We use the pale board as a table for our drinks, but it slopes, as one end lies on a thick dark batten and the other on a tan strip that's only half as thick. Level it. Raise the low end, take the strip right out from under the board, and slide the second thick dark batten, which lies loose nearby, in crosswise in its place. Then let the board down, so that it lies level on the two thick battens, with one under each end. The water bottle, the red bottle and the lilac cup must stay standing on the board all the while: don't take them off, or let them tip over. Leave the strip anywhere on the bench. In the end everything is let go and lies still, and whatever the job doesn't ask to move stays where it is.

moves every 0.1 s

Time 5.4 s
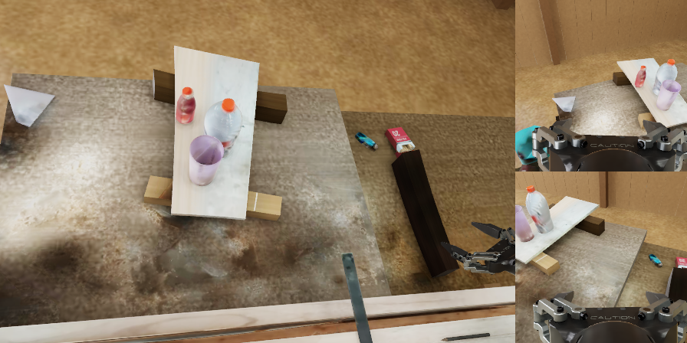C557 R646683341458562566585502552101e669643202 L429643311519557580597501477101e433604163

R498501501500499499500 L504503502500501501500
R495502503 L508507504501502502500
R489505507499496498500 L517513507501504504500
R484507510498494497500e519484518 L522519509501506506500e493483507
R482508512498493496500e522480522 L528521511502508507492e491481510
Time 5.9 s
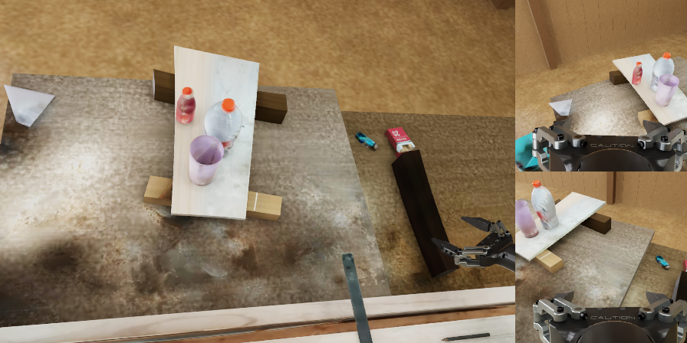C557 R642685343456563564583500556101e673640205 L434647314519557580596507472101e431601164

R481510511497493495500 L528522511502508507492
R481509511497494496500 L527522511502507506494
R480509513498493496500 L527522511502507506495
R479511514497492495500e517480533 L528523511502508507500
R478511515497492494500e518476537 L529523511502508507500
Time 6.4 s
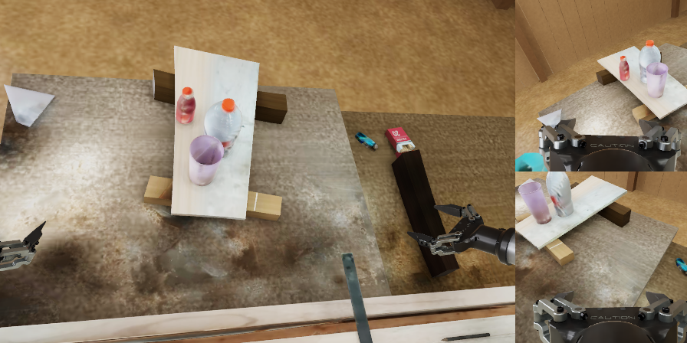C557 R630690350454571553573497568101e680633221 L448659321522556580589523460091e425597173

R478510515498492494495 L529523511502507507494
R477511514497492495495 L529523511502508507495
R478511514497492495500 L529523510502508507500
R477510514498492495500e500495536 L527523510502507508495
R477510513497492495500e497497536 L528523510502508508495
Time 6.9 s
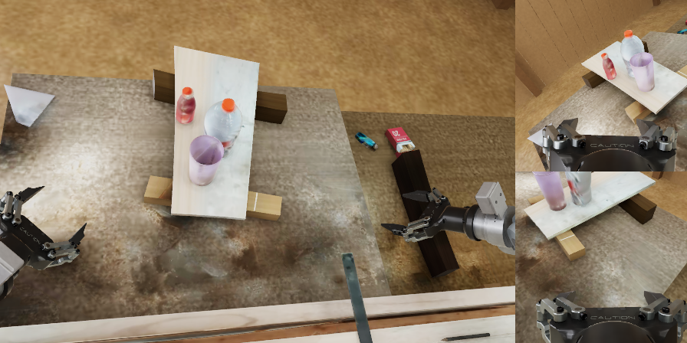C557 R617696356454578543562494578097e682630239 L462670327525555580578537450084e419594188

R478510514497492495500 L529522511502509507500
R476510514498492496500 L526524511502508507495
R474510512498492496500 L524524511502507508500
R475510512497492495500 L525524511502507508500
R474510511497492495495 L526523511502508508495
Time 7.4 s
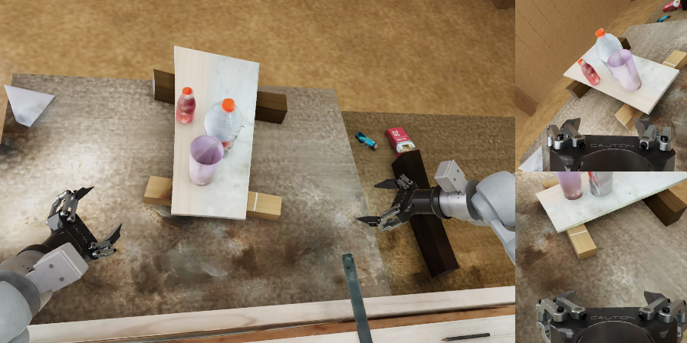C557 R606702361455583533550493586097e676634254 L474680333528555579566549443079e415592207

R475510511498493496495e485503532 L525524511502508508495
R475511511498493496500e485501531 L524523512502507508500
R476512510497492495500 L525524511502508508495
R474512509497492495500 L525524511502508508500
R475512509497493495500 L523524512502507508500
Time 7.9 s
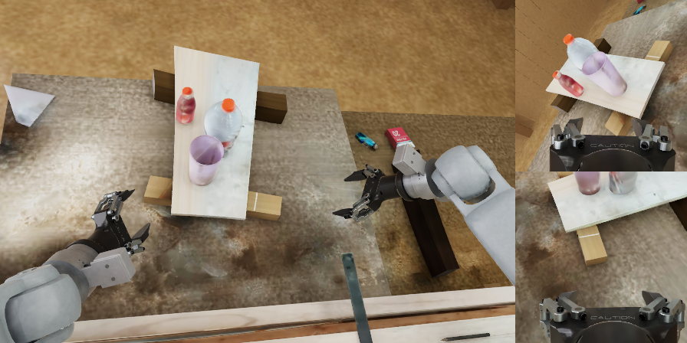C557 R593708366458588523536493593092e667636270 L488692340531556577549560437071e416593230

R474512507497493496500 L523523512502507508495
R474511507498493496500 L524524512502507508495
R475512507498493495500 L524523512503507508500
R474512506497492496495 L524523513503507508495
R474512505497492496495 L523523513502507508495e521504543
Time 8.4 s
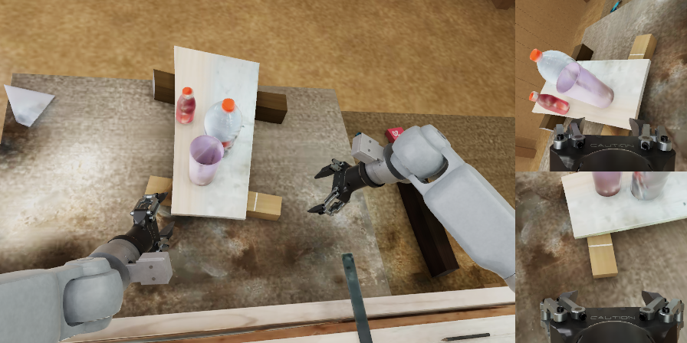C557 R578715368464592512521496598089e653638284 L502705347533557575529569434064e424599252

R476513506498493495500 L523522513502507508500e524502543
R476512504498494496500 L523522513503507508495
R479511503498494496500 L521522512503507507500
R483509503498495496500 L519520510502506506500
R488506503499497498500 L511513509501503505500e519501523
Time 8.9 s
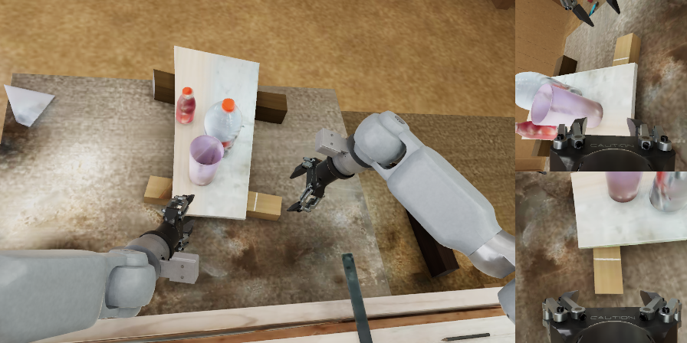C557 R567720370469595505511498599087e641637293 L514715352535558573513574434059e435603268

R491505502499497498500 L510511507501503504500e518498521
R493506502499497498500 L509509506502503504500
R490504502499497499500 L508509505501502503500
R494504501 L506508504500502502500
R496503501500499499500 L505506504501502502500e513497513
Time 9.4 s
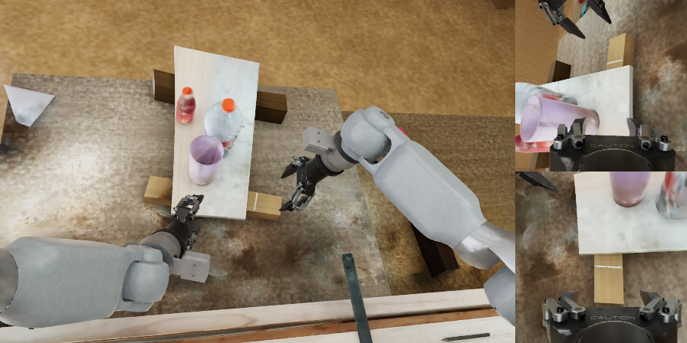C557 R563722370471596502507500600087e636637296 L518719355535559573507576435059e441603275

R497502501 L503504503e512495512
R497501501500499499500 L504504502500501502500
R497501501 L503504503500501502500
R496502501499498499500 L505504503501502502500
R497502501e495495506 L503505503
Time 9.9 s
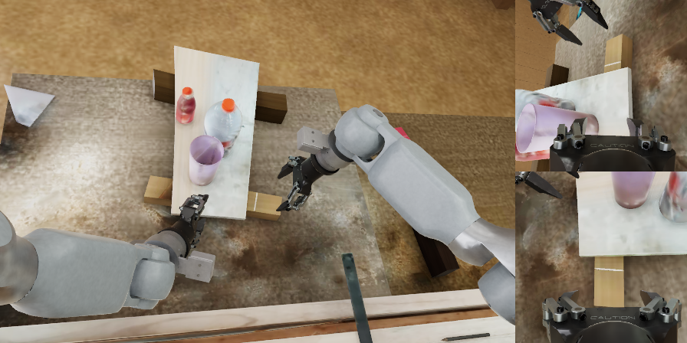C557 R561723370472596501505501600087e634637297 L521720356536559572503577436059e445602279

R498501501 L501504501e508498507
Le506496506
hold
hold
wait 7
R499504500 L500504501
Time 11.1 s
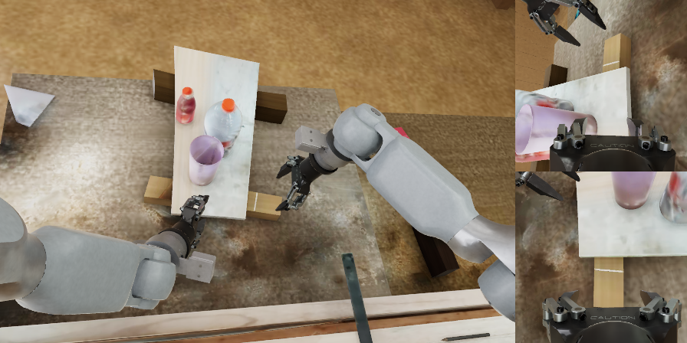C557 R561723371472596501505500600087e633636298 L521721356535559572502577436059e448602281

R498508500 L500507502
R495516499 L500516502
R493522498 L500522504
R493524497 L500522507e517511510
R495522498 L499517510e518507511
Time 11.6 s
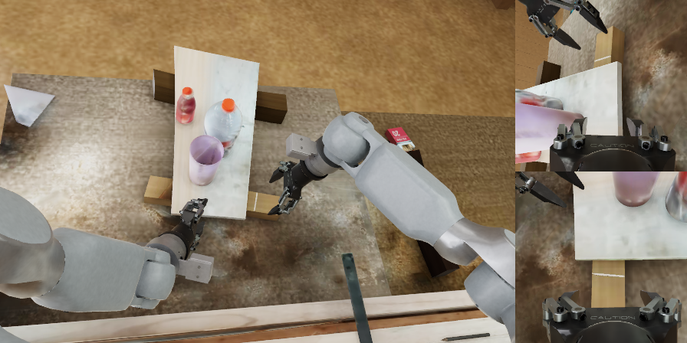C557 R558731371472596501505500600087e628639298 L521730359536559572503577436059e452607284

R498516499 L499511507
R498513499 L498509505
R498512499 L500507505
R497512498 L500506504e511499507
R498510499 L500504504e512496508
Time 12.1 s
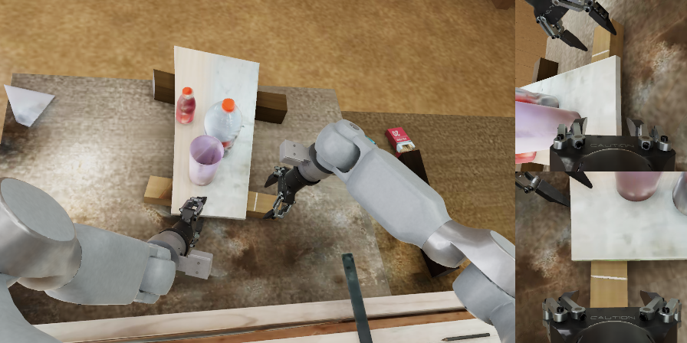C557 R556737371472596501505500600087e625641298 L521733361536559572503577436059e457609287

R498509499 L500503504
R499506499 L499502503
R500506499 L500503502
R499507499 L500505502e509499505
R498508499 L500506503e511499506
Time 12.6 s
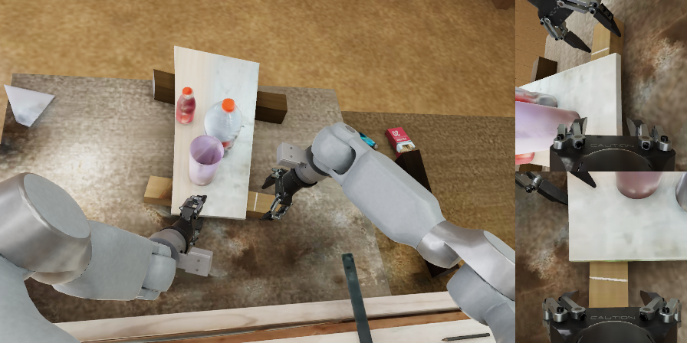C557 R555740371472596501505500600087e623641298 L521735363536559572503577436059e460609289

R499505498500500499460 L500502503500501501460
R500503499500500499460 L499501501500500500460
R500501499500500500460 L500500500500500500460
R500501499500500500460 L500498502500500500464
R500501499500500500460 L500498502500500500464
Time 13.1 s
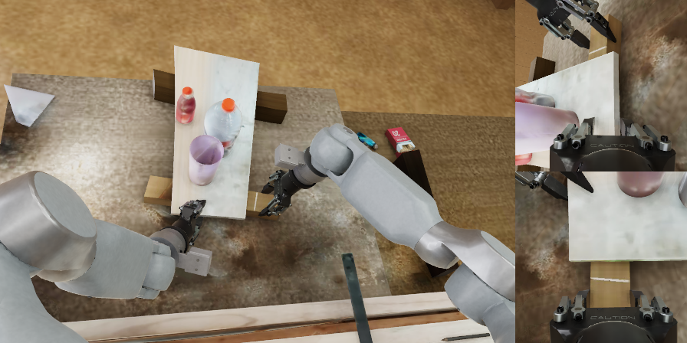C557 R555741371473596501505500600054e622642298 L521736363536560572502576435037e461609289

R500501499500500500460 L500498502501500500464
R500501499500500500460 L500498502
L500498502
L500498502
L500498502
L500498501
L501498501
L501498502
L500499502
L500499501
L500497501
L501496501
L501492501503500500490
L500488501504500500490
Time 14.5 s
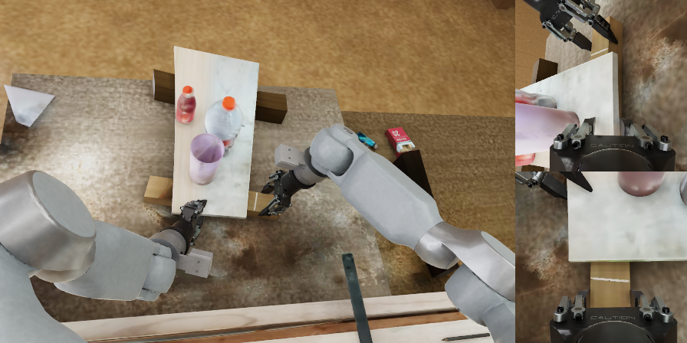C557 R555741371472596501505500600054e622642298 L521734363536558573502578437035e461608289

L499486500505500500465
L499484500505499500467e501492502
L499484500505499500469e502491503
L501485499505500500470
L501485498505501500472
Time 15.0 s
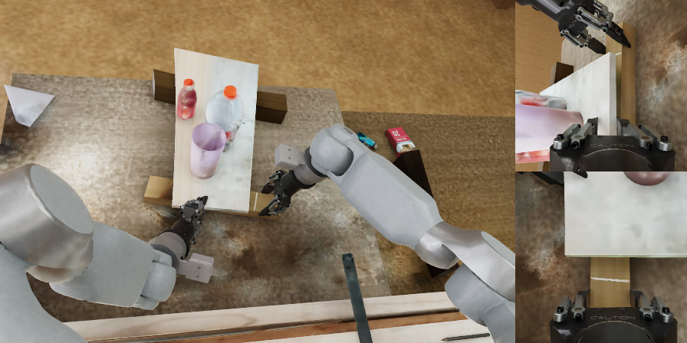C557 R555741371472596501505500600054e622642298 L521727363535552578502583444027e461605290

L500485498505501500473
L499487498504500500475
L499489498504500500476
L500493498502500500477
L500497497501500500478e504496503
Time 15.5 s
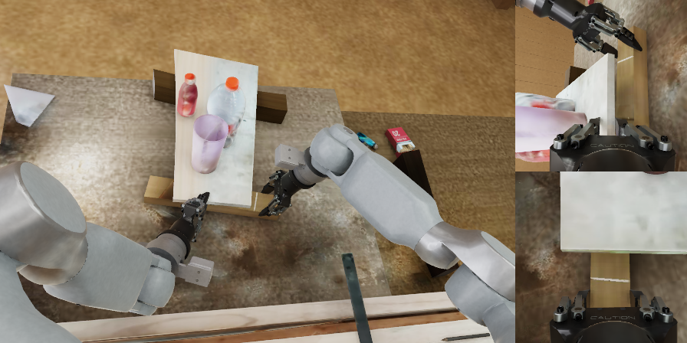C557 R555741371472596501505500600054e622642298 L521720363535545582502587451022e459603289

L500499497500500500478e504497503
L501501497500500500479
L501502497
L501502497
L501502497
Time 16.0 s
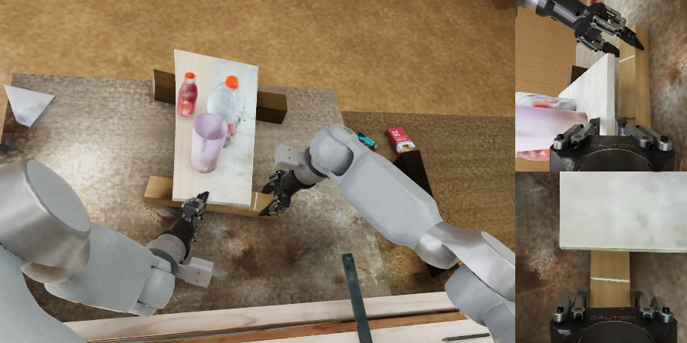C557 R555741371472596501505500600054e623642297 L521720363535545582502588452022e460603290

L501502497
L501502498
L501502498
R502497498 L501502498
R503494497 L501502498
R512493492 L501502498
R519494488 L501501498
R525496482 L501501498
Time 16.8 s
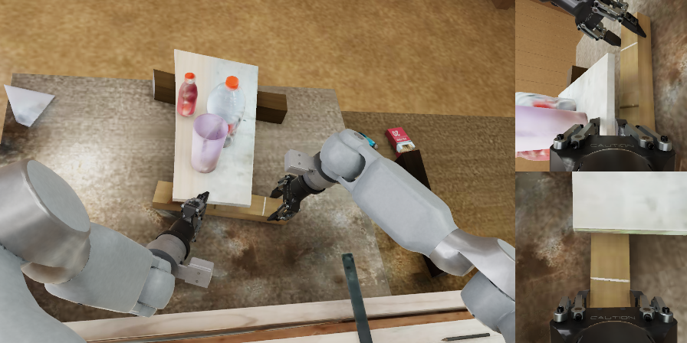C557 R561740368473596501505500600054e629642295 L521720363535545582502588452022e460603290

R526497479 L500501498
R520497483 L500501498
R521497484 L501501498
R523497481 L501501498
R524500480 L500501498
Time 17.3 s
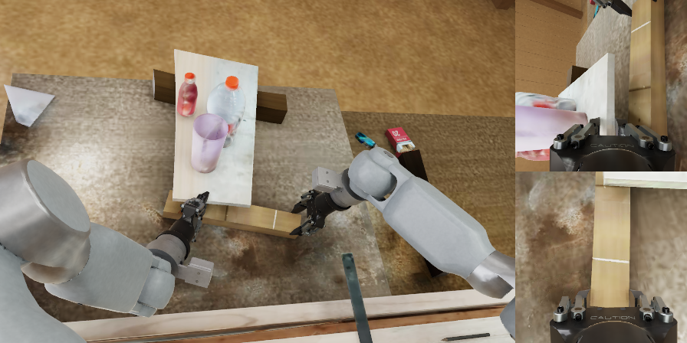C557 R576739359473596502506500600053e646642286 L521720363535545582502588452022e460603290

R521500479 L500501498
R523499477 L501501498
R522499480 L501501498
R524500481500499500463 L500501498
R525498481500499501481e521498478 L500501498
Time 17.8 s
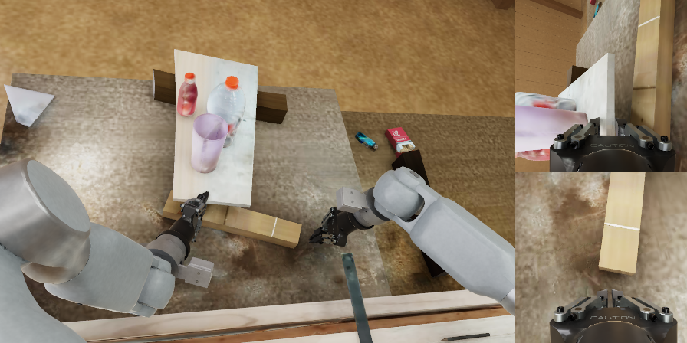C557 R587739349473596501505500600007e657640279 L521720363535545582502588452022e460603290

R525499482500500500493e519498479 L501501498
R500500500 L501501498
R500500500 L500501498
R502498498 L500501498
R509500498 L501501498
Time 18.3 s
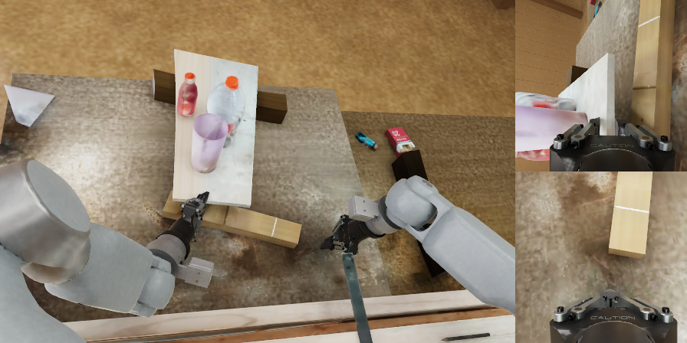C557 R593740346473596501505500600000e661640274 L521720363535545582502588452022e460603290

R499499501 L501501498
R498499501 L500501498
R498499500500500500540 L500501498
R499499500500500500540 L501501498
R500499500500500500540 L501501498
R500500500500500500540 L500501498
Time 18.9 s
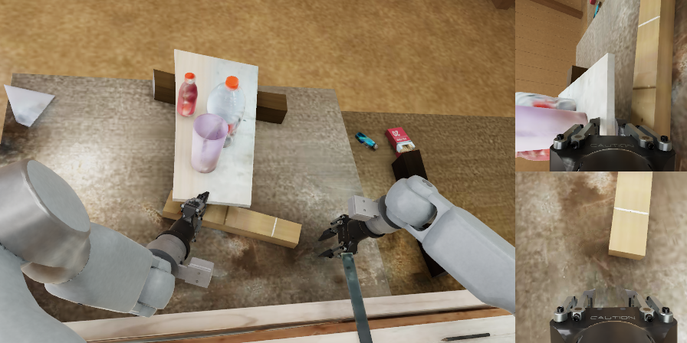C557 R593739346473596501505500600040e661640274 L521720363535545582502588452022e460603290

R500500500500500500540 L500501498
R500500500500500500537 L501501498
R500500500500500500521 L501501498
R500500500500500500509 L500501498
L500501498
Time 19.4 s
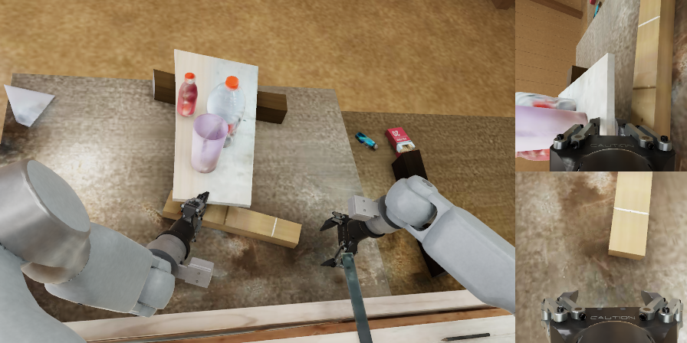C557 R593739346473596501505500600090e661640274 L521720363535545582502588452022e460603290

L501501498
L501501498
L500501498
R497500502500502500500 L500501498
R493500505 L501501498
R484501510500504501500 L501501498
R479501515500507500500
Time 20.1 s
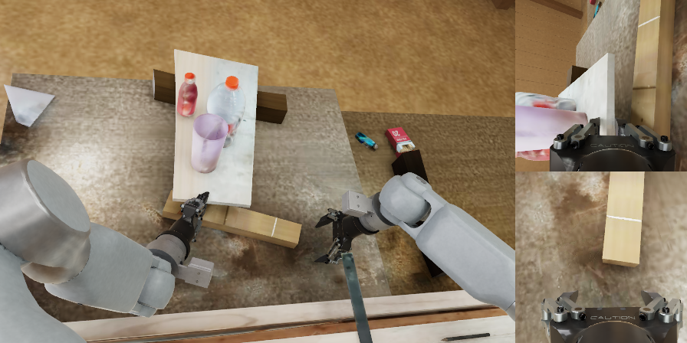C557 R588740348473596503510500600090e658642276 L521720363535545582502588452022e460603290

R472501515500507500500
R467501515500505500500
R466502511
R466502508
R480502504
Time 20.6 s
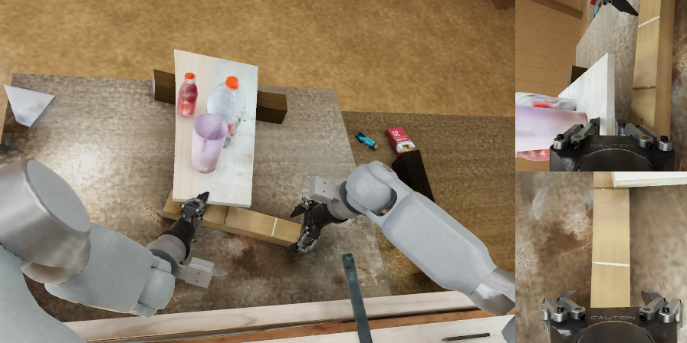C557 R571740353472596504515500599090e646646282 L521720363535545582502588452022e460603290

R481502504
R480503505
R476502504e480509505
R483502504e484508502
R486502502
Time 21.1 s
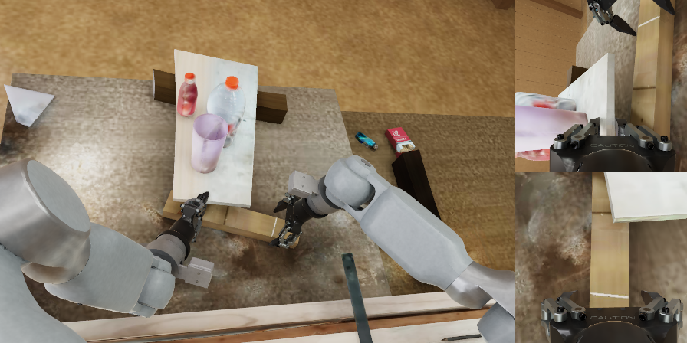C557 R561740355473596504515500599090e638649285 L521720363535545582502588452022e460603290

R488502501
R492501502
R494502501
R494502501
R494502502
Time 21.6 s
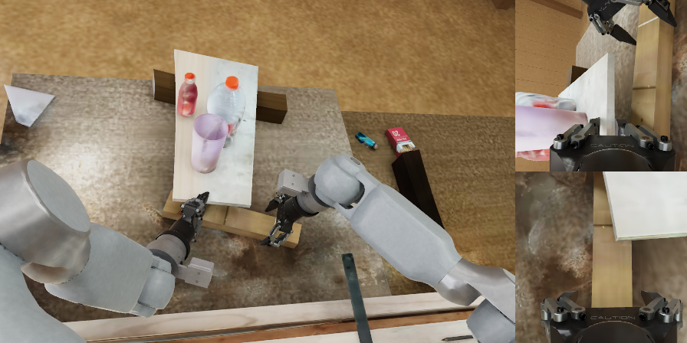C557 R556741356473596504515501599090e634650286 L521720363535545582502588452022e460603290

R494501502
R495501502
R497501501
R500501501500500500460e497504497
R502502501500500500460e498504497
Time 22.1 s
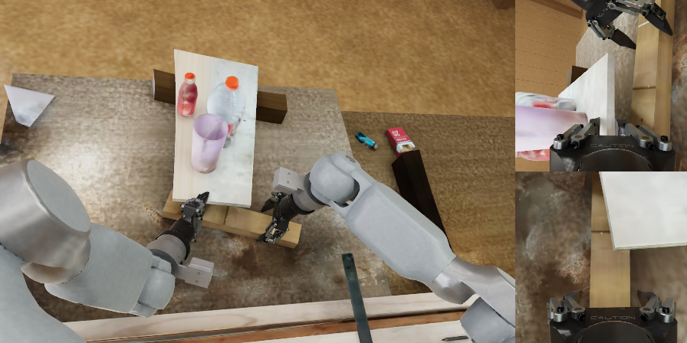C557 R554740357473596504515500599069e632650287 L521720363535545582502588452022e460603290

R500502499500500500460
R500502499500500500460
R500501499500500500460
R500501499500500500460
R500501499500500500460
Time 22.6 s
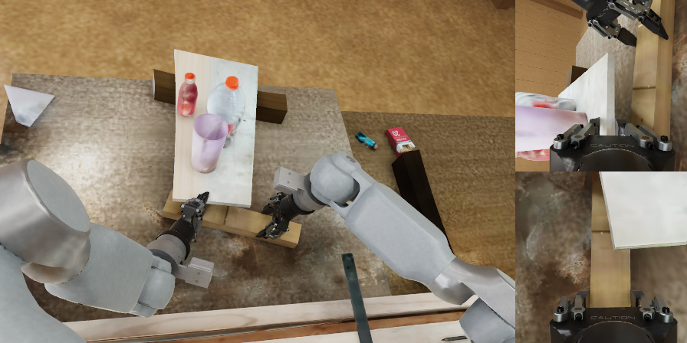C557 R554741357472596504516500599055e633651286 L521720363535545582502588452022e460603290

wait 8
R501498499
R502495498
R511494495
R518494493
R526496489
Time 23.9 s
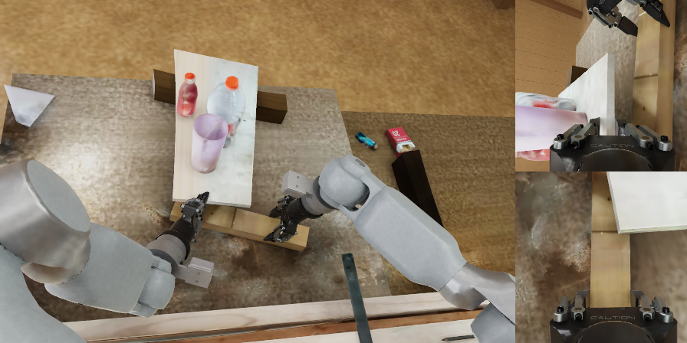C557 R560739354473596504516500599055e638650284 L521720363535545582502588452022e460603290

R529496487
R520497491
R520497491e515503484
R525497487e519503480
R525499490
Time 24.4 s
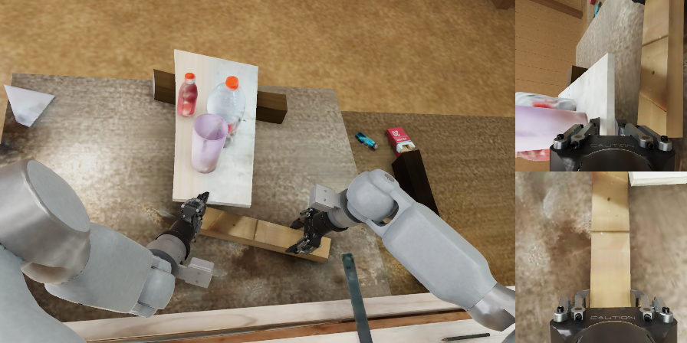C557 R572739348473596504516501599055e648650276 L521720363535545582502588452022e460603290

R523498491
R526497488
R525498491
R523497491
R526497488
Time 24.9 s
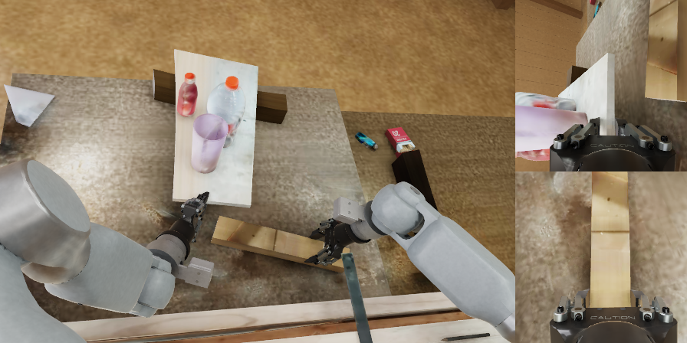C557 R586739342473596504515501599055e658648269 L521720363535545582502588452022e460603290

R526498491
R521498493e511499485
R519498492e510499484
R521498492
R515498495
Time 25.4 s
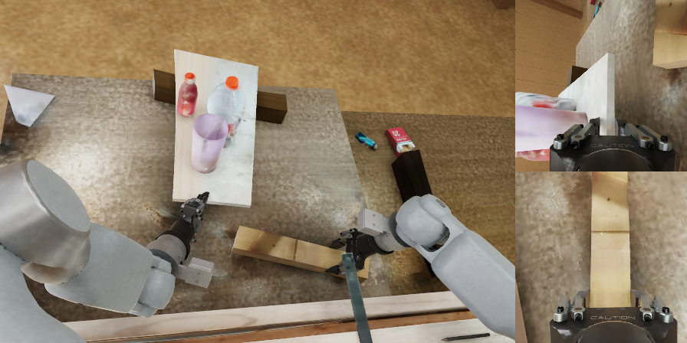C557 R597739338473596504516501599055e664645261 L521720363535545582502588452022e460603290

R510499496
R509499497
R510499498
R509499499
R508499499
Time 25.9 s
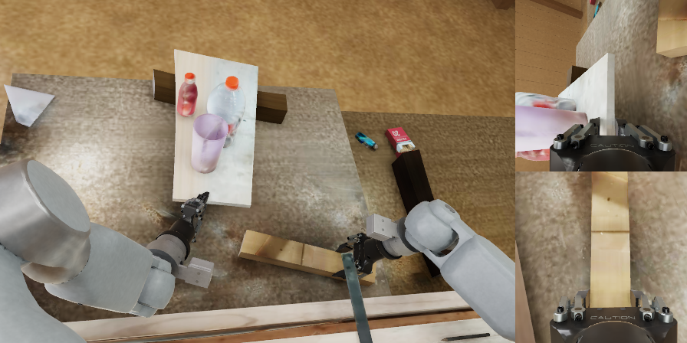C557 R602740336473596504516501599055e667644259 L521720363535545582502588452022e460603290

R506499499
R506499499
R506500499
R505500500e500503495
R503499501
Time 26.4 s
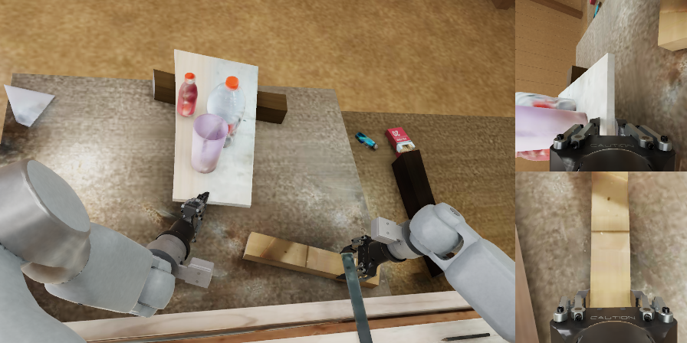C557 R604740335473596504516500599055e668644257 L521720363535545582502588452022e460603290

hold
hold
hold
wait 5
R500500500500500500524
R500500500500500500524
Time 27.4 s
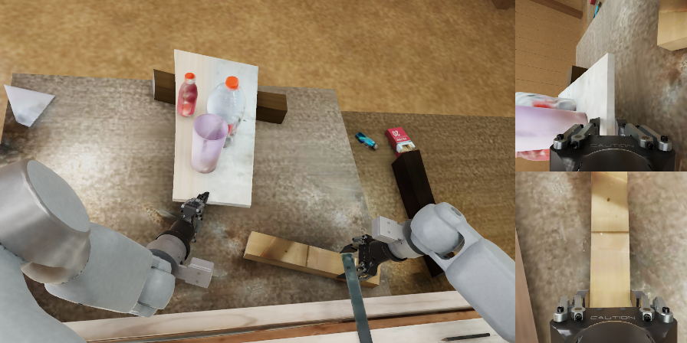C557 R604740335472596504516500599064e668644257 L521720363535545582502587452022e460603290

R500500499500500500521
R500501498500500500506
hold
hold
hold
R502495500
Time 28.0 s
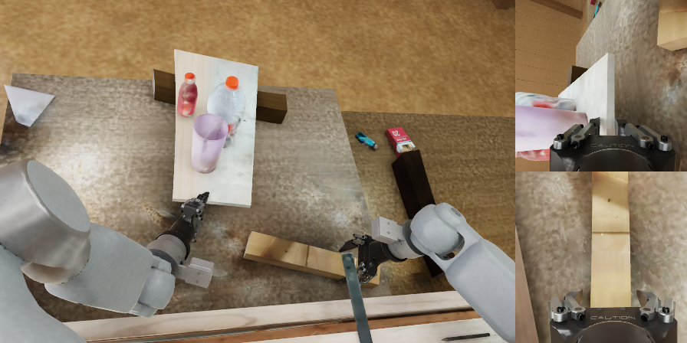C557 R604740335472596504515500599078e668643257 L521720363535545582502587452022e460603290

R504489501
R508476502
R511465502
R519456508501503500500
R525453511501506500500
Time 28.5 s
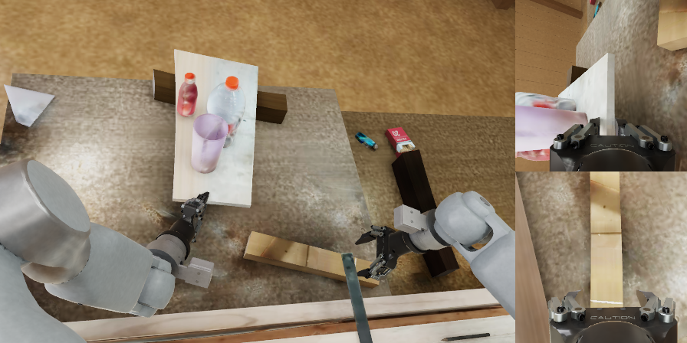C557 R611725336472596505519501598078e674637256 L521720363535545582502587452022e460603290

R529466515501510500500
R529480517501513500500
R525491513500512500500
R528496515501513500505
R530500518501516501505
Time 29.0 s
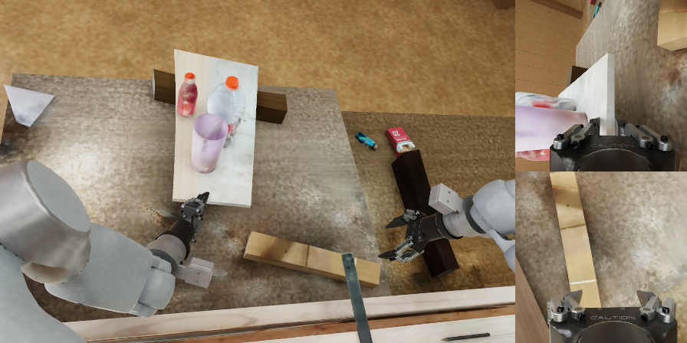C557 R624716345473595513540499592080e678632253 L521720363535545582502587452022e460603290

R523501512500511500500
R523501513500512500500
R527501517500516501500
R521502512500511501500
R525502512500512499500
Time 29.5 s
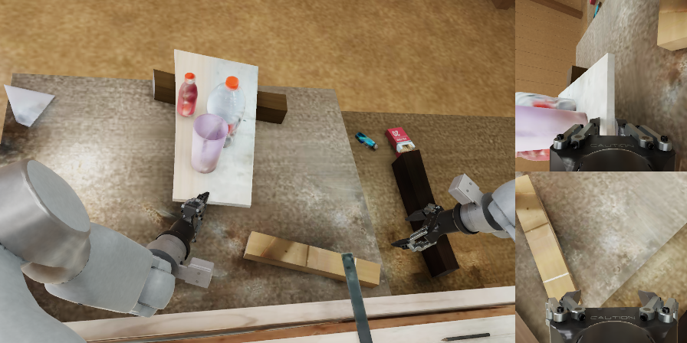C557 R634717352474595519559500581082e679628253 L521720363535545582502587452022e460603290

R528502516501516499500e515449517
R531502511500511497500e508469510
R525501511500510499506
R526501517501515501506
R524501511500511499500e502484508
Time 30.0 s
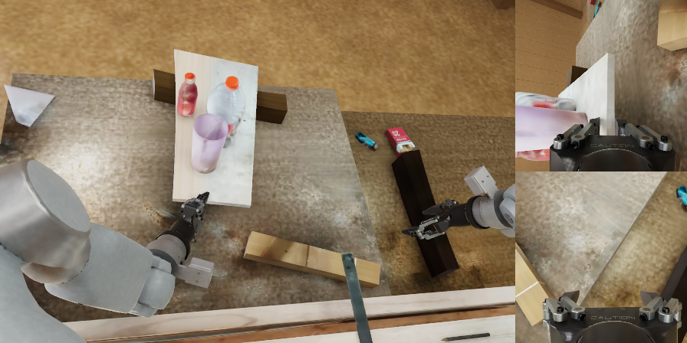C557 R646717359479594525577500564087e683614259 L521720363535545582502587452022e460603290

R525501511500511499500e501485509
R528501517501515500500
R525500513500511499500
R523500512500511500500
R527501517501515500500
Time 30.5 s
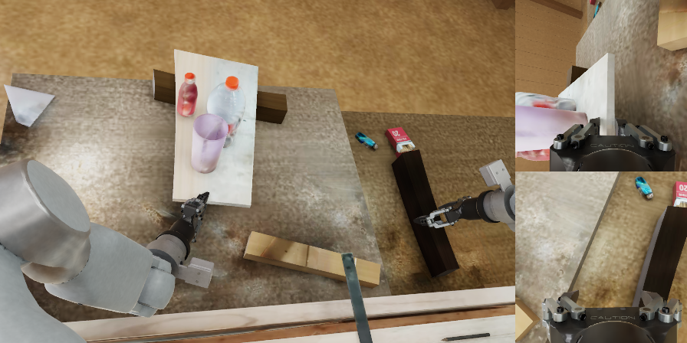C557 R656717366483594530588500548088e683609262 L521720363535545582502587452022e460603290

R523502512500511499500
R520501511500510500506
R522501514501512500506
R524501513500512500500
R518501510500509500500
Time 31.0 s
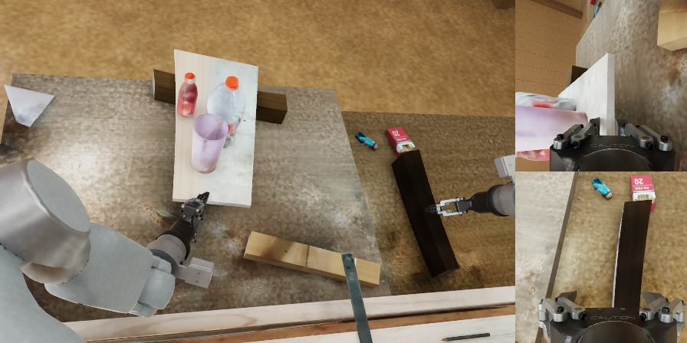C557 R668718373490594534597501526094e681608267 L521720363535545582502587452022e460603290

R515500509500507499500
R511501507500506500500
R509501506500504500500
R509501504500504500500
R507500504500503500500
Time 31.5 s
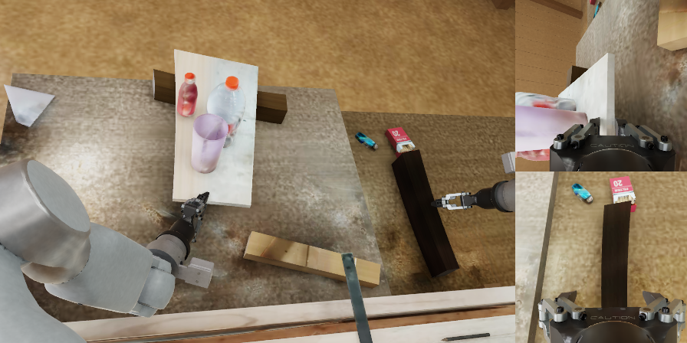C557 R673718376494594535599500517094e680607269 L521720363535545582502587452022e460603290

R506500504500503500500
R505501504500503500500
R506501504500503500500e498493507
R504500502e498491506
R504499501
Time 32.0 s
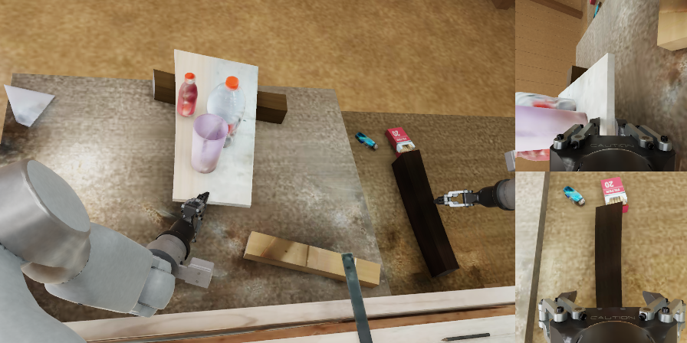C557 R675718377495594535599501513094e679606271 L521720363535545582502587452022e460603290

hold
hold
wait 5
R500504502
R499509503
R498520505
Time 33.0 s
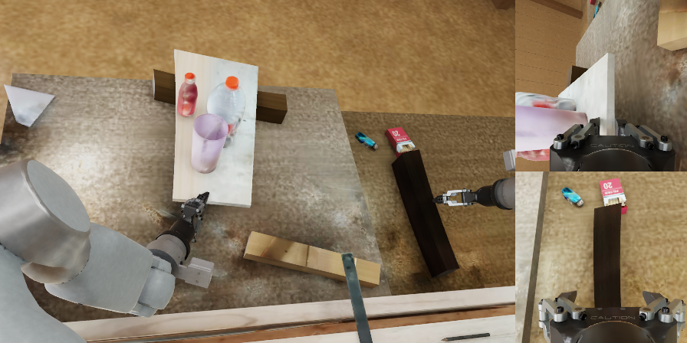C557 R675721379495593536599501513094e677607273 L521720363535545582502587452022e460603290

R498529507
R499534508
R501536508
R503524504e485509516
R503520503e486507514
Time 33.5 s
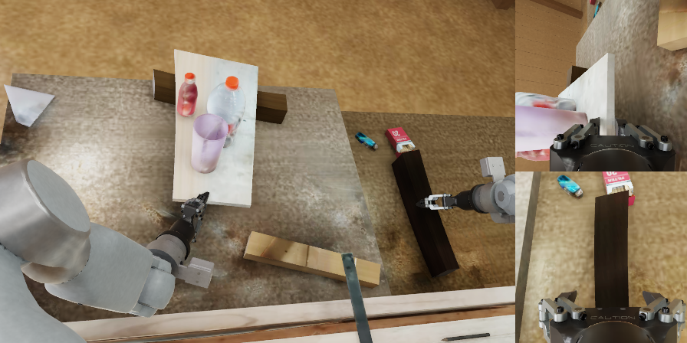C557 R674735383494593535599501513094e669615282 L521720363535545582502587452022e460603290

R503519507
R499522507
R501522505
R504517504
R503513502
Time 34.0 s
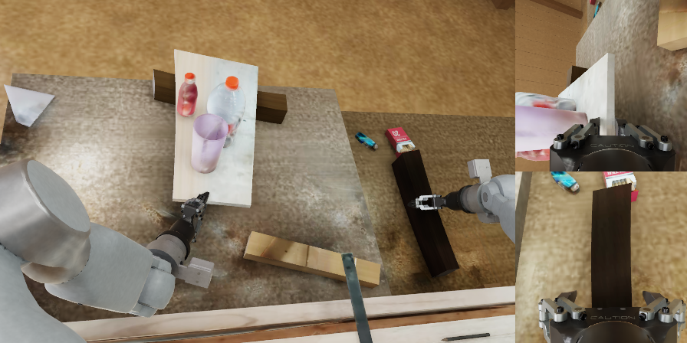C557 R673744387494593535599501513094e660622288 L521720363535545582502587452022e460603290

R504506501500500499460
R503503499500500499460
R501502498500500499460
R500502498499500500460
R498502498499500500460
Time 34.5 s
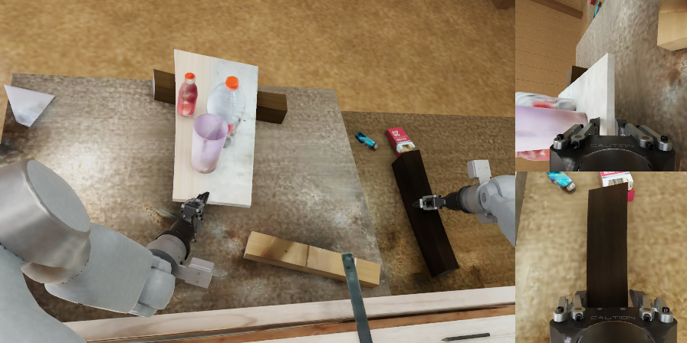C557 R675745388495593536599500512059e659623289 L521720363535545582502587452022e460603290

R499502498499500500460
R498501498500500500460
R498498498
R497495497
R497485497
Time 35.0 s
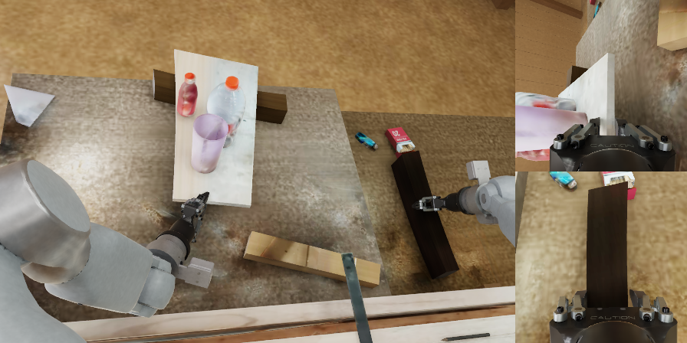C557 R674744386496594534599500513059e661621288 L521720363535545582502587452022e460603290

R497476500
R497464504e519472492
R495458505e520469490
R495462503
R495468503
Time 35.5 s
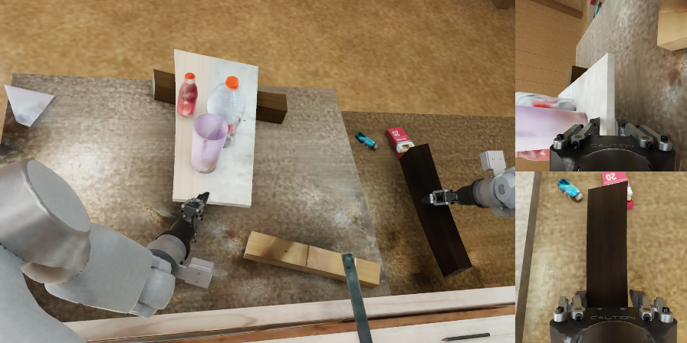C557 R673731384496594534599499512059e670611283 L521720363535545582502587452022e460603290

R496477504
R497482506
R499488505
R501492506e500494502
R502493506e499495503
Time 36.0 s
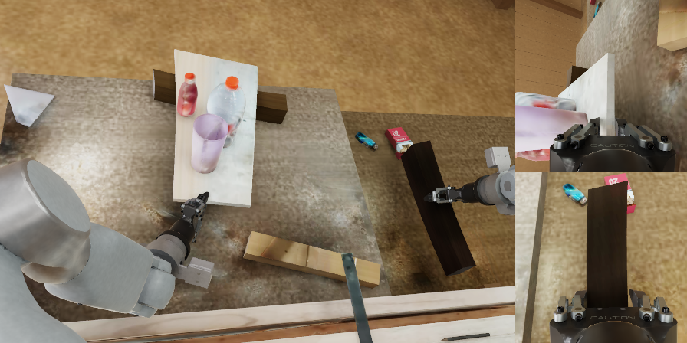C557 R672726383496594534599500513059e672607281 L521720363535545582502587452022e460603290

R502493507
R500493507
R500494506
R500495505
R500497503
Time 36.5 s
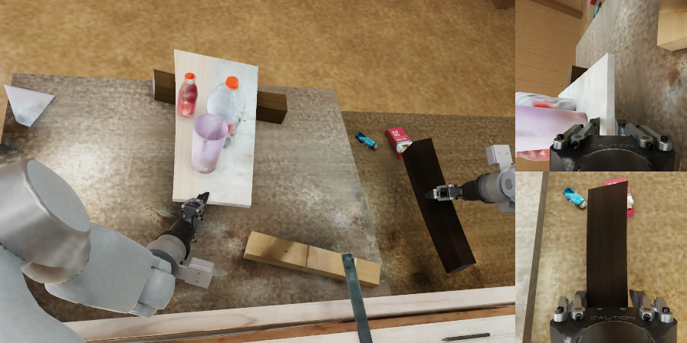C557 R672725384496594535599500513059e672606282 L521720363535545582502587452022e460603290

R501498501
hold
hold
hold
hold
R497500500500497500490
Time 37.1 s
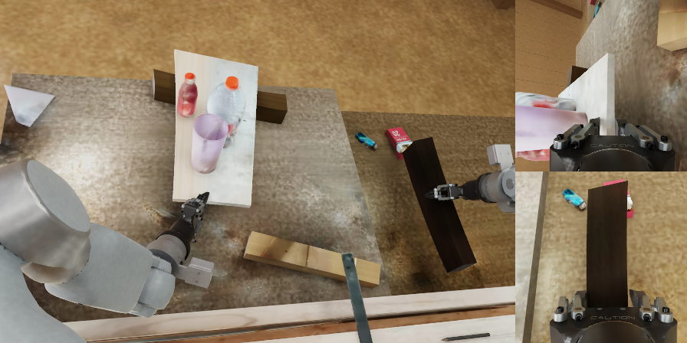C557 R672725385495593535599500513059e672606282 L521720363535545582502587452022e460603290

R495499499500495500490
R490499497499491500490
R486498495499486500490
R482497495500483500490
R479497495500482500490
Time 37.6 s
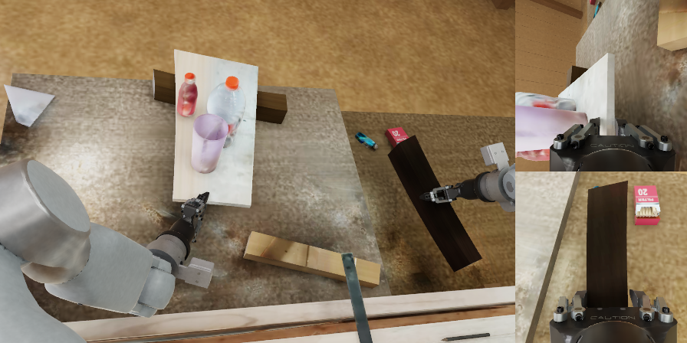C557 R665723383487593533594500535059e672604282 L521720363535545582502587452022e460603290

R479498493500481500490e497490507
R479498493500481500490e495491508
R478498493499480499490
R478499494499481500490
R478500494499481500490
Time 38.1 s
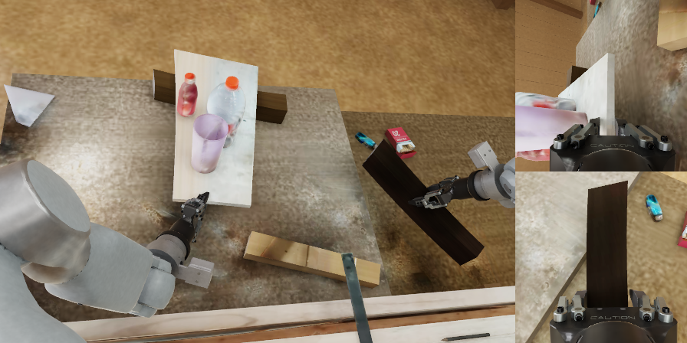C557 R655722380477593528578500563059e670601285 L521720363535545582502587452022e460603290

R480500493500481499490
R479501493500481500490
R476502493499481500490
R476503493499481499490
R477503493500481500490e492505507
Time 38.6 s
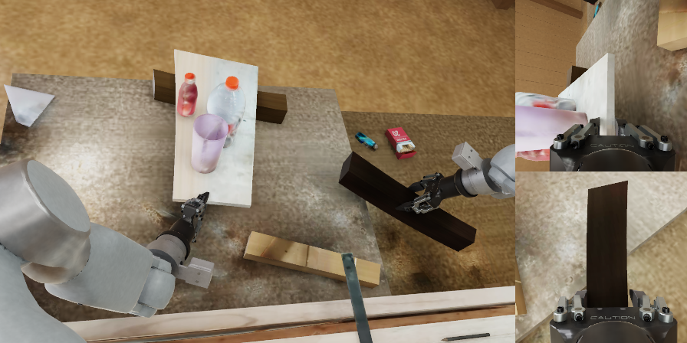C557 R642722376469593517547500588059e665600290 L521720363535545582502587452022e460603290

R477505492500481500490e492508507
R475508491499482500490
R471509491499482500490
R470510490499481500490
R469513491499485499490
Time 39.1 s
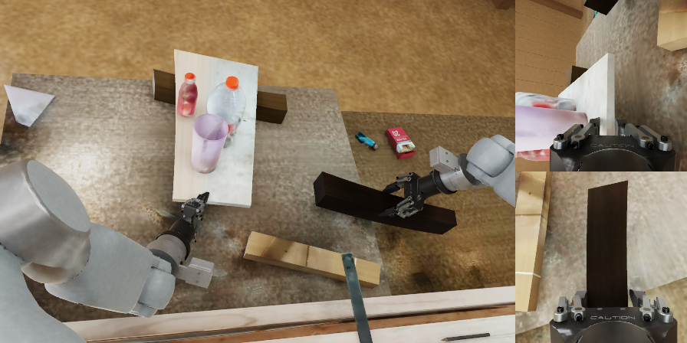C557 R628726372464593506515500599059e659603295 L521720363535545582502587452022e460603290

R468514493499489499490
R470513494499490500490
R470513496499494500490
R470514499e490513505
R472513499e491513503
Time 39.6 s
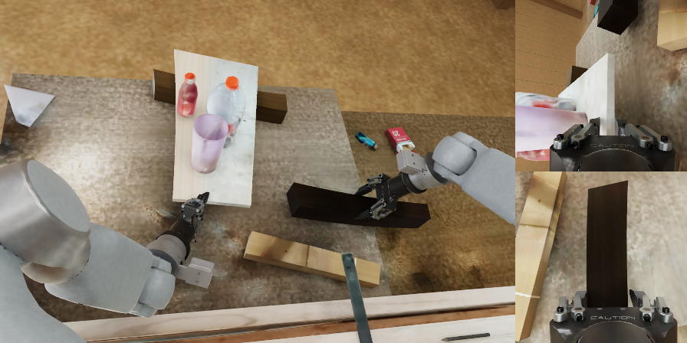C557 R614731372465594502505500600059e653607299 L521720363535545582502587452022e460603290

R466509499
R465507499
R470504499
R470503499
R468502500
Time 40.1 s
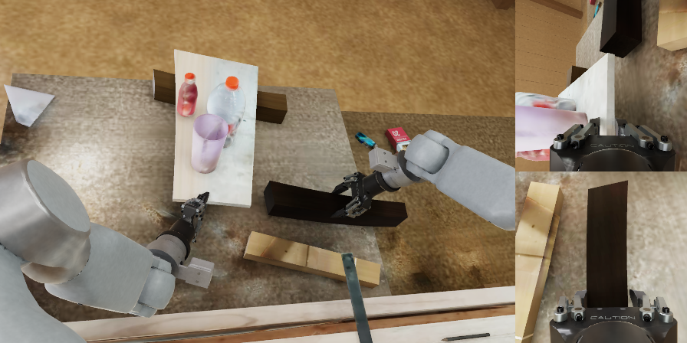C557 R600733372465594502505500600059e648610302 L521720363535545582502587452022e460603290

R471501499
R469501498e492507503
R469501501e490509503
R471501499
R469501498
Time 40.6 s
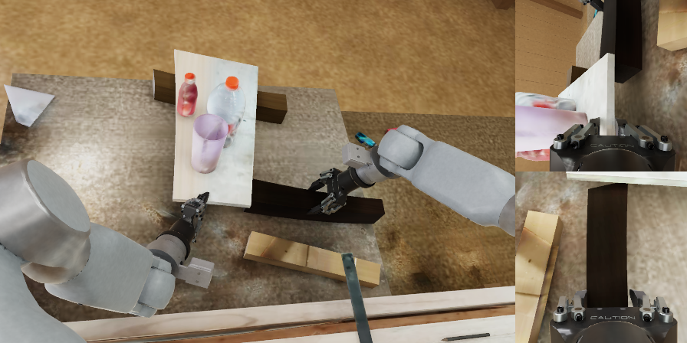C557 R584733372464593501504500600059e642612304 L521720363535545582502587452022e460603290

R469503500
R472502499
R470501499
R471502500
R472501499
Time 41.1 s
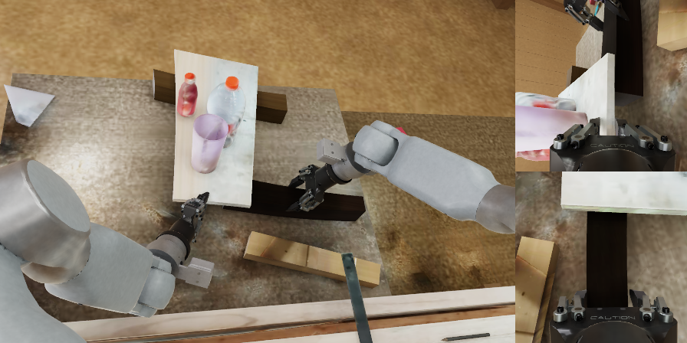C557 R569733373464593501504500600059e634614307 L521720363535545582502587452022e460603290

R472502499
R474505501
R476505500e486511501
R482504498e491510500
R495504498499501500520
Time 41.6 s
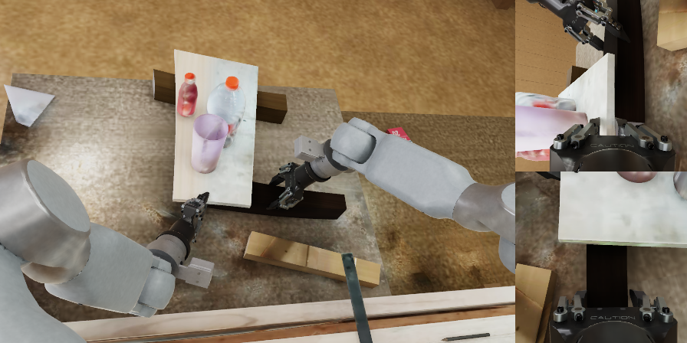C557 R558735374464593501504500600059e628617309 L521720363535545582502587452022e460603290

R499503498500500499520
R499502498500500499517
R501505495499500499505
R502505495
R502505496
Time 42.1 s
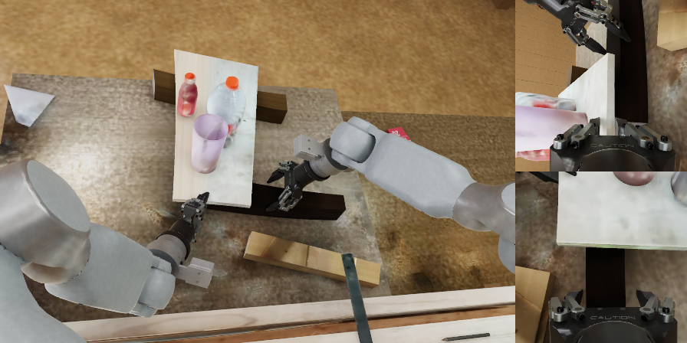C557 R558734374464593502505500600077e628617309 L521720363535545582502587452022e460603290

R501505496
R505504497
R509502498
R520501499
R529502499
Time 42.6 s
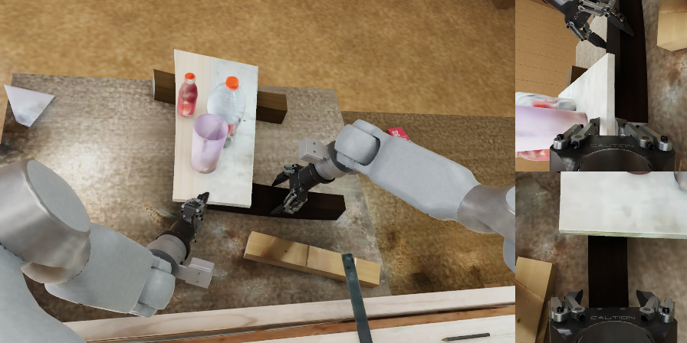C557 R561735373464593501505500600077e630617308 L521720363535545582502587452022e460603290

R536502499
R536502498
R531502498
R531502498
R534502498
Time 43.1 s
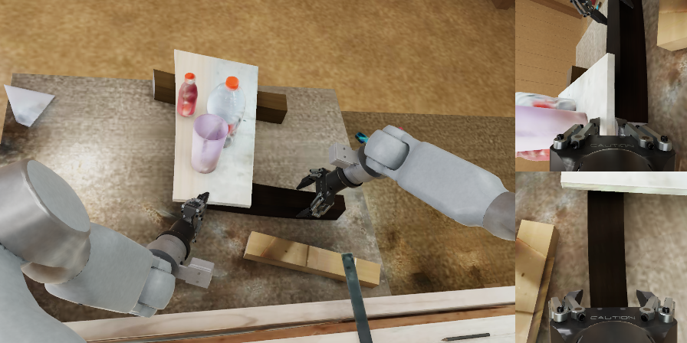C557 R578736373464593502504500600077e638616305 L521720363535545582502587452022e460603290

R532503498e516505490
R530502499e515506490
R527501499
R524501500
R516501500
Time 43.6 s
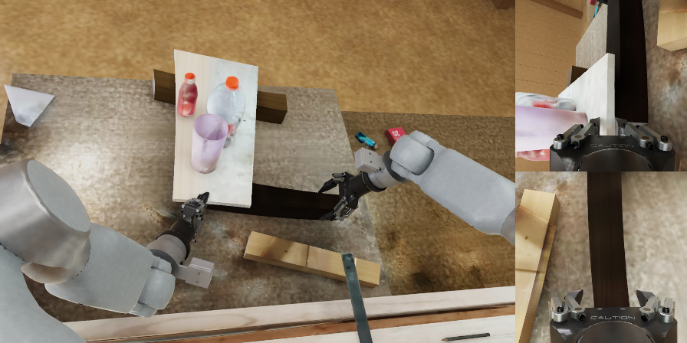C557 R593737373464593502505500600077e645617301 L521720363535545582502587452022e460603290

R506501499500500500460
R503501499500500500460
R502501499500500500460
R501501499500500500460
R501501499500500500460
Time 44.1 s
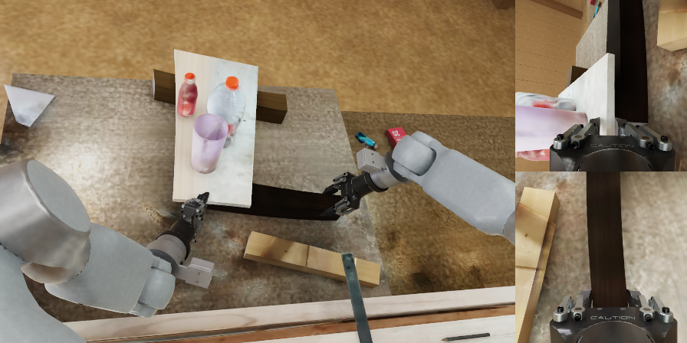C557 R594737373464593502505500600048e646617301 L521720363535545582502587452022e460603290

R501501498500499500460
R501496499
R501491499
R488489501
R476489503
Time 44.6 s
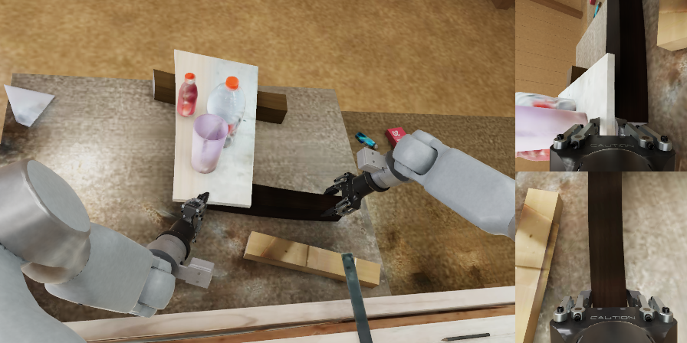C557 R594735372465594501505501600048e647616301 L521720363535545582502587452022e460603290

R462491505
R454493505
R459494505
R461494506
R462494507e483509505
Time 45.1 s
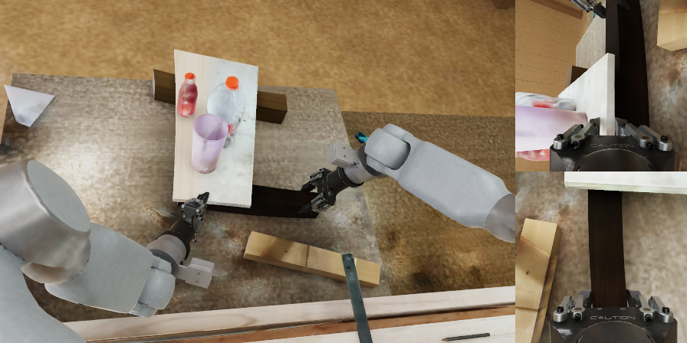C557 R577734373466594501504500600048e639617304 L521720363535545582502587452022e460603290

R462494506e484509504
R475495503
R482497504
R481497505
R478496504
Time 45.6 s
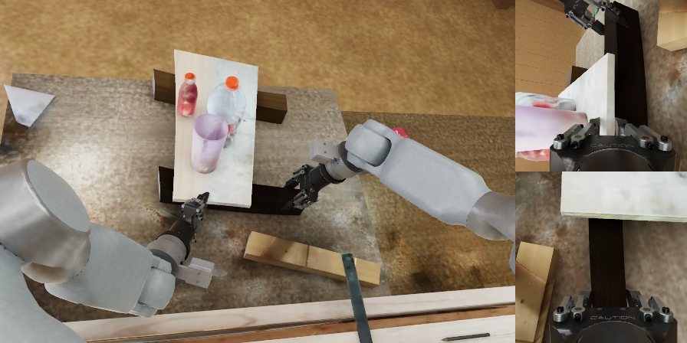C557 R567734373466594501504500600048e634620306 L521720363535545582502587452022e460603290

R481496503
R485496504
R486496504
R488496503
R489497503
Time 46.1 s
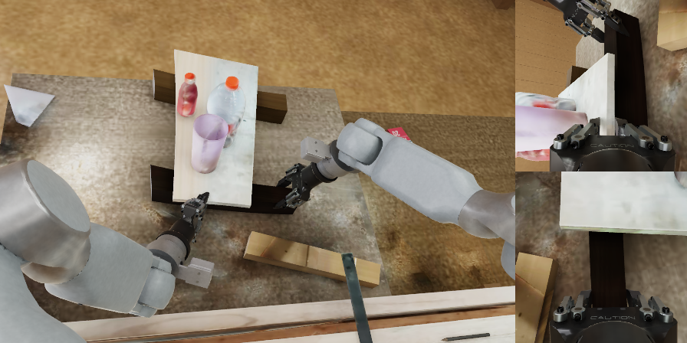C557 R563735373466594501504500600048e631620307 L521720363535545582502587452022e460603290

R488498503
R486499503
R488498503
R491497503
R493496503
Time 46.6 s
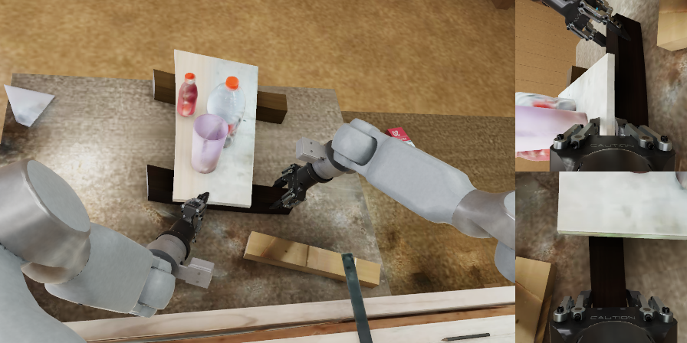C557 R561736374466594501504500600048e629621307 L521720363535545582502587452022e460603290

R493496502
R493496502
R493495502
R494496502
R496497502
R498498502
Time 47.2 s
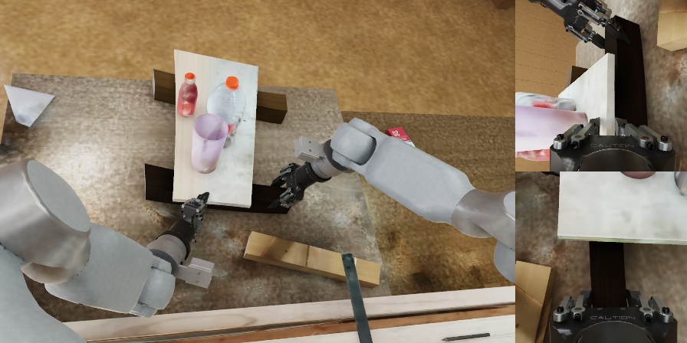C557 R559735374465594501504500600048e629621307 L521720363535545582502587452022e460603290

R499498502
hold
hold
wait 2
R501500500500501500528 L500502499499500500509
R501500500500501500528 L500503500
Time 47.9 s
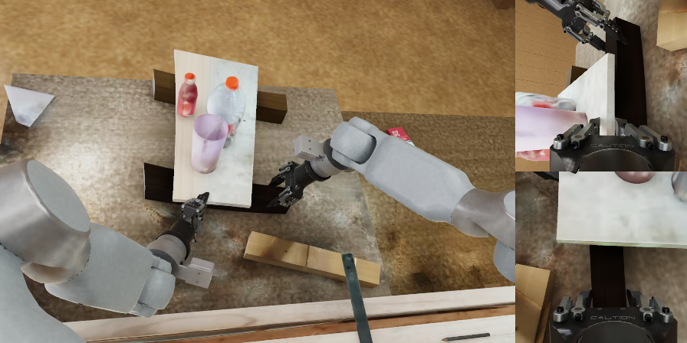C557 R558734374464593502504500600059e629621307 L521721362535546582502587451022e460603290

R502501500499500499524 L500506500497500500514
R505505497499500498507 L499504504497500500500
R503504498 L498504507497500500500
R502503498 L498503509497500500493
R503502499 L498500509499499500491
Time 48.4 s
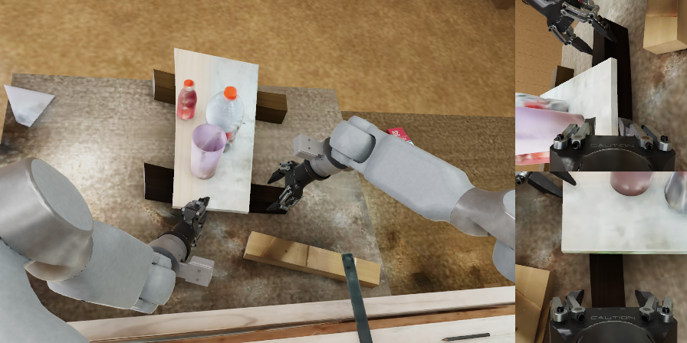C557 R558734374464593502504500600074e629621307 L522725361536552577502583444034e461603290

R502502499 L497500509500499500500
L497500510500499500504
L496500511500499501509
L497500510501499501508
L497500507501500501509
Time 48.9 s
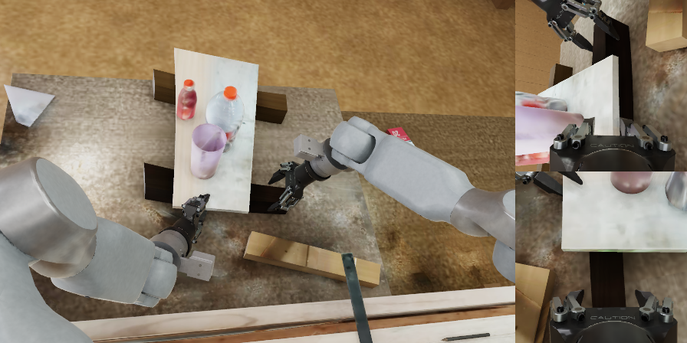C557 R559734374465594502505500600074e629621307 L522726363536553577502582442036e462603291

L497501506500500500506
L497502505500500500508
L496502505501499501505
L497501503
L497500503
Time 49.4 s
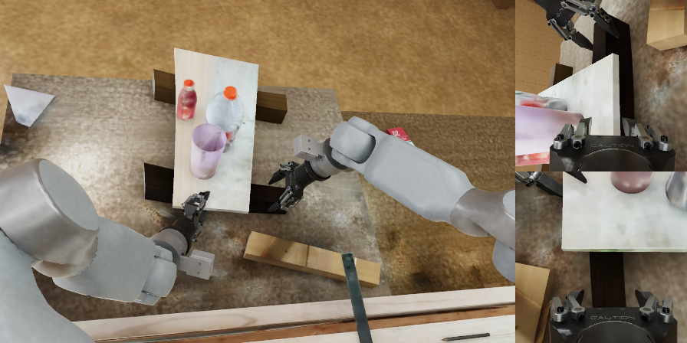C557 R559734374465594502505500600074e629621307 L522727364536553577502582443045e462604291

L497500503
L497500503
L498500502
hold
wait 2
R502496500 L499498497499500500500
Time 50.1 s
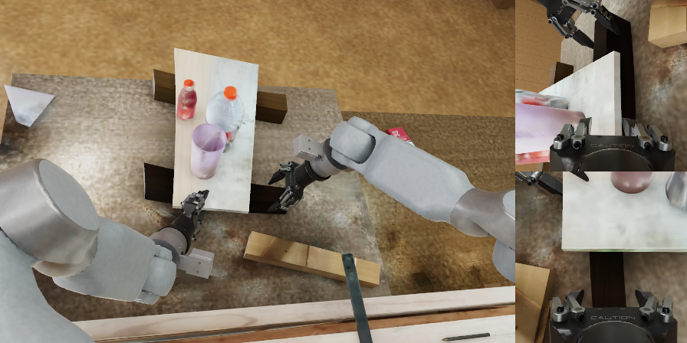C557 R559734374465594501505500600074e629620307 L521727364535553577502582443045e462603291

R504492500 L499496493498500500500
R507482501500500501505 L498491484495500500508
R509475500500500501505 L497489477492500500508
R513466501501500500509 L499477476492500500519
R513460500501500501507 L499467475493500500515
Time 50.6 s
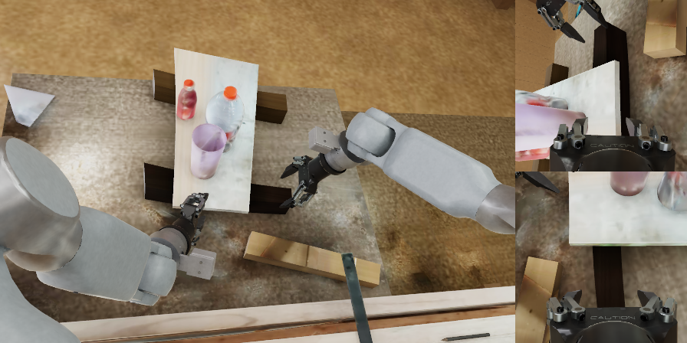C557 R564726374465594501505501600081e636615306 L521721358535559573502577436057e458594289

R511462500500499501508 L500466479494500500520
R509468500500499501505 L500472481495500500512
R504479500 L501481488497501500511
R504487500 L500489491497501500505
R500493500 L499495495e493496495
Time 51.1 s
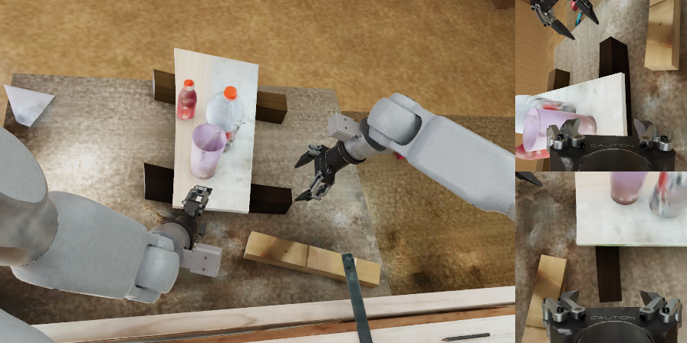C557 R569713373465594501504501600088e643608305 L521708351535564568501572431079e454579286

R499496501 L499498498e494501496
R499498501 L500500498
R499498501 L500501498
R499498501 L500501498
R499498501
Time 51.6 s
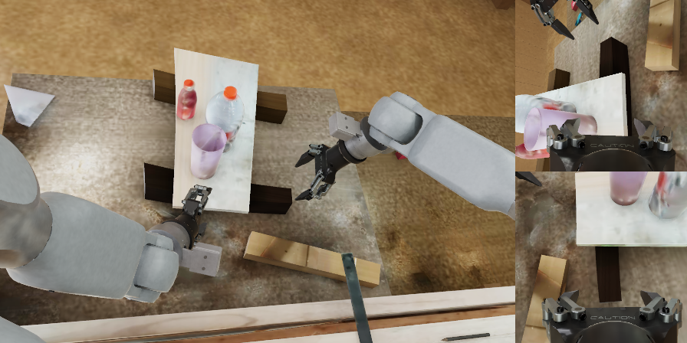C557 R569712374465593501504500600088e644608305 L521707351535565568501572431079e453579285

hold
hold
hold
hold
hold
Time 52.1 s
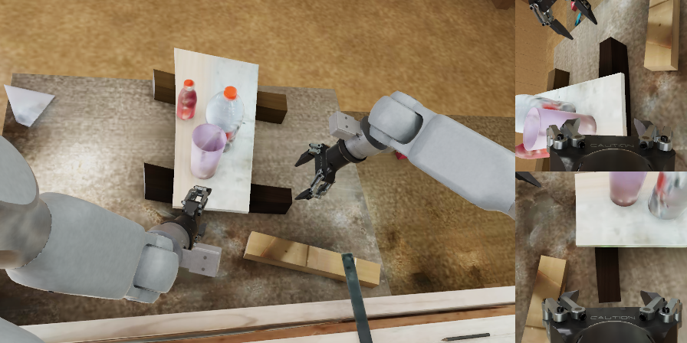C557 R569712374464593501504500600088e644608305 L521707351535565568501572430079e453579285

hold
hold
hold
hold
hold
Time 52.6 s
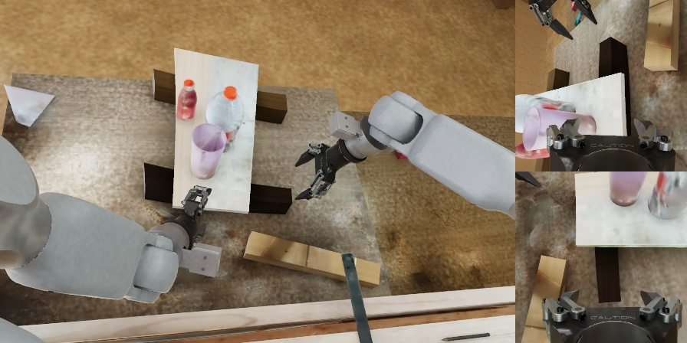C557 R569712374464593501504500600088e644608305 L521707351535565568501572430079e453579285

done
